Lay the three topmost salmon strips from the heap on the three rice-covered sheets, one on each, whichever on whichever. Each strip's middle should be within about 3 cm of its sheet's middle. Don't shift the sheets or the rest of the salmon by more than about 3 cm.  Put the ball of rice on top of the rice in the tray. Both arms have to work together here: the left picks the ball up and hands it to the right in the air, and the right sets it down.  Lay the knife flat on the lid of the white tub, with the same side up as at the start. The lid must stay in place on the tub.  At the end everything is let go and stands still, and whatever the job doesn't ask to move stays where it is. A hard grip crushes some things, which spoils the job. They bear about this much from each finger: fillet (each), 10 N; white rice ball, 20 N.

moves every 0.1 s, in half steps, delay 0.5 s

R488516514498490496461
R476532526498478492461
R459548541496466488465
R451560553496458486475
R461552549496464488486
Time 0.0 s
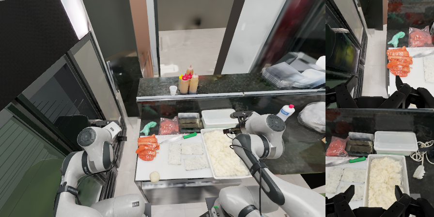C546 R605687371499588548600498505089e599637220 L423685360496587549600503503089e452638210

R463554551496462488500
R463556555496458486500
R469546548496464486500
R467548551496462486500
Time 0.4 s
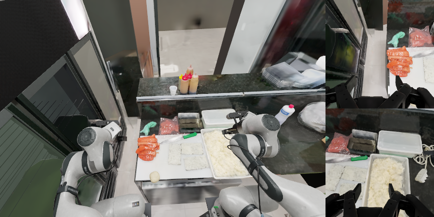C546 R601691374497588547599495515060e601635223 L423685360496587549600503503089e452638210

R463548557496458484500
R471540552496464488500
R467544557496462486500
R465548561496460486500
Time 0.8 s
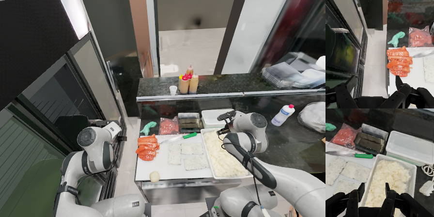C546 R594700380494590544594490533050e606627233 L423685360496587549600503503089e452638210

R471540556498464486500
R467546559496462486500
R465550563496458484500
R469542558498464486500
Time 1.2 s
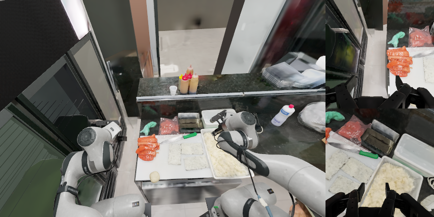C546 R587707386491591541586486550050e608620245 L423685360496587549600503503089e452638210

R467548561498462486500
R463552563498460486500
R469542558498464488500
R463546561496464488500
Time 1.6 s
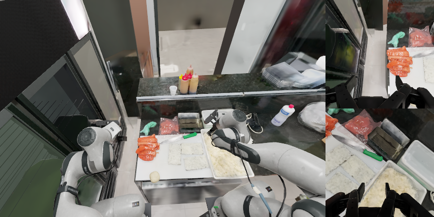C546 R581715392490592537574482565050e608615258 L423685360496587549600503503089e452638210

R459550565496460486500
R465542559498466488500
R463550561498464488500
R461556561498460488500
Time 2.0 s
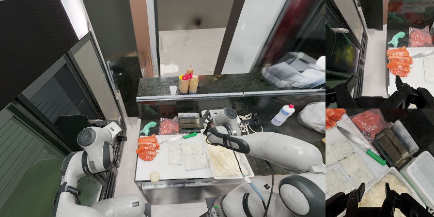C546 R575723399489594533557479579050e605611274 L423685360496587549600503503089e452638210

R467548553498466490500
R467556555498464488500
R467562555498460486500
R473552548498466488500
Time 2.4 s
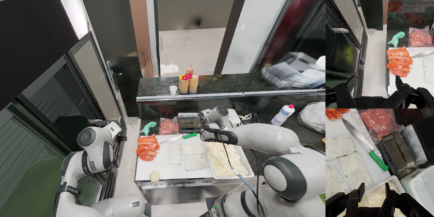C546 R570730404490595529543478588050e601610286 L423685360496587549600503503089e452638210

R475560548498464486500
R473568546498460486500
R475556538500466490500
R477558534500466490500
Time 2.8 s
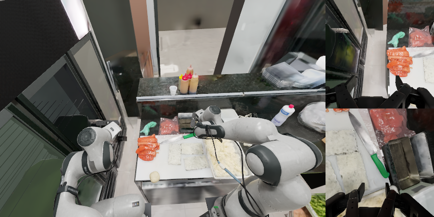C546 R564738409490596525525478594050e593612297 L423685360496587549600503503089e452638210

R482554530500468492500
R486550528500472492500
R490544528500476494500
R494530524500482496500
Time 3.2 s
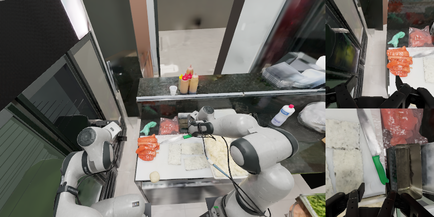C546 R560749414492598520504480598050e583615308 L423685360496587549600503503089e452638210

R496522522500486498500
R496518520502488498500
R496516518502488498500
R496516516502488500500
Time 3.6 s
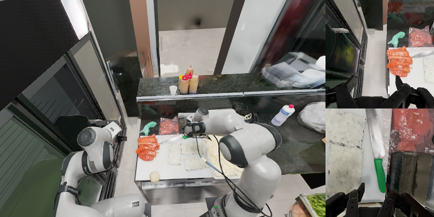C546 R557756415494598518490481598050e578619314 L423685360496587549600503503089e452638210

R496516516502488500500
R498516516502488500500
R498512516502490500500
R498508516502494500500
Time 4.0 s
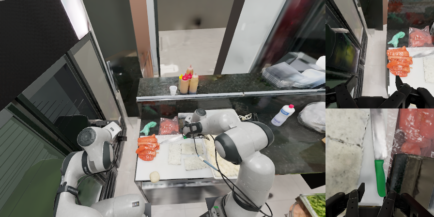C546 R556761416496598517483482597050e575621318 L423685360496587549600503503089e452638210

R498502514
R498498514
R500496512
R500494512
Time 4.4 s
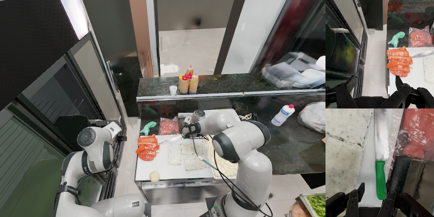C546 R556764417496599516477483596050e574623320 L423685360496587549600503503089e452638210

R500496512
R500496510
R500498506
hold
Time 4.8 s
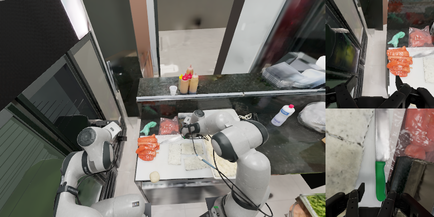C546 R556765417497599516476483596050e573623321 L423685360496587549600503503089e452638210

hold
hold
hold
hold
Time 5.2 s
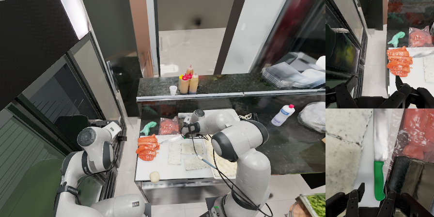C546 R555764418496598517475482595050e574623321 L423685360496587549600503503089e452638210

R488516502502498502500
R476530504506498502500
R468548505510496502500
R466556505510496502500
R474554504510496502500
R484548504
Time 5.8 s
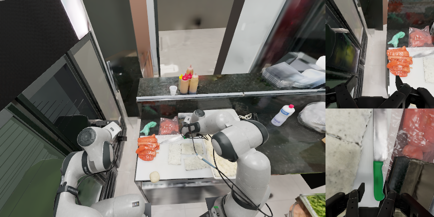C546 R555764419495598517475482595050e573624322 L423685360496587549600503503089e452638210

R492538506
R494530508
R494518508
R496514508
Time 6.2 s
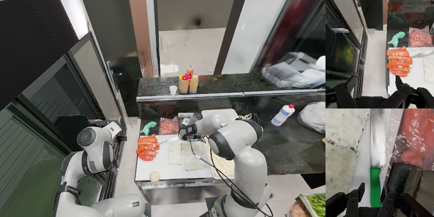C546 R550770420493597522474477594050e571627325 L423685360496587549600503503089e452638210

R496514506
R496516506
R496518506
R498518506
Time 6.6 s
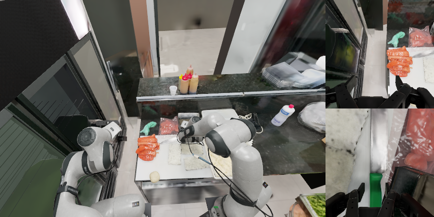C546 R548777420493597524473475593050e570630329 L423685360496587549600503503089e452638210

R498512504
R498508504
hold
hold
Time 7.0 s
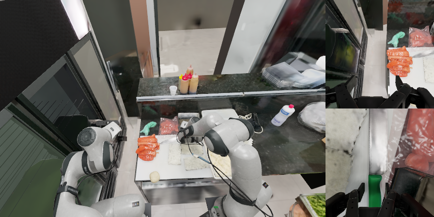C546 R548779421493597524473475593050e569632331 L423685360496587549600503503089e452638210

hold
hold
hold
R500500500500500500460
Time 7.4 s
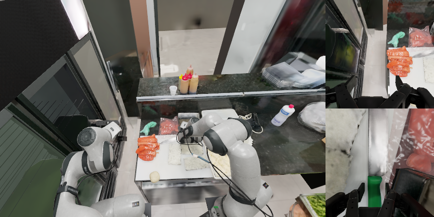C546 R548781421493597524473475593050e569633332 L423685360496587549600503503089e452638210

R500500500500500500460
R500500500500500500460
R500500500500500500464
R502478496498500500467
R502458492498500498467
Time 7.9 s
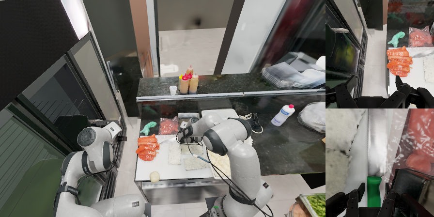C546 R548781421493597524473475593049e569633332 L423685360496587549600503503089e452638210

R502428490498500498467
R500400488
R498366482
R498342476
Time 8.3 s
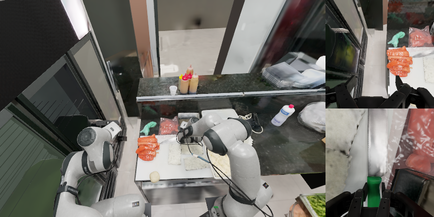C546 R548781421493597524473475593034e569633332 L423685360496587549600503503089e452638210

R502354470
R505372466496504500490
R509418464496504500490
R509456466496506500490
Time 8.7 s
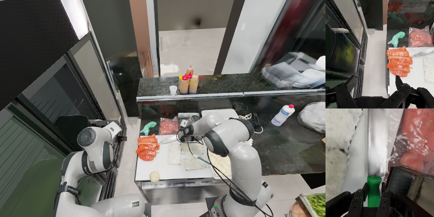C546 R548774423493597525472474592034e569630329 L423685360496587549600503503089e452638210

R509482468496506498490
R506492472494504498490
R506492476496504496490
R504490478
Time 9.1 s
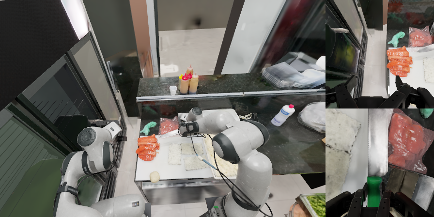C546 R547755424492596526471473592034e574622319 L423685360496587549600503503089e452638210

R502488482
R502488486
R502490492
R502494496
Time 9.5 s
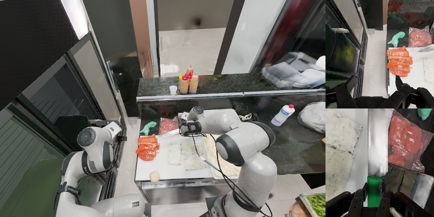C546 R547753423492597525472474592034e576620316 L423685360496587549600503503089e452638210

hold
hold
R500504502
R500504504
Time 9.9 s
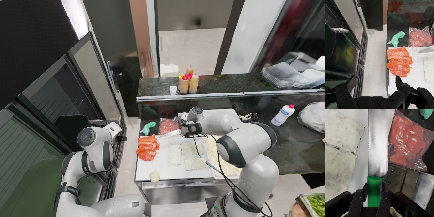C546 R547751420494597524473475593034e576619314 L423685360496587549600503503089e452638210

R500502504
R500502504
R500502504
R500502504
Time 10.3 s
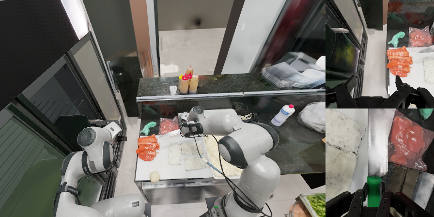C546 R548751420494597524474475593034e577619313 L423685360496587549600503503089e452638210

R500502504
R500502504
R520494510
R542488515500502500490
R568478521
R586468525500502502490
R594460525
R566466515
R562468515498500504490
R562472515498500504490
R574472521498502504490
R560476519
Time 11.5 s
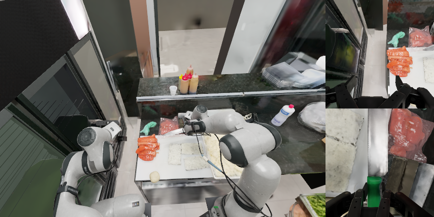C546 R557749423495597524476475594034e579618314 L423685360496587549600503503089e452638210

R564480523
R566482525500500504490
R576484531
R560488527
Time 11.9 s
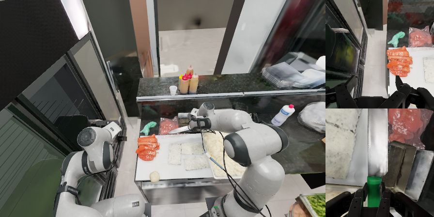C546 R569746426496597524477475594034e583617313 L423685360496587549600503503089e452638210

R564494531500500504490
R567500537498502504490
R577504543
R561506539
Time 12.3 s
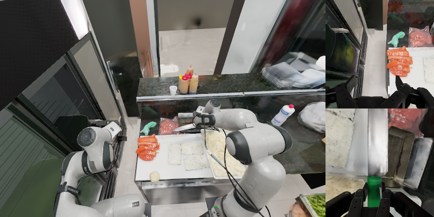C546 R580743429497597525479475595034e585617314 L423685360496587549600503503089e452638210

R565506541500500502490
R567506543500502504490
R575506547
R561506541
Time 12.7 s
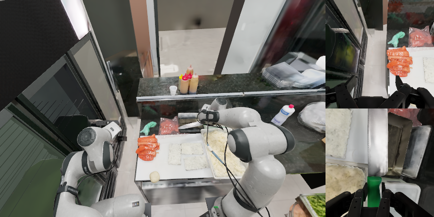C546 R590742432496597525481475595034e588618315 L423685360496587549600503503089e452638210

R563506543500500504490
R565508545
R573508549500500504490
R557508541
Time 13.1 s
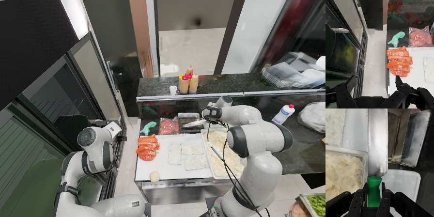C546 R601742436497597525483475595034e589619319 L423685360496587549600503503089e452638210

R561508543500500504490
R561508547500500506490
R571508551502500506490
R557510545
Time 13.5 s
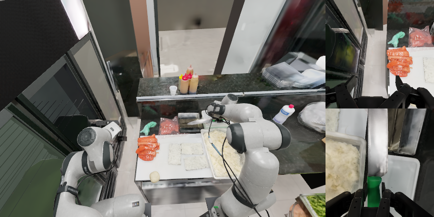C546 R613742441498597524485475596034e591622323 L423685360496587549600503503089e452638210

R561510545502500506490
R561512547
R571510553500500506490
R555510547
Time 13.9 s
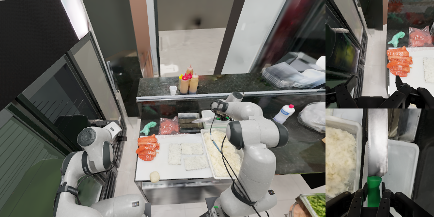C546 R624742445499597524487476596034e593625328 L423685360496587549600503503089e452638210

R553518547502500506490
R545522545502500506490
R541526543502500506490
R529522534502498506490
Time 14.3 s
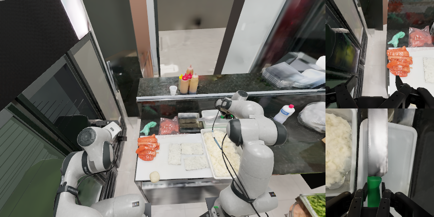C546 R635742449499597524489476596034e597628332 L423685360496587549600503503089e452638210

R520528530502498506490
R510530526502496508490
R506532524502496508490
R502528520502496508490
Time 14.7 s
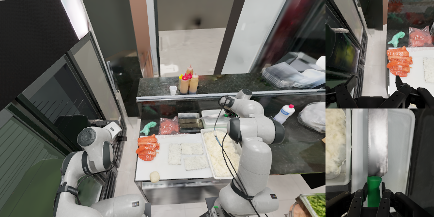C546 R644743453500597524491476597034e600632337 L423685360496587549600503503089e452638210

R500526518504496508490
R498524516504496508490
R498524516504496506490
R498526516504496506490
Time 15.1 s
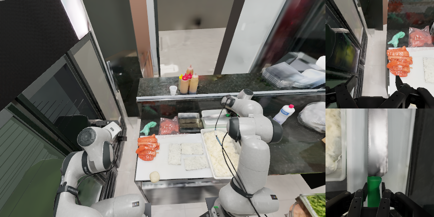C546 R649746456501597524492477597034e602636340 L423685360496587549600503503089e452638210

R498526518504496506490
R498522518506496506490
R498516518506498506490
R500512518506498504490
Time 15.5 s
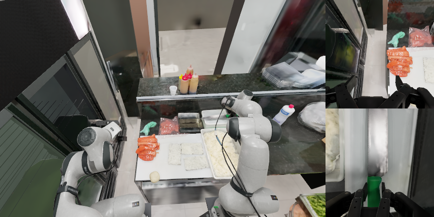C546 R650749456500597523492477597034e603638342 L423685360496587549600503503089e452638210

R500508518506498504490
R498508518506498504490
R498508516506498504490
R500508514506498504490
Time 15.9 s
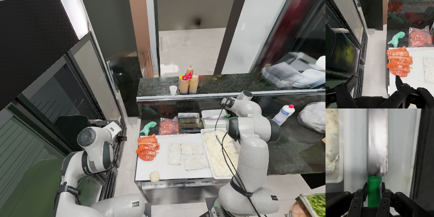C546 R649751456499597522491478597034e603639343 L423685360496587549600503503089e452638210

R502508510
R502504506
hold
hold
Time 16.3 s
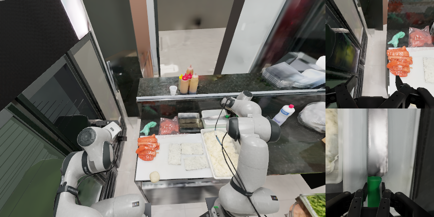C546 R649751457499597523492477597034e603639343 L423685360496587549600503503089e452638210

hold
hold
hold
hold
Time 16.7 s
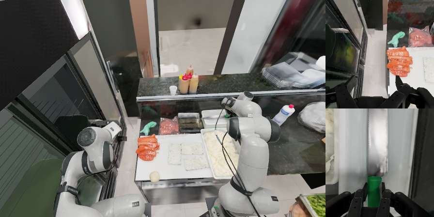C546 R650752458497597525491475596034e604640343 L423685360496587549600503503089e452638210

R500500498498500500540 L514516506498490496480
R498500498498500500540 L526532512494478494480
R498478498498500500540 L544554521492464490483
R498456496498500500540 L554570531490456488492
R498460494498500500537 L538556529492464492500
R492440478496500500527 L530554526492468492500
R489426462492500502517 L528548526492466490500
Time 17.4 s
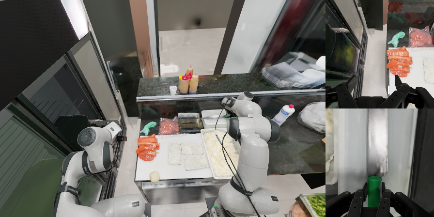C546 R649752459497597525491475596038e604640343 L424686360496587549600503504082e453638211

R485416452490500502508 L532550528494466488500
R475420428486502504500 L536552529494464490500
R463434407482504506500 L538552531492464490500
R456448391480504508500 L538552531492464490500
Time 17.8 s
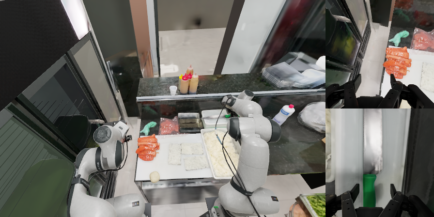C546 R649748461497596528491472596077e604639343 L431694362491589544598499521069e456634214

R461468405482504506500 L528536526494472492500
R462476399482504508500 L528534528494472490500
R460480393482504508500 L532534530496470490500
R456480383480504508500 L537538535494468490500
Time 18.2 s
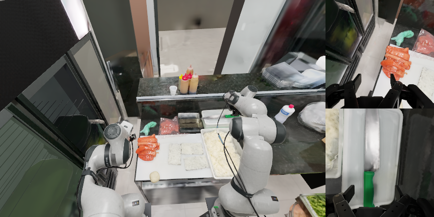C546 R648736459495596527489473596089e604634338 L436701364489591539593496536069e458630220

R464482399484504506500 L532532530496476492500
R460480397484504506500 L533534533494474490500
R458478391482504506500 L535536533494472490500
R454476381480504508500 L541542535494468488500
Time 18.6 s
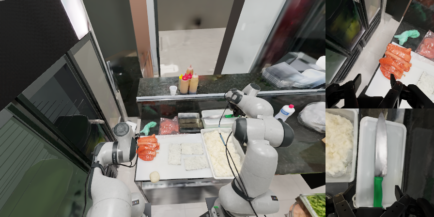C546 R643730449491597522490477597089e603628331 L440708366487593534587494549069e461626226

R462480399484504506500 L536532531496474490500
R462478397484504506500 L535534533496474490500
R460478393482504506500 L537536533494470490500
R456476385480504506500 L541542535494468490500
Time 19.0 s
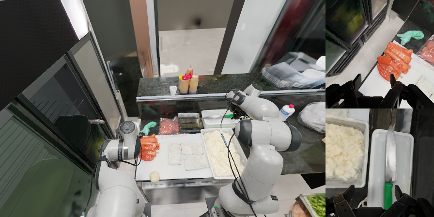C546 R638728439486598517491482598089e602623324 L444713368486595529579493560069e462622233

R466480403484506504500 L538534531496474490500
R464478401484506504500 L539538533494474490500
R462478393484504506500 L541542533494470488500
R458478387482504506500 L545546535494466488500
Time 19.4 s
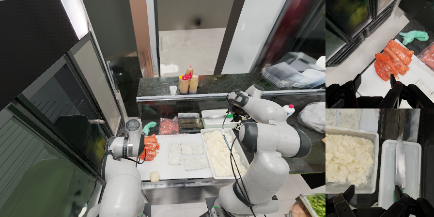C546 R632724429482598511491487599089e601618316 L448719370486596525571492570069e463619240

R460478391484504506500 L555556539492460486500
R462478397484504506500 L565566543492456482500
R473486420488504502500 L553550539494466486500
R483492440490504500500 L555556541492464484500
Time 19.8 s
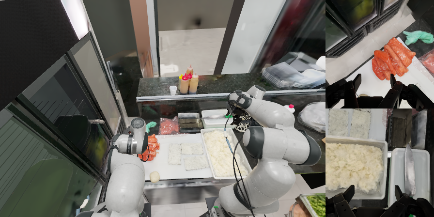C546 R626721417478597505492493599089e601615307 L453725373486597519559493580069e464616249

R491498456492504498500 L557560543490460484500
R495502464492504498500 L545546537494468488500
R499504468492504496500 L551552539492466486500
R498502470492504496500 L555558541492460486500
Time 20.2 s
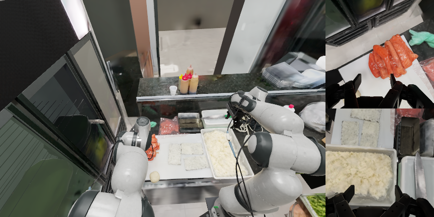C546 R621718408474597501492497600089e601613301 L459732375487598514544493589069e464614259

R498500476494502498500 L559570543490454484500
R498498484 L563578545490452480500
R500498490 L553560539492464480500
R502498496 L547560537494474482500
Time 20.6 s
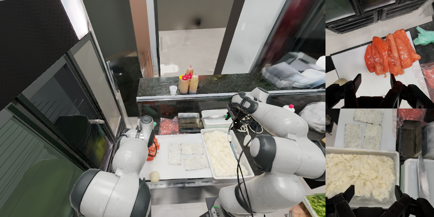C546 R620717405473596500492497600089e601612297 L465740378491599508528495596069e460612272

L537556535496484486500
L532554530498488490500
L530548526498492492500
L528538522500494494500
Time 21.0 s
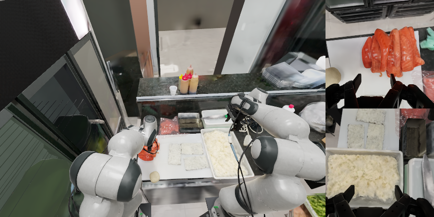C546 R620717402474597498493500600089e601611296 L470749381493600503507498600069e452612286

L524530520
L520524518
L514522518
L512520518
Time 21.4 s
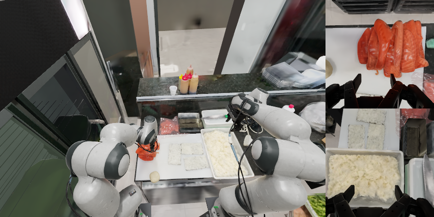C546 R620717401474597498493500600089e601611295 L473757384498600500499500600069e440615299

L512520518
L512520518
L512516516
L510512514
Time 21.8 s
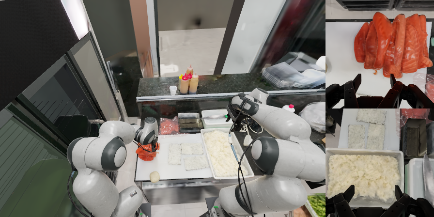C546 R620717401474597498493500600089e601611295 L475762385500600499497501600069e436618306

L510506514
L508504514
L508502514
L508500514
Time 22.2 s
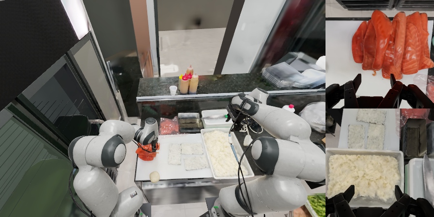C546 R620717401474597498493500600089e601611295 L475764386499600499497501600069e435619309

L508500510
L506500506
L502502504
hold
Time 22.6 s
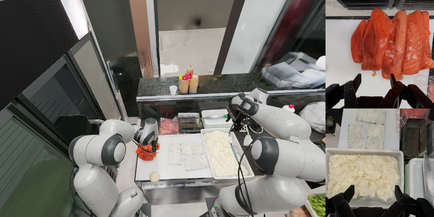C546 R620717401474597498493500600089e601611295 L476765386500600499497501600069e434620310

hold
hold
hold
hold
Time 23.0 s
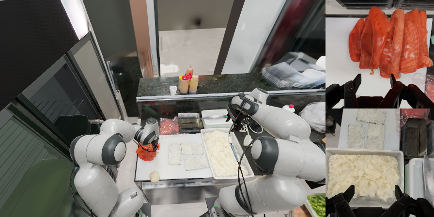C546 R620717401474597498493500600089e601611295 L477765388500600500497500600069e434621311

hold
L498508504
L496520508498498500500
L496530508
L500536506
L504538504
L506538502
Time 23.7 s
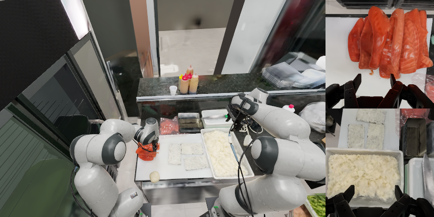C546 R620717401474597498493500600089e601611295 L477766388500600500496500600069e434621311

L498526502
L488514502
L480504502
L474498502
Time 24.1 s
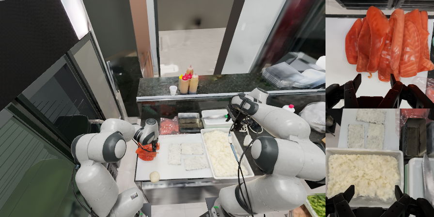C546 R620717401474597498493500600089e601611295 L475770389499600500496500600069e433623315

L480496502
L486496500
L494496498
L502496496
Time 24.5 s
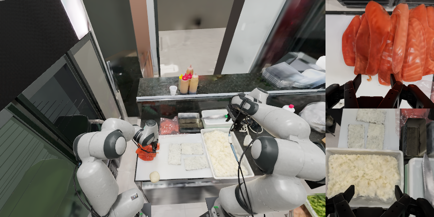C546 R620717401474597498493500600089e601611295 L475773389500600499495501600069e432625317

L502496486
L502496476
L503496464
L501494456
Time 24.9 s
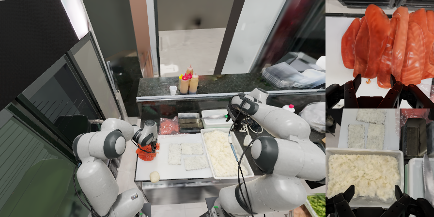C546 R620717401474597498493500600089e601611295 L474774389500600499494501600069e432625317

L499492458
L495488460
L493486468
L490484474
L486484478
L482484482
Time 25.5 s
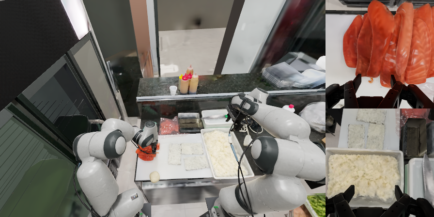C546 R620717401474597498493500600089e601611295 L475775387501600499495501600069e432625317

L472484482
L462486483
L444486483
L430486483
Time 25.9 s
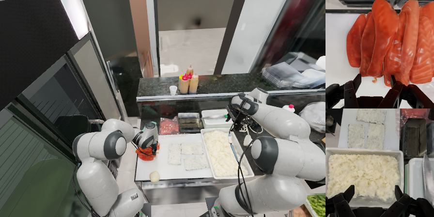C546 R620717401474597498493500600089e601611295 L475775384501600499496501600069e432624317

L420486483
L420486481
L432486481
L442486481
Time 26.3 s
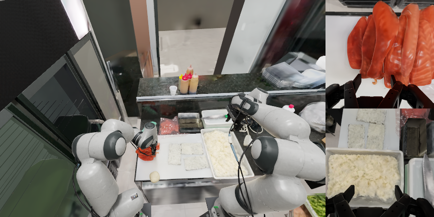C546 R620717401474597498493500600089e601611295 L473775384501600499495501600069e432624316

L452486481
L458486481
L460488479
L468488479
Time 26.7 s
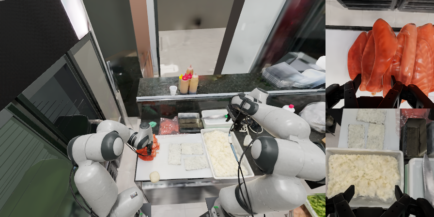C546 R620717401474597498493500600089e601611295 L464775384501600499494501600069e430623314

L468488479
L468488481
L466488481
L466488481
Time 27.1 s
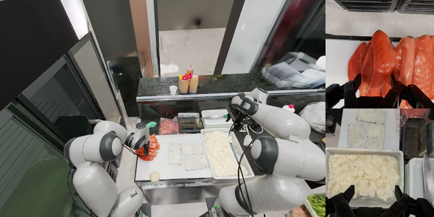C546 R620717401474597498493500600089e601611295 L459775384501600499494501600069e428622312

L472488482
L480488482
L484488482
L486488482
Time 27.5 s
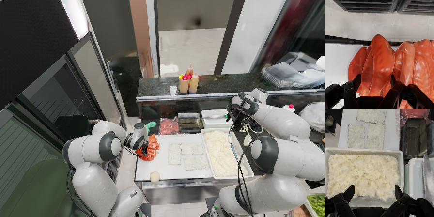C546 R620717401474597498493500600089e601611295 L456775384501600499494501600069e428622312

L486488482
L486488482
L486488484
L490490488
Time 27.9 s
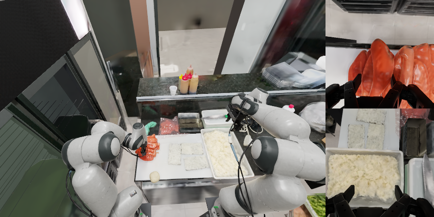C546 R620717401474597498493500600089e601611295 L454775384501600499494501600069e427622311

L496494494
L502498498
L506500500
L506502502
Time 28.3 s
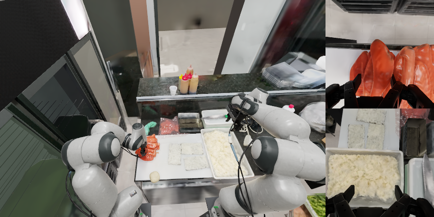C546 R620717401474597498493500600089e601611295 L453774383501600499495501600069e428621310

L506504502
L504504502
L504504502
L504504502
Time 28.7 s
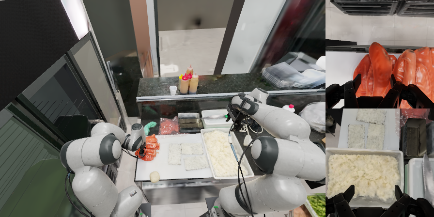C546 R620717401474597498493500600089e601611295 L452773382499600499496501600069e429620308

L502504502
L502504502
L502504502
L502504502500500498478
L502504502500500498478
L502504502500500498480
L502504500500500500490
L502488500
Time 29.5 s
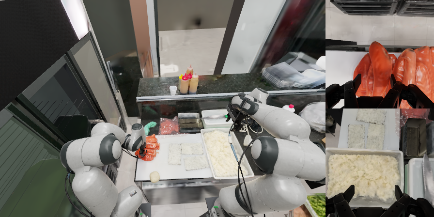C546 R620717401474597498493500600089e601611295 L452773382499600499496501600069e430620308

L502472500500500498500
L502448500
L494426500
L484418498502502508500
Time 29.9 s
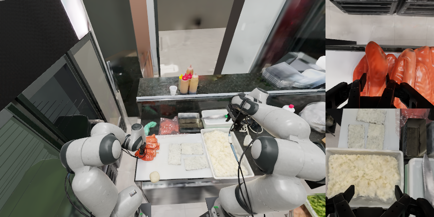C546 R620717401474597498493500600089e601611295 L452773382500600500495500600046e429620308

L478416494502502512500
L476436490500502514500
L478456486500502514500
L478474484500502512500
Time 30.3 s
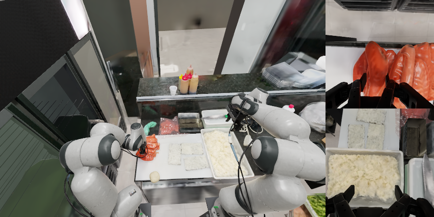C546 R620717401474597498493500600089e601611295 L455771383505600499495501600046e430619306

L482484484498502508500
L482488484498500508500
L484488486498500506500
L486488490500500506500
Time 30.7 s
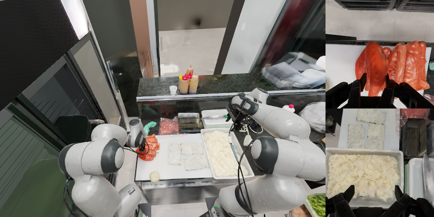C546 R620717401474597498493500600089e601611295 L455762384505600500495500600046e435615300

L490488494
L494492496
L498496498
hold
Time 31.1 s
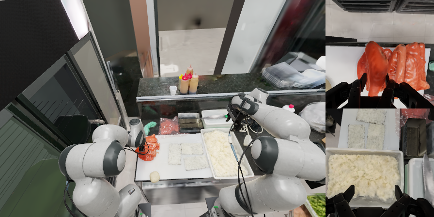C546 R620717401474597498493500600089e601611295 L454761383503600500496500600046e437614298

L502502502
L504504502
L504504502
L504504502
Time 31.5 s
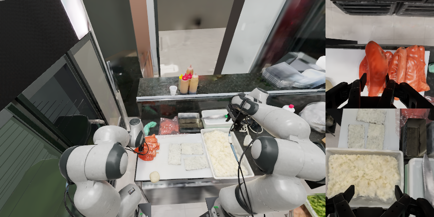C546 R620717401474597498493500600089e601611295 L452759382501600500496500600046e439614295

L504504502
L504504502
L504504502
L504504502
L528504498
L552504495
L578502489
L596500486
L604500484502494502500
L576500487502492502500
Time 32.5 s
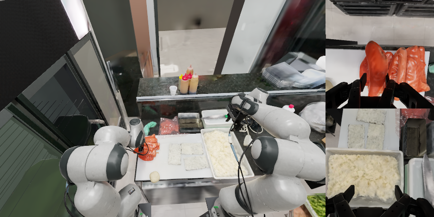C546 R620717401474597498493500600089e601611295 L452759382500600500496500600046e440613295

L574500487502492502500
L572502489502492502500
L584502487502492502500
L572502491502494502500
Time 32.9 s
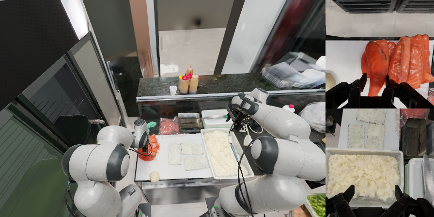C546 R620717401474597498493500600089e601611295 L462759380501600499498501600046e441614296

L578500493502494502500
L584500497502494500500
L594500495502494500500
L580500499502494500500
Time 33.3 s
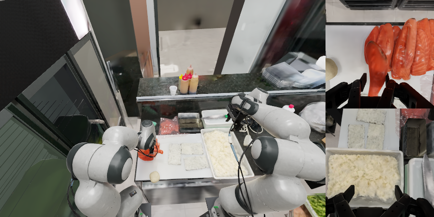C546 R620717401474597498493500600089e601611295 L474759377501600499496501600046e444614296

L582500497502494500500
L584500497502494502500
L592500495502494502500
L576500497500494502500
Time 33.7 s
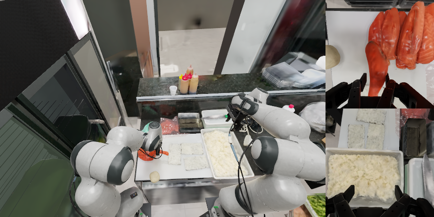C546 R620717401474597498493500600089e601611295 L485760374501600499496501600046e445614297

L578500497500492502500
L580502497500492502500
L588502497500492502500
L574502499500494502500
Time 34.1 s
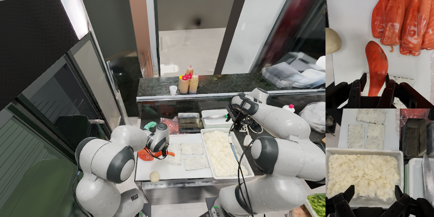C546 R620717401474597498493500600089e601611295 L498760371501600500495500600046e446615300

L578502497500494502500
L580502499500494504500
L590504497502494504500
L576504501502494504500
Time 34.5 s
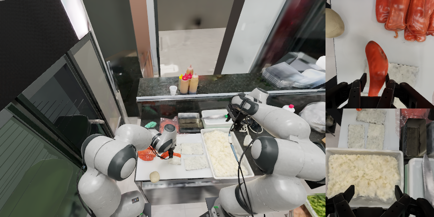C546 R620717401474597498493500600089e601611295 L510760369502600500494501600046e448617303

L578504499502494502500e542520527
L580504499502492502500e548522523
L588504499502492504500
L578500497500492504500
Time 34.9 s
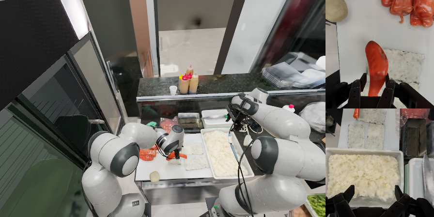C546 R620717401474597498493500600089e601611295 L521760366502600499494501600046e451619307

L580504497500492504500
L582510501502492502500e558528517
L590516501502492502500e568532515
L574516501502494504500
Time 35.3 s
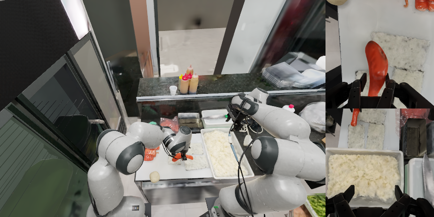C546 R620717401474597498493500600089e601611295 L533761364502600499493501600047e455621311

L570532499502494504500
L558546503502492504500
L550556507502492502500e564540515
L542554511502494502500e564536509
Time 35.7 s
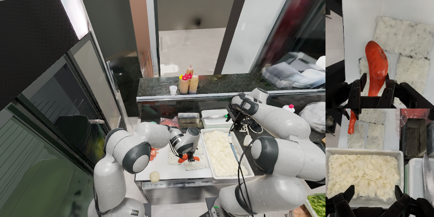C546 R620717401474597498493500600089e601611295 L546761362502600499492501600047e462625313

L538548513504494502500
L534538511
L530530514
L524526516504496498500e538516491
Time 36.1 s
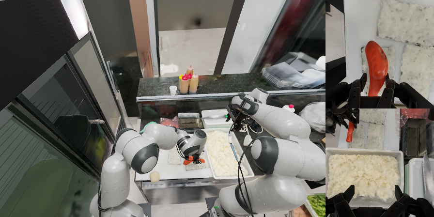C546 R620717401474597498493500600089e601611295 L554765359501600498492502600047e469628315

L520522516504494498500e538512485
L518520514504496498500
L518518510
L516518512
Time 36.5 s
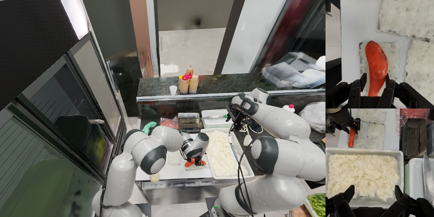C546 R620717401474597498493500600089e601611295 L558773358499600498492502600047e476632315

L514516514e532510483
L512512514e528506482
L514506512
L514500510
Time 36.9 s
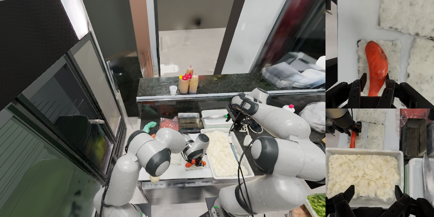C546 R620717401474597498493500600089e601611295 L559776359499600498489502599047e481634315

L512498512
L510498514
L508500512
L506502506
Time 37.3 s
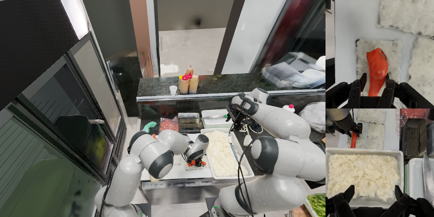C546 R620717401474597498493500600089e601611295 L559779359499600497489503599047e483635313

L504502502
L504502498
L502502498
hold
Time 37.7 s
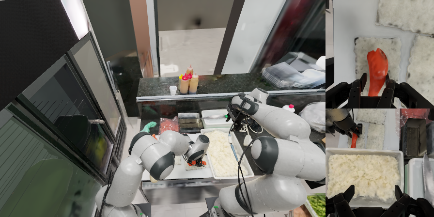C546 R620717401474597498493500600089e601611295 L560778360500600499489501599047e484635312

hold
hold
hold
L498498500500500500512
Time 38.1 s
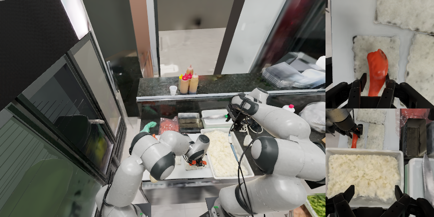C546 R620717401474597498493500600089e601611295 L561779360500600499489501599047e485635312

L498498500500500500512
L498476500500500500509
L498454500e495474468
L478420510e475454456
L454392517
L428396525
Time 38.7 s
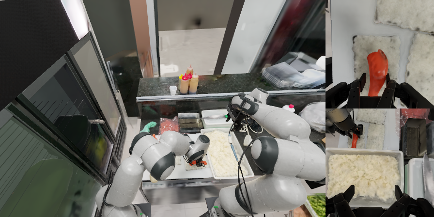C546 R620717401474597498493500600089e601611295 L561779360500600499489501599058e485635312

L406414529
L392438526
L408464511498504504500
L410476509496504504500
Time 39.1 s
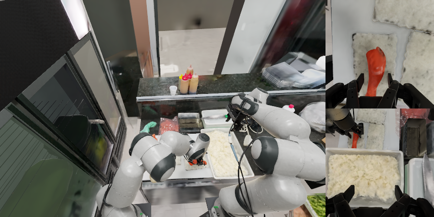C546 R620717401474597498493500600089e601611295 L562774362502600500489501599058e484634310

L408480511496504504500
L402480516
L418482511
L416484513
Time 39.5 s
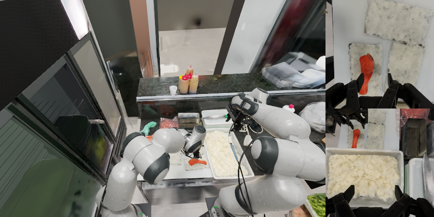C546 R620717401474597498493500600089e601611295 L553762370502600501489499599058e478628307

L414486513
L404490518
L420490511
L418490513
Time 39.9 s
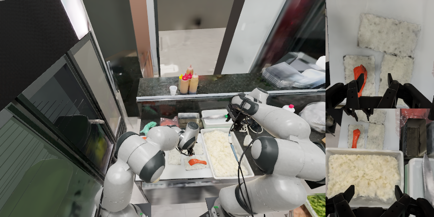C546 R620717401474597498493500600089e601611295 L543761376501600501490499599058e473625307

L418490515498504502500
L410492521
L428492511
L424492513
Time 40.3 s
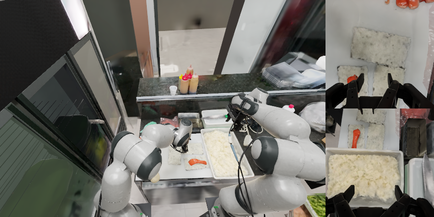C546 R620717401474597498493500600089e601611295 L532760381501600501490499599058e470624307

L422492515
L412492521
L428492513
L426492513
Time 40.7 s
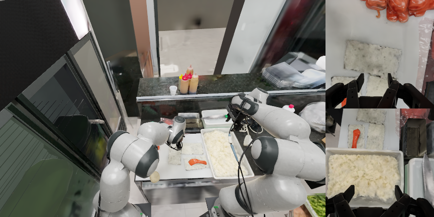C546 R620717401474597498493500600089e601611295 L522760387500600500491500600058e467623309

L424492515
L418494521498504500500
L432494513
L430494517
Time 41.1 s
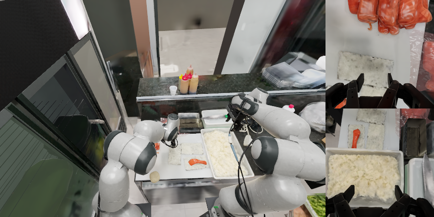C546 R620717401474597498493500600089e601611295 L512760393500600500491500600058e464623310

L430496521
L422498527
L438498521
L442506523
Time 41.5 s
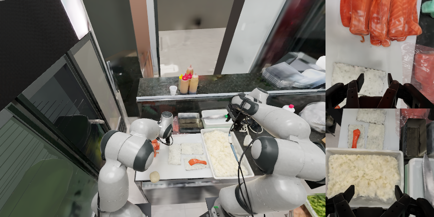C546 R620717401474597498493500600089e601611295 L501760399500600500491500600058e461623311

L450512521
L452518523
L456520523
L462520521
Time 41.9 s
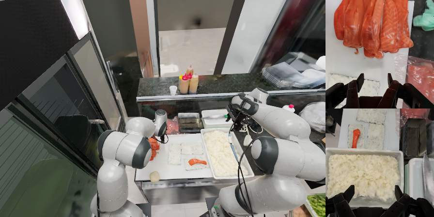C546 R620717401474597498493500600089e601611295 L491760403500600501492499600058e459623313

L476516514
L482514510
L486514510
L484514510
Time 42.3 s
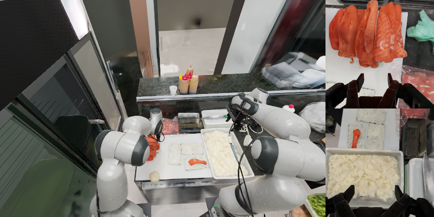C546 R620717401474597498493500600089e601611295 L483761407500600501492499600058e456624314

L482514510
L482516510
L482516510
L486514510
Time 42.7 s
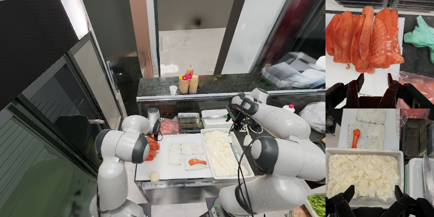C546 R620717401474597498493500600089e601611295 L479763409500600500492500600058e456625317

L490512506
L494508504
L496506502
L496506502
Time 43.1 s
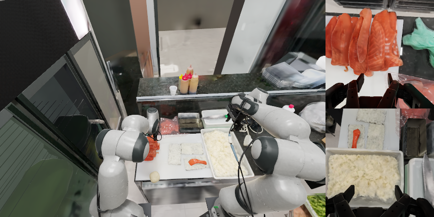C546 R620717401474597498493500600089e601611295 L476764410499600500492500600058e455626318

L496506502
L498506500
hold
hold
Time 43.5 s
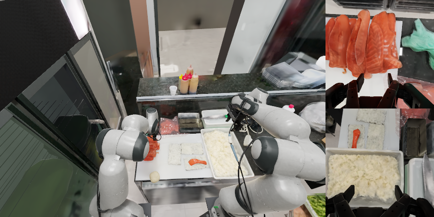C546 R620717401474597498493500600089e601611295 L475765411499600500492500600058e455627319

hold
hold
hold
hold
hold
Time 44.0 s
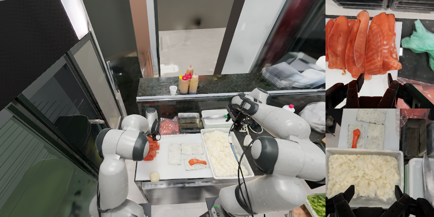C546 R620717401474597498493500600089e601611295 L474766411500600500492500600058e455627319

hold
L498510500502502500500
L500520500502504500500
L500530498
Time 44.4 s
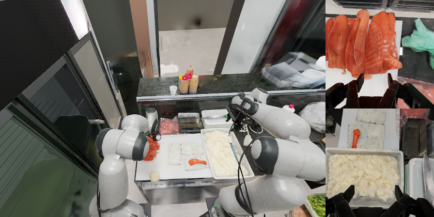C546 R620717401474597498493500600089e601611295 L475766411500600499493501600058e455627320

L498538496
L498540496
L498538496
L498526506
L498514518
L498504530
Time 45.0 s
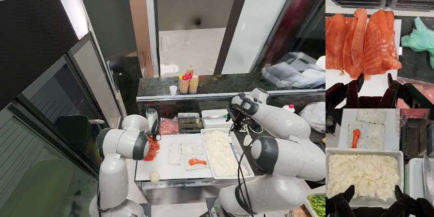C546 R620717401474597498493500600089e601611295 L475768412500600500494500600058e455628321

L499500536
L499500532
L500502524
L500502512
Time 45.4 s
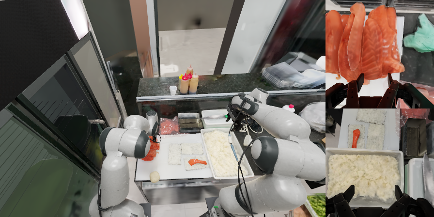C546 R620717401474597498493500600089e601611295 L475773412500600500494500600058e456630323

L500502504
L496502500
L494500498
L484500496
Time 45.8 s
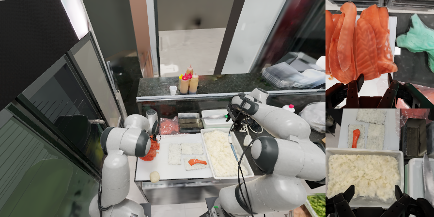C546 R620717401474597498493500600089e601611295 L475773417500600502494498600058e456632325

L476500494
L462500491
L452500489
L444498485
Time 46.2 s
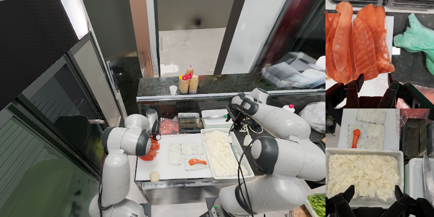C546 R620717401474597498493500600089e601611295 L475773418500600502494498600058e456633326

L444498481
L454498479
L460496477
L468494477
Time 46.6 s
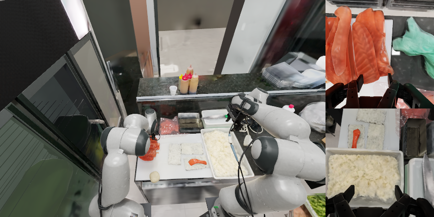C546 R620717401474597498493500600089e601611295 L471774419500600502494498600058e455633327

L472494478
L472492478
L478490480
L478490480
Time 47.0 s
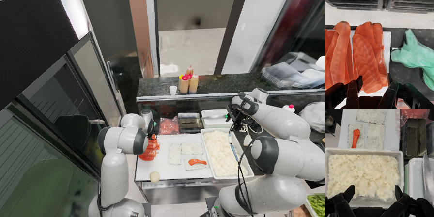C546 R620717401474597498493500600089e601611295 L464774419500600502494498600058e452633327

L478488480
L476488478
L478488478
L482488480
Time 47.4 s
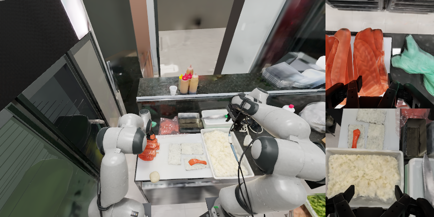C546 R620717401474597498493500600089e601611295 L461775419500600501494499600058e451633327

L488486480
L490486480
L492486480
L492486480
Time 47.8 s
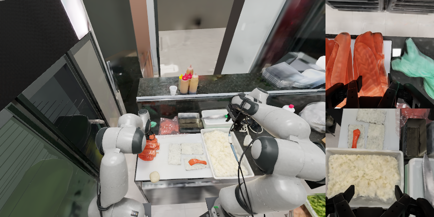C546 R620717401474597498493500600089e601611295 L459775419500600501494499600058e450633328

L494486482
L496488486
L500492490
L502498494
hold
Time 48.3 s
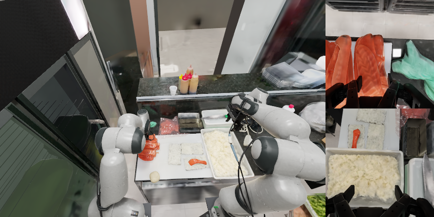C546 R620717401474597498493500600089e601611295 L458775418500600500494500600058e450633327

L502504502
L502504504
L500504506
L500504506
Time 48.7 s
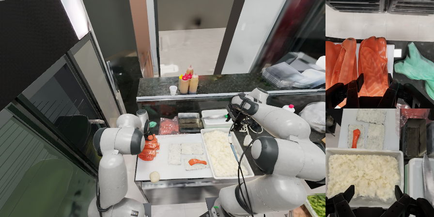C546 R620717401474597498493500600089e601611295 L457773416500600500494500600058e449631325

L500504506
L500504506
L500504506
L500504506
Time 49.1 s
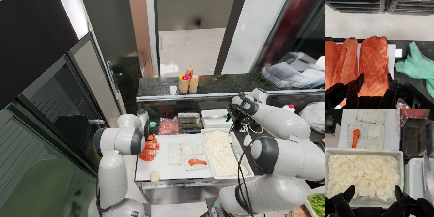C546 R620717401474597498493500600089e601611295 L457773415500600500495500600058e450631325

L500504506500500500474
L500504506500500500474
L500504506500500500477
L500504504500500500487
L500490502
L500474502498500500500
L500450502
L500428498
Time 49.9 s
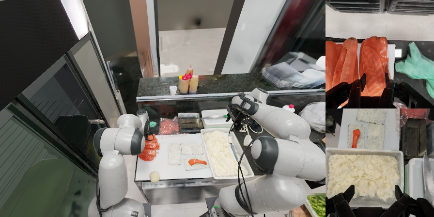C546 R620717401474597498493500600089e601611295 L457773416500600501495499600041e450631325

L500416492
L498410488
L498430484
L496452480
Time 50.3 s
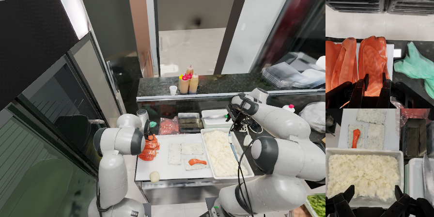C546 R620717401474597498493500600089e601611295 L457772417500600501495499600033e450630325

L496470480
L496482478
L496484480
L496484480
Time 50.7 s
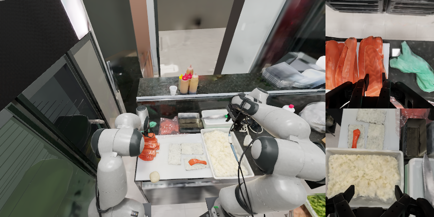C546 R620717401474597498493500600089e601611295 L457763419501600501494499600032e449628322

L496484482
L496484486
L496490488
L496494492
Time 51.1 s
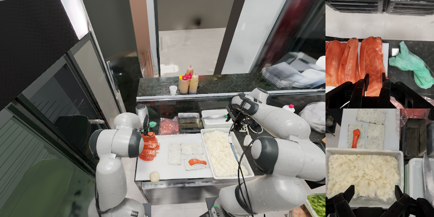C546 R620717401474597498493500600089e601611295 L457761419501600501494499600032e449627320

L496500496
hold
L500504502
L502504502
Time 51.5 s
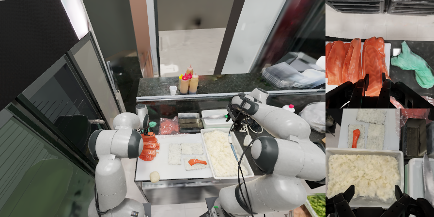C546 R620717401474597498493500600089e601611295 L457760417501600500495500600032e449626319

L502502504
L502502504
L500502504
L500502504
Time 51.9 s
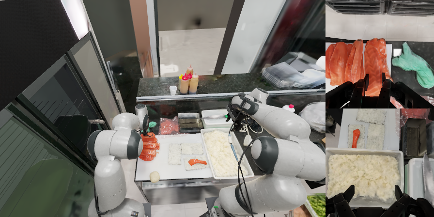C546 R620717401474597498493500600089e601611295 L457759416500600499495501600032e448625318

L500502504
L500502504
L522502500
L546504495
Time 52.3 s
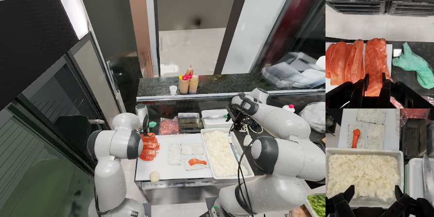C546 R620717401474597498493500600089e601611295 L457759416500600499495501600032e449625318

L572504487
L590504481500504500500
L598506480
L596504478
L594504477
L590504477502502498500
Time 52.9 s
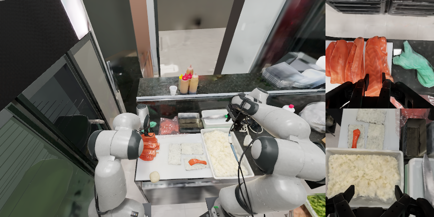C546 R620717401474597498493500600089e601611295 L460759415500600499494501600032e450625318

L564504485
L566506485
L570506485502502500500
L582506483
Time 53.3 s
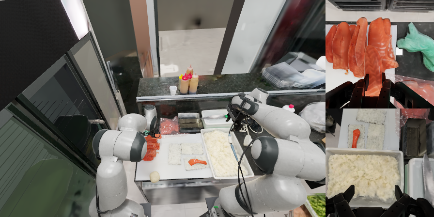C546 R620717401474597498493500600089e601611295 L475759412500600499496501600032e454625317

L568506489
L574506491
L578508493500502498500
L588508493
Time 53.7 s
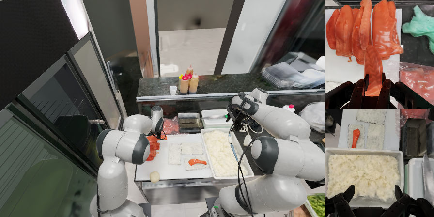C546 R620717401474597498493500600089e601611295 L488759409500600499497501600032e457625316

L572510499
L576510499
L580512499500502500500
L590512497
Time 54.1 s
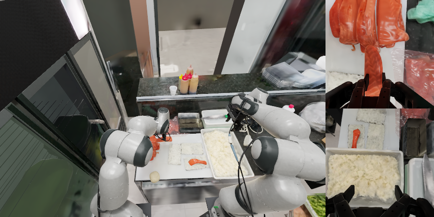C546 R620717401474597498493500600089e601611295 L497759405499600499498501600032e460625315

L574510499
L578510497
L580510495498502500500
L590510493
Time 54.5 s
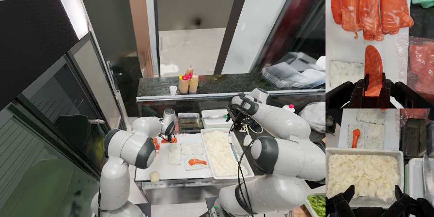C546 R620717401474597498493500600089e601611295 L508759402500600500499500600032e463626315

L572510495
L578510495496502502500
L580512495
L592510493498502502500
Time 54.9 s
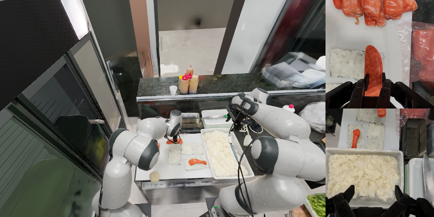C546 R620717401474597498493500600089e601611295 L520760400500600501500499600032e467627315

L574510497
L578518495
L580522493496502502500
L590528493
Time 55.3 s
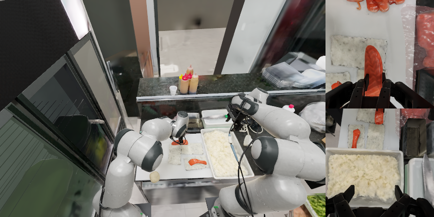C546 R620717401474597498493500600089e601611295 L531760397500600501501499600032e471629315

L572524497
L564542499
L552554503
L546562505
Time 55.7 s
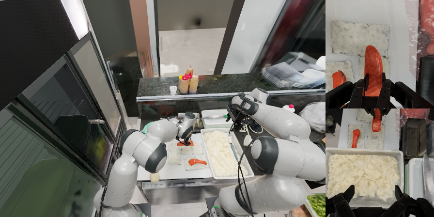C546 R620717401474597498493500600089e601611295 L542760395500600502502498600032e476632316

L540558507
L536552509
L530544510
L526538512
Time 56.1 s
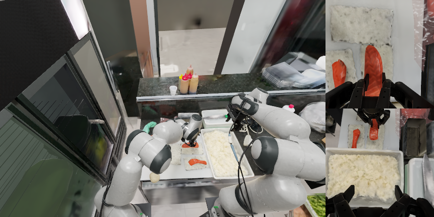C546 R620717401474597498493500600089e601611295 L553764392500600501503499600032e481637317

L524532512
L522530512
L520530512
L518530512
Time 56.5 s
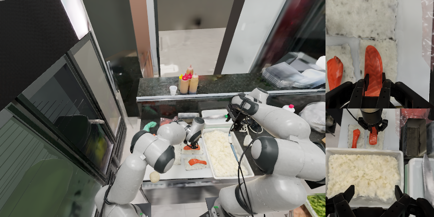C546 R620717401474597498493500600089e601611295 L556771391498600500503500600032e485641319

L516530512
L516526510
L516520510
L514514510
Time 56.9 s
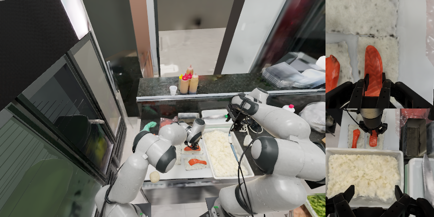C546 R620717401474597498493500600089e601611295 L558775391498600499503501600032e486644321

L514512512
L514510512
L512510510
L508508506
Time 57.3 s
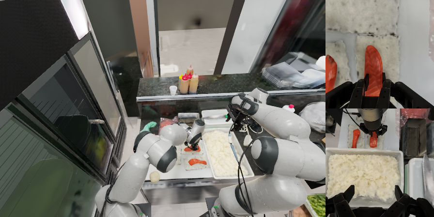C546 R620717401474597498493500600089e601611295 L558777391498600499503501600032e487646321

L506506502
L504502502
hold
hold
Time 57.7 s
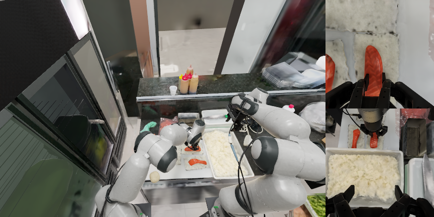C546 R620717401474597498493500600089e601611295 L559778392499600500502500600032e487647322

hold
hold
hold
hold
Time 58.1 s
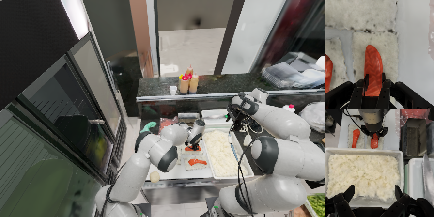C546 R620717401474597498493500600089e601611295 L560779392499600500502500600032e488648322

hold
hold
hold
L498500498500502500516
L498500498500502500516
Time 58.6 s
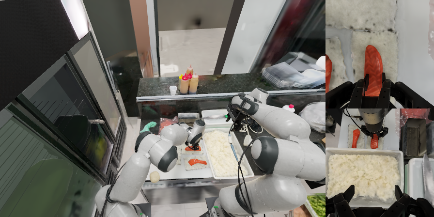C546 R620717401474597498493500600089e601611295 L560779393499600500502500600032e488648323

L498476498500502500513
L496450500
L468416501
L436388499
L404394494498500502500
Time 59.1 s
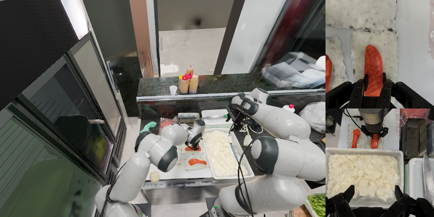C546 R620717401474597498493500600089e601611295 L560779393500600500502500600039e488648323

L382412484
L370434474494502504500
L395456464494504504500
L399468464494504502500
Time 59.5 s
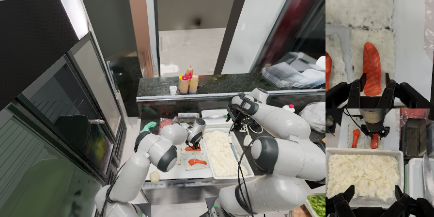C546 R620717401474597498493500600089e601611295 L561775395501600501502499600048e486646322

L399474464494504500500
L390476468
L408476473
L406478475
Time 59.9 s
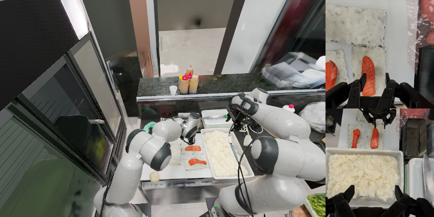C546 R620717401474597498493500600089e601611295 L549764399501600502500498600048e479638320

L404480474
L394484474
L410484475
L408484475498502498500
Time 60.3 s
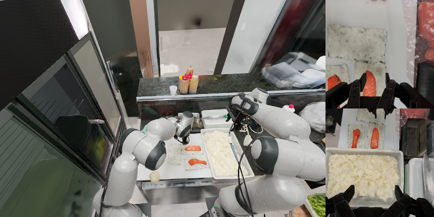C546 R620717401474597498493500600089e601611295 L536762398499600501500499600048e474633318

L404484474
L398484474500500496500
L414484475
L410484475
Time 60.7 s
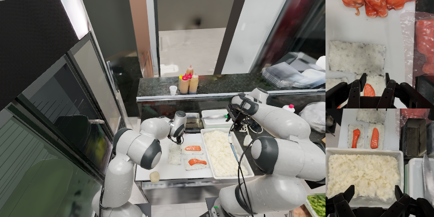C546 R620717401474597498493500600089e601611295 L524762399499600500500500600048e469629317

L406484475
L398484476
L414484475
L412484477
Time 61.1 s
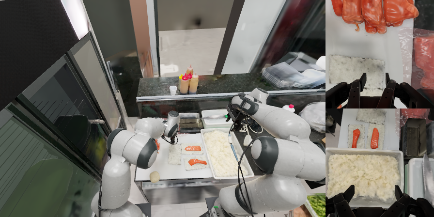C546 R620717401474597498493500600089e601611295 L512762400499600500499500600048e464627316

L412486475
L404486476498502496500
L420486475
L416486477
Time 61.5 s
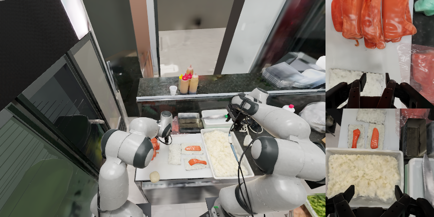C546 R620717401474597498493500600089e601611295 L499762401499600500499500600048e460625314

L414486477
L406488477500500494500
L422488477
L424492475
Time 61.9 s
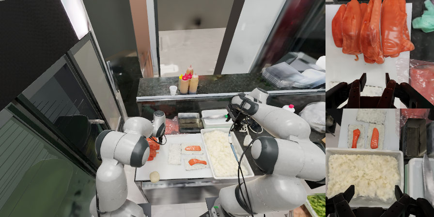C546 R620717401474597498493500600089e601611295 L487763401498600500498500600048e456623313

L430494475
L436496475
L442496475
L450496477
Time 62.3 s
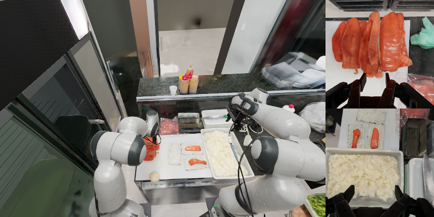C546 R620717401474597498493500600089e601611295 L474763402499600499498501600048e453622313

L468494476
L474494478
L478496478
L478498478
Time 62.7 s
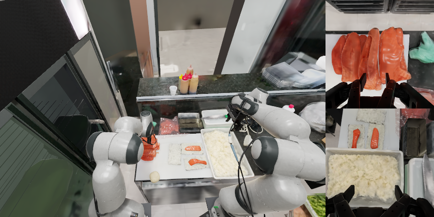C546 R620717401474597498493500600089e601611295 L464764403499600499497501600048e450622313

L476498478
L476500478
L476502480
L478502480
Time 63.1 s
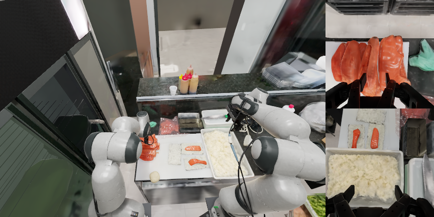C546 R620717401474597498493500600089e601611295 L459765403499600499497501600048e449622313

L484500480
L490500480
L494498482
L496498482
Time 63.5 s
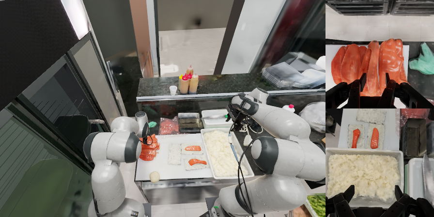C546 R620717401474597498493500600089e601611295 L456765403499600499497500600048e448622314

L496498482
L496498482
L496498482
L496494486
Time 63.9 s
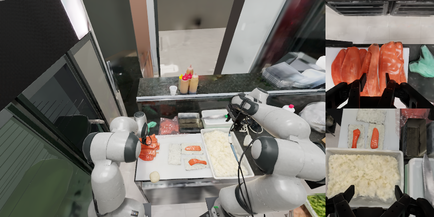C546 R620717401474597498493500600089e601611295 L454766403499600500497500600048e447622314

L500492490
L502488494
L504490496
L504494498
hold
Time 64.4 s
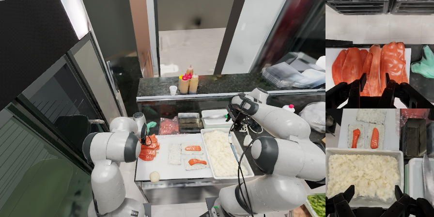C546 R620717401474597498493500600089e601611295 L453767401501600499498501600048e447622313

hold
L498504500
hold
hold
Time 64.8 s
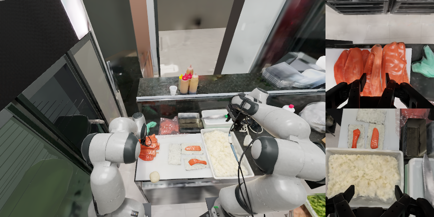C546 R620717401474597498493500600089e601611295 L454765400501600500498500600048e447621312

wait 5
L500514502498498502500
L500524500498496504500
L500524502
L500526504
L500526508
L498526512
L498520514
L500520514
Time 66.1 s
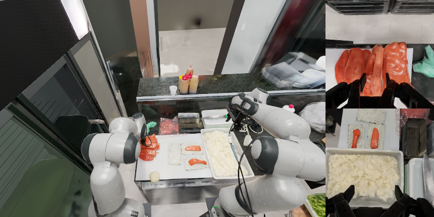C546 R620717401474597498493500600089e601611295 L454766399501600499498501600048e447621312

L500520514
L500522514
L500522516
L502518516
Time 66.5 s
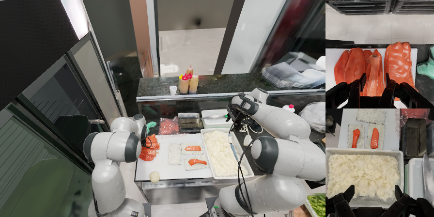C546 R620717401474597498493500600089e601611295 L454769398500600498498502600048e448622314

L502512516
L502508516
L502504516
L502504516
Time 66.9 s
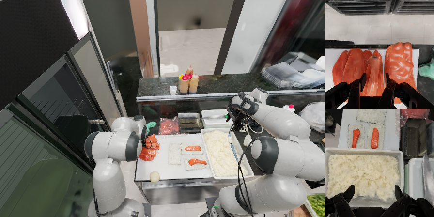C546 R620717401474597498493500600089e601611295 L453771398500600498498502600048e448623315

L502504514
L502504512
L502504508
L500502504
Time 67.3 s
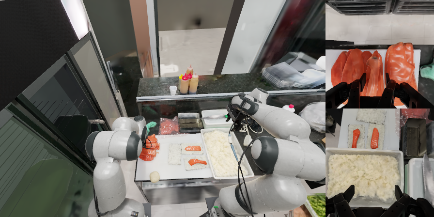C546 R620717401474597498493500600089e601611295 L453773398500600498498502600048e448624316

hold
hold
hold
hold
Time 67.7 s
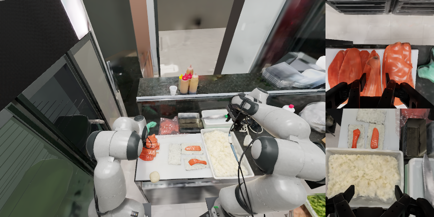C546 R620717401474597498493500600089e601611295 L454773400500600499496501600048e448624317

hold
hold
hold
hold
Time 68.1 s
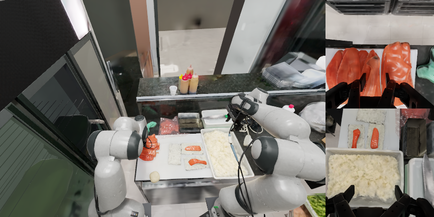C546 R620717401474597498493500600089e601611295 L454773400499600499497501600048e449625318

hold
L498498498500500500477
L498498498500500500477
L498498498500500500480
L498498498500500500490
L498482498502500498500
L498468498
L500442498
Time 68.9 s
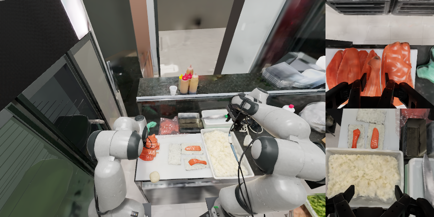C546 R620717401474597498493500600089e601611295 L454773400499600499497501600040e449625318

L500420494
L500414488
L498414484
L498438480
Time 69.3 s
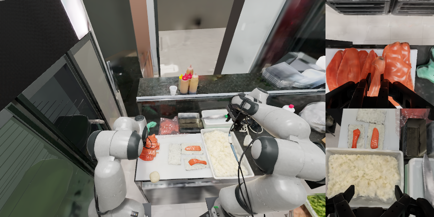C546 R620717401474597498493500600089e601611295 L454773401499600500497500600025e448624317

L498464478
L498484478
L500496478
L500498478
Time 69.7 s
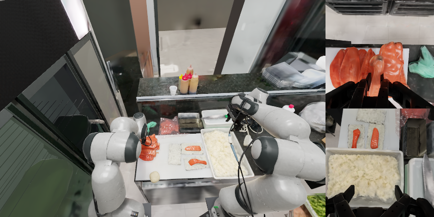C546 R620717401474597498493500600089e601611295 L454765403500600502497498600025e448622313

L500496480
L500496484
L500494488
L500494492
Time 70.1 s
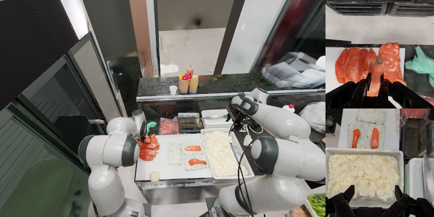C546 R620717401474597498493500600089e601611295 L454759403500600502497498600025e447619309

L500494496
hold
hold
hold
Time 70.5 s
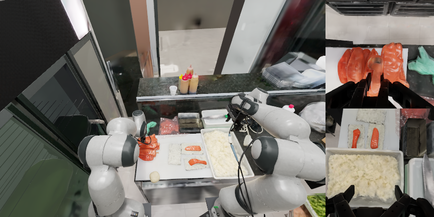C546 R620717401474597498493500600089e601611295 L453759401500600500497500600025e447619308

hold
hold
hold
hold
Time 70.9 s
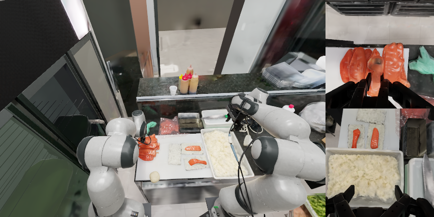C546 R620717401474597498493500600089e601611295 L453758400500600500497500600025e447618307

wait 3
L520504498500514500500
L538504493500530500500
L558506489500546500500
L570506483500556498500
L572506483500560498500
L570506483500562498500
L566504483500562498500
L566504483500562498500
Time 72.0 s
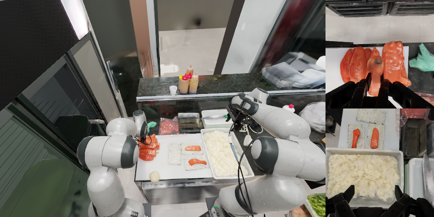C546 R620717401474597498493500600089e601611295 L457758399499600500506500600025e447618307

L566504483500562498500
L568504485502562498500
L568506485502562498500
L568506485502562498500
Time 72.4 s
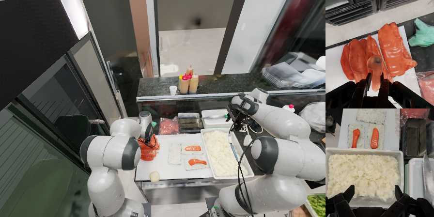C546 R620717401474597498493500600089e601611295 L466759397499600499530501595025e449618307

L568506487500562498500
L570508489500562496500
L570508489500562496500
L570510491500562498500
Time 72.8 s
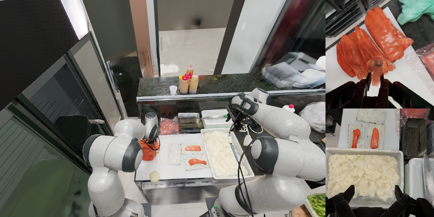C546 R620717401474597498493500600089e601611295 L476759394499600499557501582025e451618306

L572512493500562498500
L574512495500562498500
L576512497500564496500
L578512499500564496500
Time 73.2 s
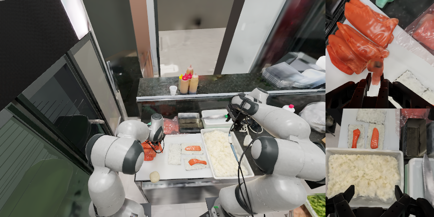C546 R620717401474597498493500600089e601611295 L486759391499600499578501562025e453618306

L578516501498562496500
L578518501498562496500
L576528501498556496500
L572536501498550498500
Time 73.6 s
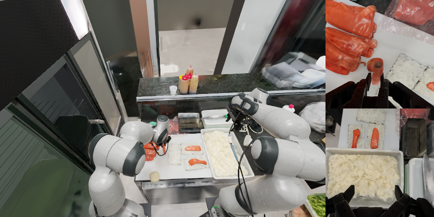C546 R620717401474597498493500600089e601611295 L495759387498600500593502537025e455618305

L570554503498534496500
L566566505498522496500
L560572507498512494500
L552568505498508494500
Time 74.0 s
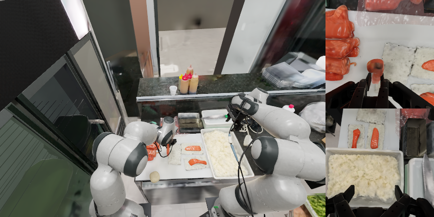C546 R620717401474597498493500600089e601611295 L505760385499600500600501508025e457619306

L550576497496504494500
L552580489496502494500
L552584481494502494500
L550582477494500494500
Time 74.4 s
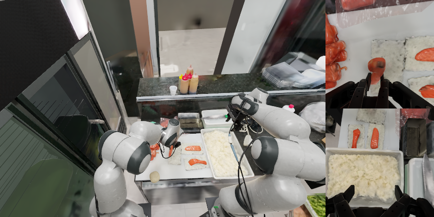C546 R620717401474597498493500600089e601611295 L512764384497600501600503493025e460622310

L540570485494498496500
L530556494
L524544506
L522538510
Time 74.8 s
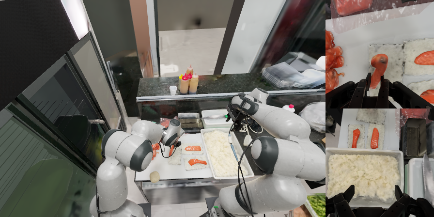C546 R620717401474597498493500600089e601611295 L514767386498600502599503490025e461624313

L522532512
L522524514
L520518516
L520514516
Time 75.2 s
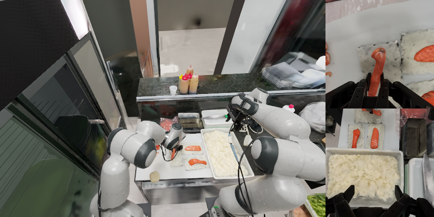C546 R620717401474597498493500600089e601611295 L517775382498600499599502489025e464628317

L518512516
L516512512
L510510508
L508506504
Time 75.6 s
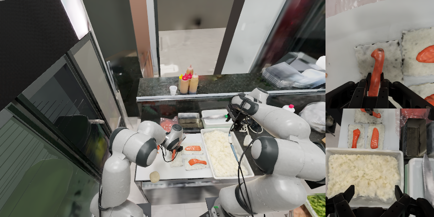C546 R620717401474597498493500600089e601611295 L517778381498600499599502490025e465629319

L506504502
L504502500
hold
hold
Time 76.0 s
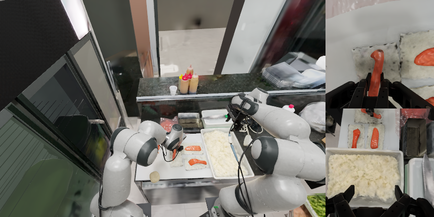C546 R620717401474597498493500600089e601611295 L519779383499600499600501490025e465630320

hold
hold
L498498498500500500540
L498498498500500500540
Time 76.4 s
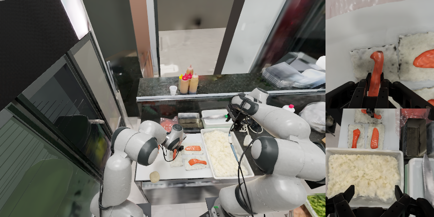C546 R620717401474597498493500600089e601611295 L520780384500600500600500490025e466631321

L498478498500500500540
L496458496500500500540
L480424480498500500540
L465394461494498500535
L437384429488496502526
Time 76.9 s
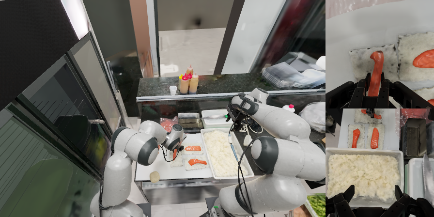C546 R620717401474597498493500600089e601611295 L520780384500600500600500490032e466631321

L412384403484496502517
L419416413488500502508
L417440409488502502500
L419458407488502502500
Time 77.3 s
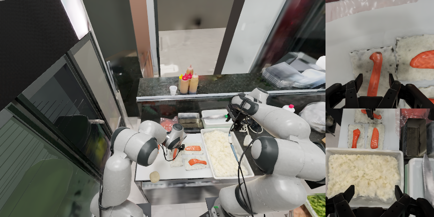C546 R620717401474597498493500600089e601611295 L521777384500600500600500491068e465629319

L420468401486500500500
L416476401486500500500
L414480399486500500500
L414484401488500502500
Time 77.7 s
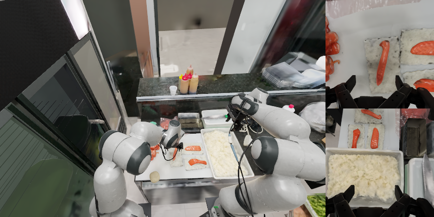C546 R620717401474597498493500600089e601611295 L514764377500600496600499495089e459621308

L416488399488500500500
L416490399488500500500
L416490401488502500500
L419490407490502500500
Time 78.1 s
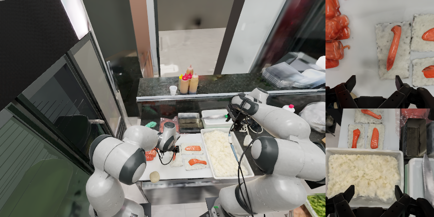C546 R620717401474597498493500600089e601611295 L505761367500600490600499498089e456616300

L425488417490502500500
L435488427492502500500
L445488437492502498500
L453488445494502498500
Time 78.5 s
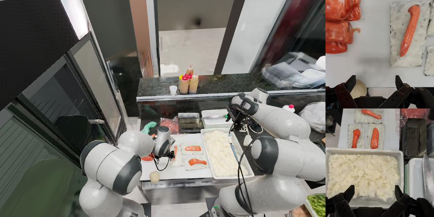C546 R620717401474597498493500600089e601611295 L496762355500599485600500500089e453613292

L463488457494502498500
L467488461494502498500
L471488466494504498500
L471488466494504498500
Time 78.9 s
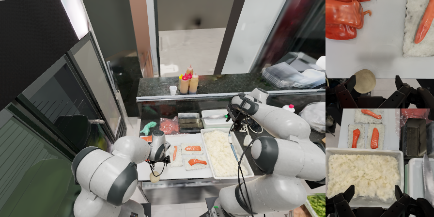C546 R620717401474597498493500600089e601611295 L487763346500598481600501502089e451612285

L471490466494504496500
L471490464494502496500
L471490464496502496500
L475488468
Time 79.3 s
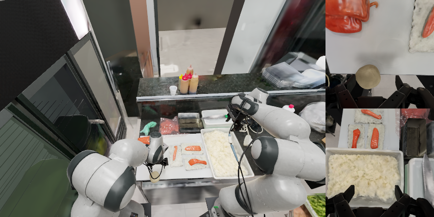C546 R620717401474597498493500600089e601611295 L484763342500598480600501503089e450611282

L478488472
L482488478496504498500
L484488480496504498500
L484490480496504498500
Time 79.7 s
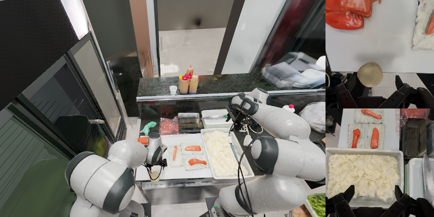C546 R620717401474597498493500600089e601611295 L482763339500598478600501503089e449611280

L484490480496504498500
L486490484
L490492488
L496494494
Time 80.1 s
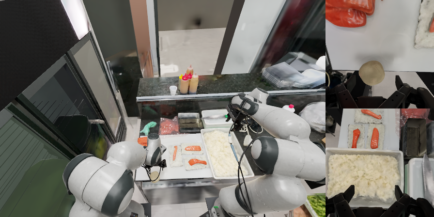C546 R620717401474597498493500600089e601611295 L481763339500598479600501504089e449611279

hold
hold
L504504500
L502504500
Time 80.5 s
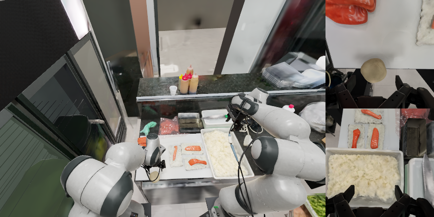C546 R620717401474597498493500600089e601611295 L479762337500597477600500503089e449610277

L502504502
L502504502
L502504502
L502504502
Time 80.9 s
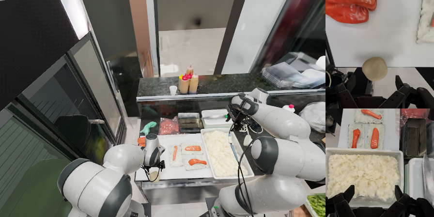C546 R620717401474597498493500600089e601611295 L479761336500597477600500502089e448610275

L502504502
L502504502
L502508500498516500500
L502510498498532500500
L502514496498544500500
L502514498498550502500
L504514500500554502500
L506514502500556502500
L508514502500556502500
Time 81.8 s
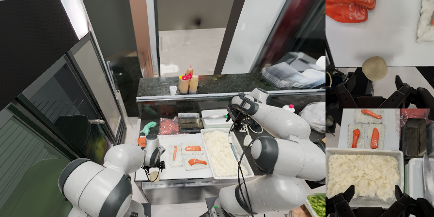C546 R620717401474597498493500600089e601611295 L479762335500597477600500499089e448610275

L508514504500556502500
L508516504500556500500
L508516506500556500500
L508516506500556500500
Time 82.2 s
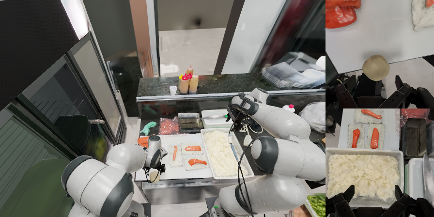C546 R620717401474597498493500600089e601611295 L478764334494597476597500476089e449610277

L508516506500558500500
L508516504500558500500
L508518504500558500500
L508518504500556500500
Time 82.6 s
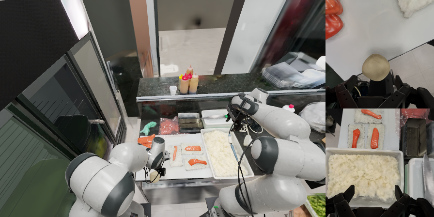C546 R620717401474597498493500600089e601611295 L478765332487596477587500451089e450611279

L506518502500558500500
L504530500502542500500
L500540496502526500500
L496548492502514500500
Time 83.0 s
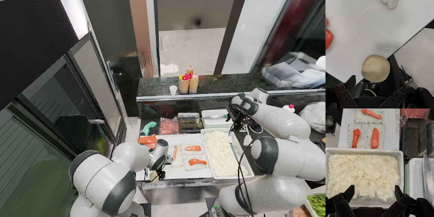C546 R620717401474597498493500600089e601611295 L478767332481596480570499429089e451611281

L494550492502508498500
L494546496
L494536500
L494528502
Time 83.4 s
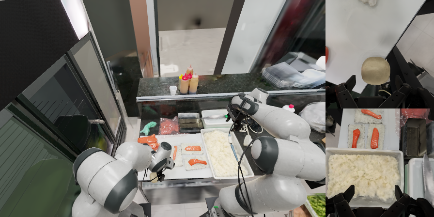C546 R620717401474597498493500600089e601611295 L478769332476596485552499414089e452612284

L494524504
L494524504
L494524502
L494526502
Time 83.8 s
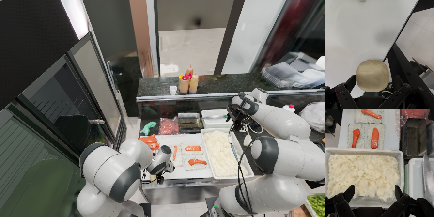C546 R620717401474597498493500600089e601611295 L478775330476596485547498412089e454613289

L496522502
L498516502
L498512504
L500508506
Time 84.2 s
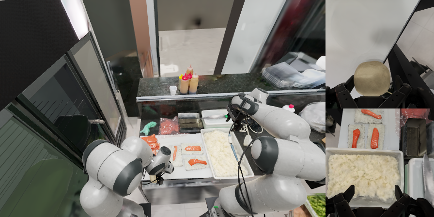C546 R620717401474597498493500600089e601611295 L477778330476596485547498412089e455614293

L500506506
L500506506
L500504504
hold
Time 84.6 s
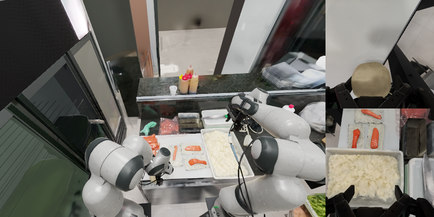C546 R620717401474597498493500600089e601611295 L476781329476596485547498412089e455615296

hold
hold
hold
hold
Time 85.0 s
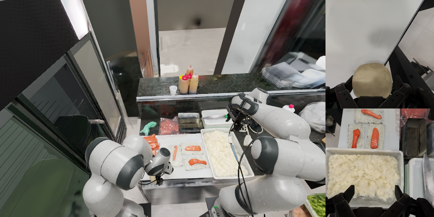C546 R620717401474597498493500600089e601611295 L476781330476596486547499412089e455615297

L500498498500500502479
L500498498500500500479
L500498498500500500482
L500498498500500500492
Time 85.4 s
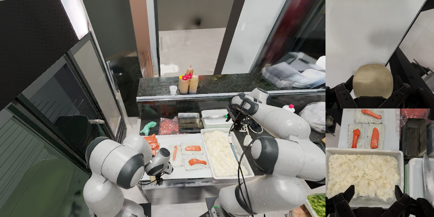C546 R620717401474597498493500600089e601611295 L476782330476596487548500412089e455615297

L500482498
L500464498500500502500
L502438502
L504416506
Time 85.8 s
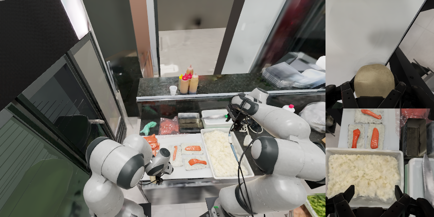C546 R620717401474597498493500600089e601611295 L476782330476596487548500412073e455615297

L510392516500506502500
L514378522500506502500
L516386522500506502500
L516400520500506500500
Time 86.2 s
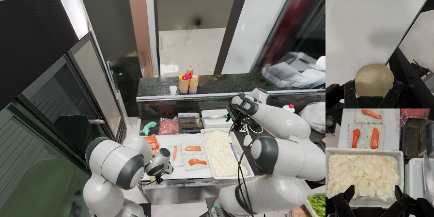C546 R620717401474597498493500600089e601611295 L477781330476596486549500413069e455615295

L510430510498506500500
L506456500496506500500
L504474496494504500500
L504482494494504500500
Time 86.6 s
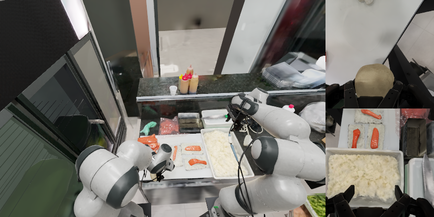C546 R620717401474597498493500600089e601611295 L478770332475596486549500413069e452612284

L504486494494504498500
L504484496494504498500
L504486498
L502486500
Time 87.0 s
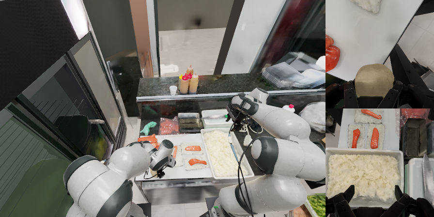C546 R620717401474597498493500600089e601611295 L479761335475596489549503413069e449610275

L502492502
L498496502
hold
L496502502
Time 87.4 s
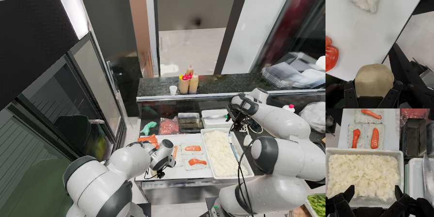C546 R620717401474597498493500600089e601611295 L479760334475596487548501412069e449610274

L498502502
L498502500
hold
hold
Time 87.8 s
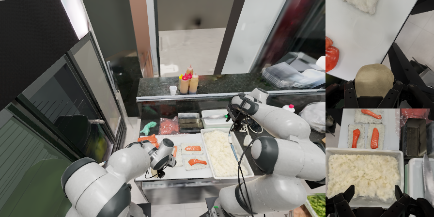C546 R620717401474597498493500600089e601611295 L480759334475596487547500412069e449610273

R476504496500500510500 L510488510494492490500
R454508491498500520500 L522472520486486478500
R428510485497500532500 L528456530482482470500
R414512481497498538500 L527448540483480466500
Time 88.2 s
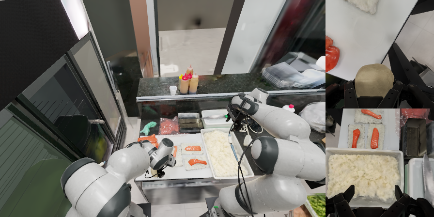C546 R620717401474597498493500600089e601611295 L480759334475596487547500412069e449610273

R424512483497498534500 L521452536486482472500
R424514481497498536500 L523454532484482472500
R418516481497498538500 L528454530482482472500
R428516485499498534500 L526460528484484474500
R426516485499498536500 L525460532484482472500
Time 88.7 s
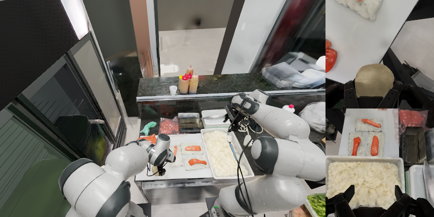C546 R612718400464593497495501600089e601611295 L483755336487597479552489416069e448610273

R420516483499498538500 L525462534482480472500
R430514485499498534500 L521470532482482474500
R426516483499498536500 L523474538482482474500
R422516483499498538500 L527478540480480472500
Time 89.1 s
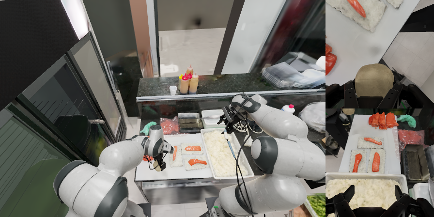C546 R599719397447585496495501600089e601612296 L487748340504596471557474422069e446610273

R430514485499498534500 L525484538480482476500
R428516485499498536500 L525486542478482474500
R422516485499498538500 L527488546478480474500
R430516487499498534500 L523492544480482476500
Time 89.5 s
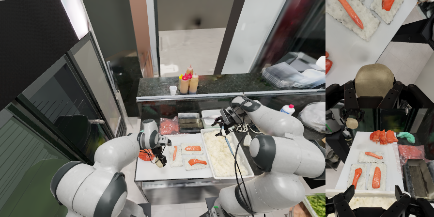C546 R587721394432574496495501600089e600612298 L492741344522591465558459430069e444610275

R426518487499498536500 L525494548478482476500
R418518487499498538500 L527494548478480474500
R426516487499500534500 L523498546480482476500
R424520489497500536500 L525502548478482476500
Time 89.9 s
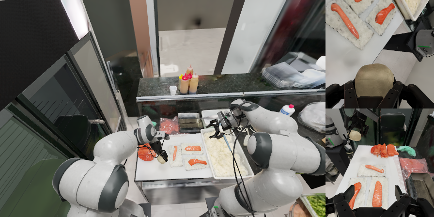C546 R575722392420559495494501600089e600613301 L497736348539583461557445439069e444610279

R420518489499500538500 L527504550476480474500
R428516491499498536500 L523508548478482476500
R424520493499498536500 L525512552478482476500
R420520495499500538500 L527514554476480474500
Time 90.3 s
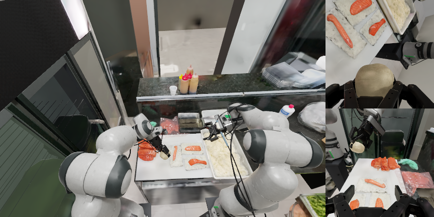C546 R563723389410543494494501600089e599614307 L502732354555573459552432449069e445611286

R428518497499500534500 L523514548478482478500
R432518497499500532500 L527518554476480474500
R436516499499500532500 L533518561474478470500
R458512503500500524500 L539518567471476466500
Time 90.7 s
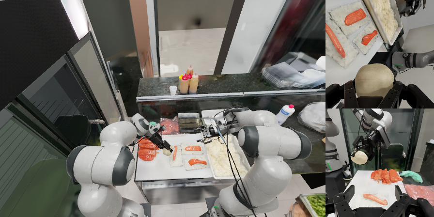C546 R551725387403525494494501600089e598617314 L508729359569560459545420460069e446613294

R478512506502500514500 L541522569471476464500
R494508508502500506500 L527528550476484476500
R500502510 L525530546478486478500
R502498508 L523526540478488480500
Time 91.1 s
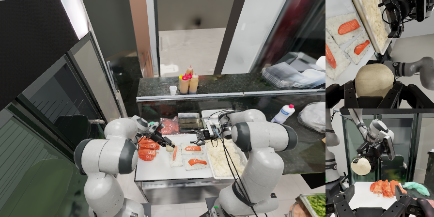C546 R539726386401508494494502600089e596622323 L514727366581544462535411471069e447617303

R502498508 L523522538480488480500
R502500506 L516524530482490486500
R502504504 L512526524484492488500
R502504502 L510526520484494492500
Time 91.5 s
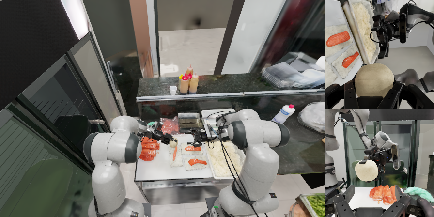C546 R535728385400501494494502600089e595625328 L520726374592524468520403484069e448622314

R502504500 L508526518486494492500
L508526516486494494500
L508528514486494494500
L508528514486496494500
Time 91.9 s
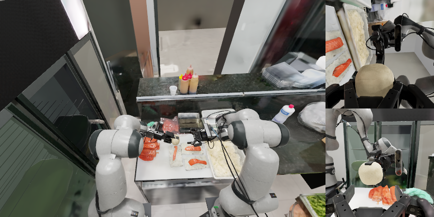C546 R535727386400501494494501600089e595625328 L524725380596511473509401491069e449627320

L506528510486496496500
L502530506488498498500
Re510500498 L498530502490500500500
Re510500498 L496530498492502502500
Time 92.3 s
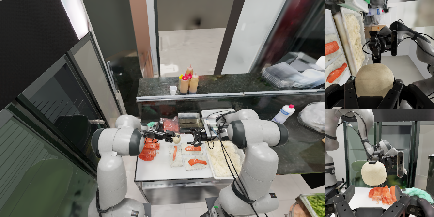C546 R535728386400501494494501600089e595625329 L526724383597504477503400494069e449629323

L494528498492502504500
R502504500 L494530496492502504500
R500504498 L494526496492502504500
R498506496 L496520498494502504500
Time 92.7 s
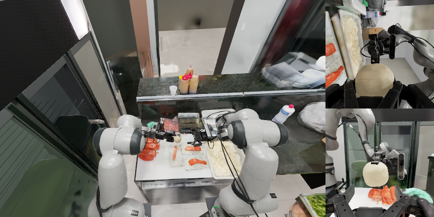C546 R535728386400500494494501600089e596625329 L528724385598500479499400496069e449631325

R498506496 L496512498494502504500
R500504496 L498504498
hold
R502500496 L498498498
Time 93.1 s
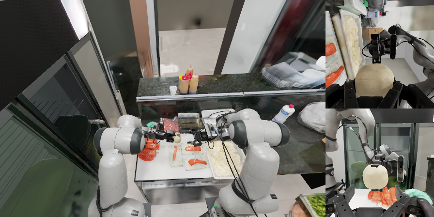C546 R535727387400499495495501600089e597626329 L528726385598499479499400498069e449632327

hold
hold
hold
hold
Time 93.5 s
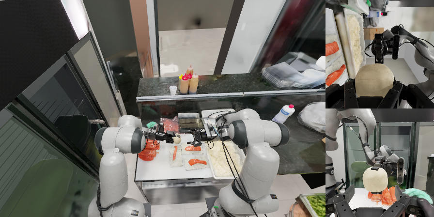C546 R535728387400500495495501600089e596626329 L528728385598500479500400500069e449633328

hold
hold
hold
L500498498
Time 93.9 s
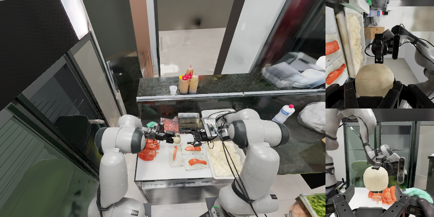C546 R535728386400500494494501600089e596625329 L527728385598500478500400501069e449633328

L500496498
R480504498 L500496498
R458508495498498502500
R440510495
R432510499
R446508505 L500502496
R452508505 L500502496
R458506507 L500502496
R460506509
R466506509
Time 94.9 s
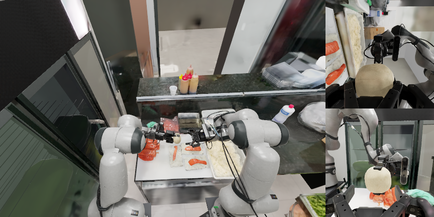C546 R531728385400500492492501600089e596625329 L527728385598500478500400500069e449633328

R468504507
R470504508
R472504508
R470504508
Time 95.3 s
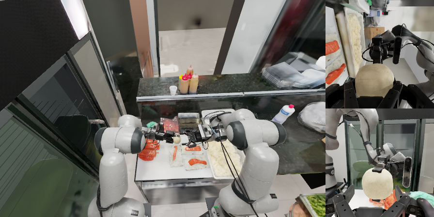C546 R524728384400500491491501600089e593625329 L527728384598500478500400501069e449633328

R470504508
R474504508
R480504508
R486504510
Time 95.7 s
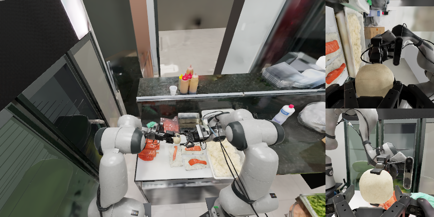C546 R521729384400500491491501600089e592625329 L527728384598500478501400501069e449633327

R488504510
R490504510
R490504506
R494504504
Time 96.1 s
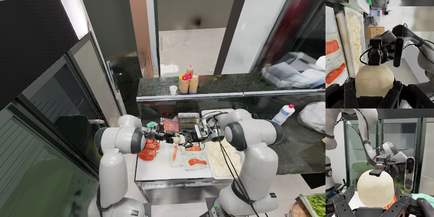C546 R518729384400500491491501600089e591625329 L527728384598500478501400501069e449633327

R498506504
R502504504
R504504502
hold
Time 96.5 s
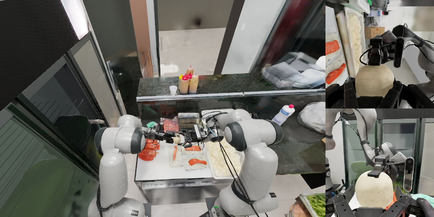C546 R517728384400500493493501600089e591625329 L527728384598501478501400501069e449633327

hold
hold
R498498500502500502479
R498498500502500502479
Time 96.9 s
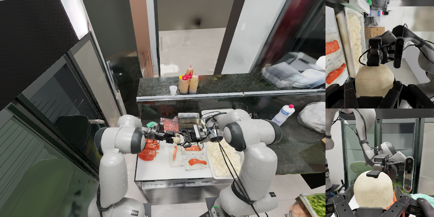C546 R516729385400500493493501600089e590625329 L527728384598501478501400501069e449633327

R498498500502500502483
R498498500502498502494
R498496500 L506498498
R498496500 L504498498
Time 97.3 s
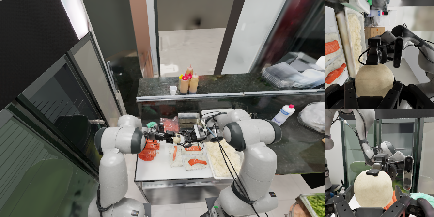C546 R516729385400500494494502600087e590626329 L527728384598501478501400501069e449633327

R498496500 L504498498
R498496500 L504498498
L504498498
L504498498
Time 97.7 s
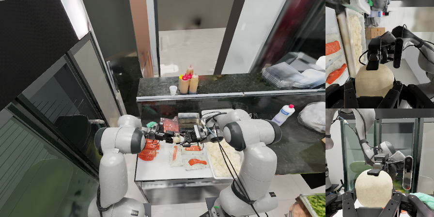C546 R517730385400500494494501600070e590626329 L527728385598501479501400501069e449633327

L504498498
L504498498
L504498498
L504500498
L504500498
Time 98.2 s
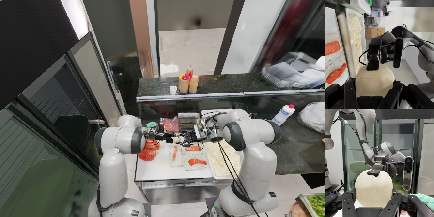C546 R516729385400499494494501600070e590626329 L527728385598501479501400501069e449633327

L504500498
L504500498
L504500498500500498521
L502500498500500498521
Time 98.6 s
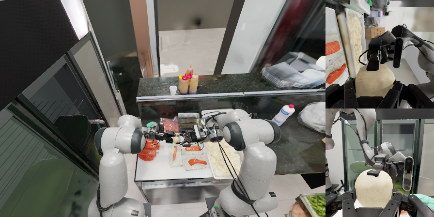C546 R516729385400499493493500600070e590626330 L527728385598501479501400501069e449633327

L480500504500500498518
R504502500 L448504517500498500509
R506504500 L416504525
R508502500 L392506528
R530502502498504498500 L380502520500498506500
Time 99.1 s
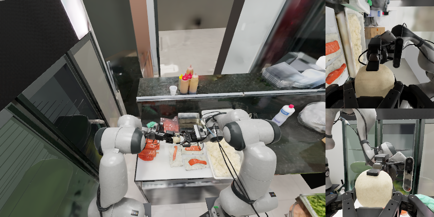C546 R516729385400499493493500600070e590626330 L528728384598501478501400501076e449633327

R550500503 L376498514500500510500
R566500501 L380486498500500520500
R574496497496502498500 L386476486500500528500
R572494493 L392464476497500534500
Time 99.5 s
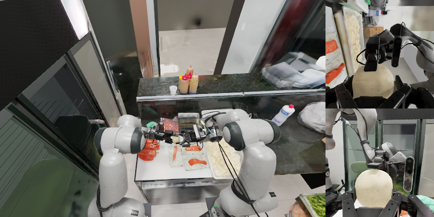C546 R515729385400499492492500600070e590626330 L525727384598499478499400501089e448633327

R574494489498500488500 L395458466495498538500
R574496485500498478500 L395460460493496542500
R572492483500498472500 L399464460493494542500
R580492483503500462500 L409472465493494538500
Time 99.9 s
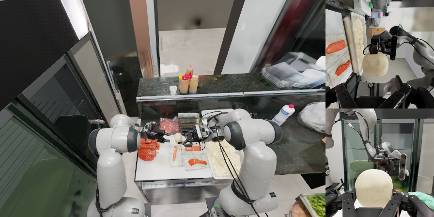C546 R521730386400500494494500600070e592626330 L510727386598503478503400500089e443631326

R588492481503500456500 L418478469495492534500
R574490479503502462500 L434488477496492526500
R578490479503502460500 L452498485494492520500
R582496475503502458500 L464506491494492514500
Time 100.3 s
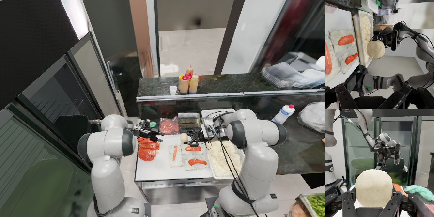C546 R533732386400505494494501600070e595625328 L497721382596517476518402499089e441624316

R572498477503502462500 L470512498494494512500
R578496477505504462500 L472514502494494510500
R584496477505504458500 L472512504496494510500
R574496479505504464500 L472512504496494510500
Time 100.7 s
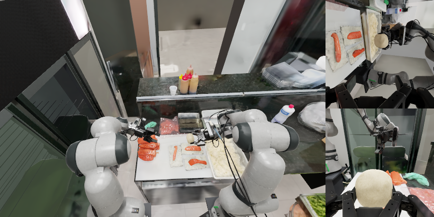C546 R545732386403524493493502600070e597620320 L489715377593529476529404499089e439618306

R578494479505504462500 L474508504496496508500
R584496479505502460500 L482502502498496506500
R574496481505502464500 L490500500
R578496481505504462500
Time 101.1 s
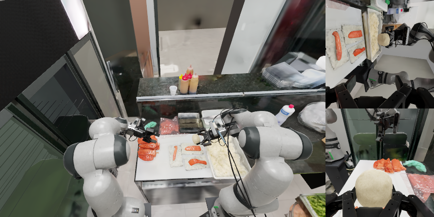C546 R556734384410542492493502600070e598616311 L488715376593530477531405500089e439617304

R584498481505504460500
R572498481505504464500
R576496481507502464500
R584496481507502460500
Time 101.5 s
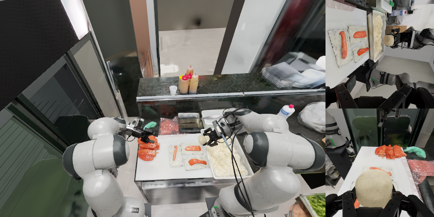C546 R568735382419559493492502600070e599613303 L485717377592533478534406502089e438616303

R574496483507502464500
R576502485507504462500
R580510485507502458500
R562510487507502464500
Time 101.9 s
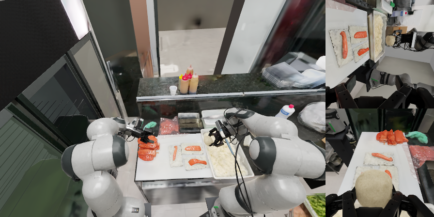C546 R580736381432573493493503600070e599611296 L485716377592533479535406502089e438616302

R562522489507502462500
R564534491507502458500
R550528493507502466500
R546540495507500464500
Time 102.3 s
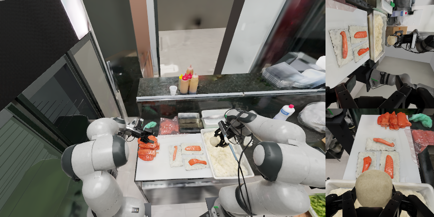C546 R594738379449586494493503600070e600611290 L485717377592533479535406502089e438616302

R550550497509500460500
R542546499507500464500
R540560499507500462500
R540566503507500462500
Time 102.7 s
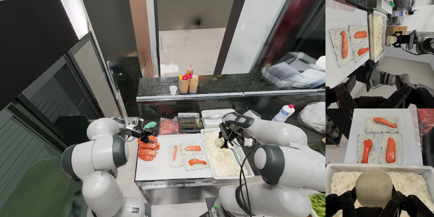C546 R603742378464593495494503600070e599610288 L485717377592533479535406502089e438616302

R534560503507500468500
R526556502504500476500
R520550504504500482500
R516534506504500488500
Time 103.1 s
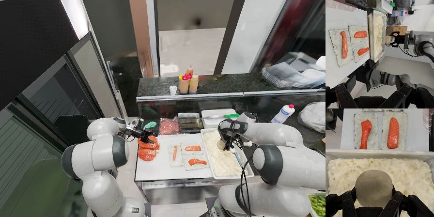C546 R610749378481598496494503600070e598610289 L485717377592534478535406502089e438616302

R510532506504500494500
R508528506504500496500
R506526506506500496500
R506520506506500498500
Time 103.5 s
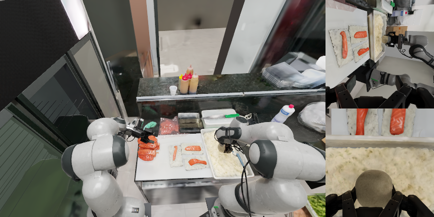C546 R614758377496600497494503600070e598611295 L485717377592534478535406502089e438616302

R504518506
R502516506
R502516506
R500516506
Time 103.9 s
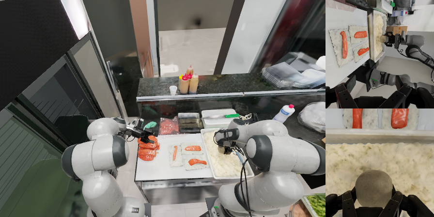C546 R616763377499600497495503600070e598612300 L485717377592534478535406502089e438616302

R500516506
R500510506
R500506506
R498500506
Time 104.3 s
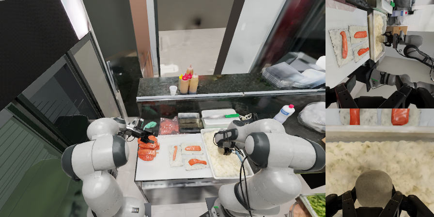C546 R616766377500600497495503600070e599613303 L485717377592534478535406502089e438616302

R498498506
R498498506
R498498506
R498498506
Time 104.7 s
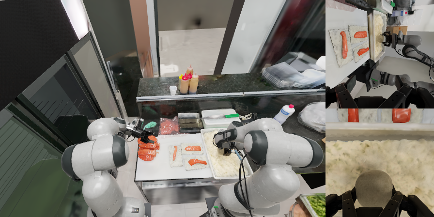C546 R616769377500600497495503600070e599614305 L485717377592534478535406502089e438616302

R498498504
R498498504
R498496502
R498496502
hold
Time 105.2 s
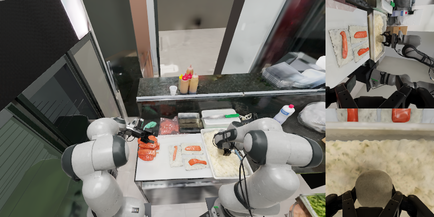C546 R616769377500600498495502600070e599614306 L485717377592534478535406502089e438616302

hold
hold
hold
hold
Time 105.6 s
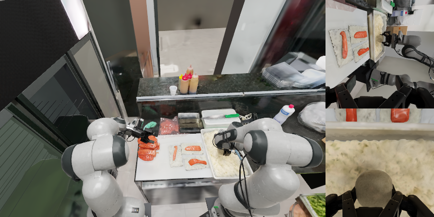C546 R616769378500600499495501600070e599614306 L485717377592534478535406502089e438616302

hold
R500498496498498500520
R500498496498500500520
R500500496498500500516
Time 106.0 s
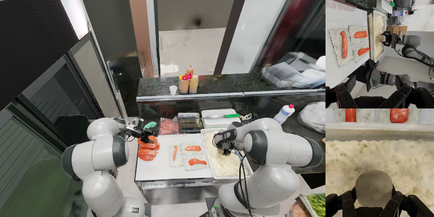C546 R616769378500600500495500600070e599614306 L485717377592533478535406502089e438616302

R500500496498500500507
R500484494
R500468494
R500448496
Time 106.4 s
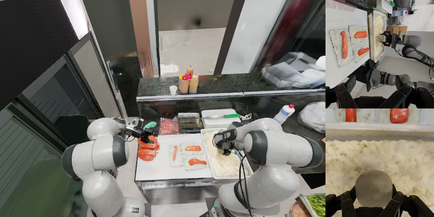C546 R616769378500600500495500600078e599614306 L485717377592534478535406502089e438616302

R502432496
R502408498
R504390498
R506372498
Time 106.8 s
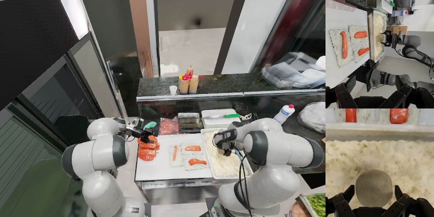C546 R616768378500600500494500600089e599613304 L485717377592534478535406502089e438616302

R508362498
R510362498
R510368498
R512392498498502494500
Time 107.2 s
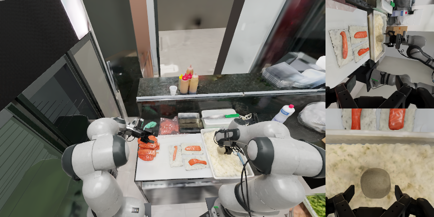C546 R615759378499600499494500600089e598611295 L485717377592534478535406502089e438616302

R512416500498502494500
R514452500496502494500
R514478502496504494500
R516494502496504494500
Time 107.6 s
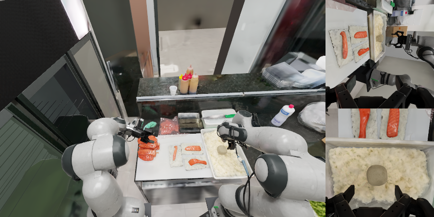C546 R614739378498600500493500600089e596610279 L485717377592534478535406502089e438616302

R516500504494504494500
R516500504494504494500
R516500504496504494500
R512502506496504494500
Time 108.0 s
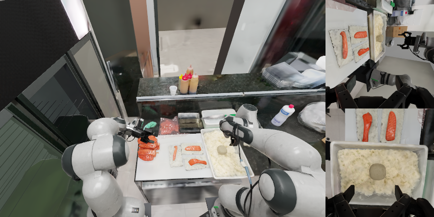C546 R614726378498600501493499600089e594611270 L485717377592534478535406502089e438616302

R508502506
R504504506
R502502506
hold
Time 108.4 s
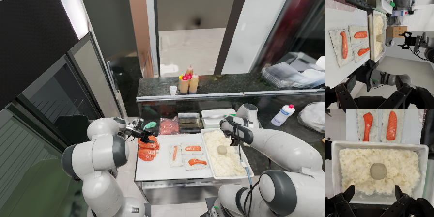C546 R615726377499600500493500600089e594611269 L485717377592534478535406502089e438616302

hold
hold
hold
hold
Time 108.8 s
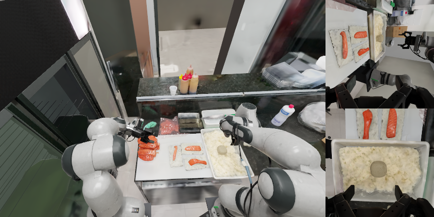C546 R616726378501600499494501600089e594610271 L485717377592534478535406502089e438616302

hold
hold
hold
hold
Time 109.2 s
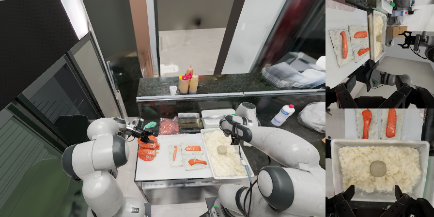C546 R616726379501600499495502600089e594610272 L485717377592534478535406502089e438616302

hold
hold
hold
hold
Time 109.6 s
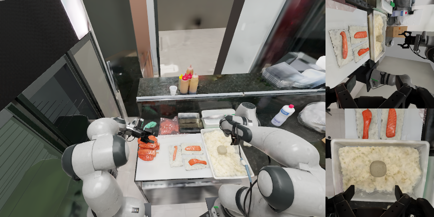C546 R616726379501600499495502600089e594610272 L485717377592534478535406502089e438616302

hold
hold
hold
hold
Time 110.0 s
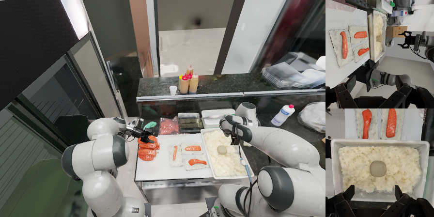C546 R616726379501600499495501600089e594610272 L485717377592534478535406502089e438616302

R500502496
R500502498
R500502498
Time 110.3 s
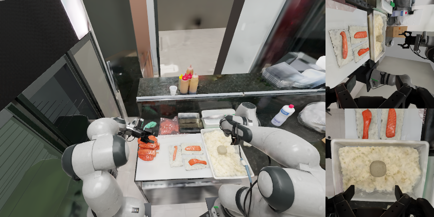C546 R616726379501600499495501600089e594610272 L485717377592534478535406502089e438616302

done
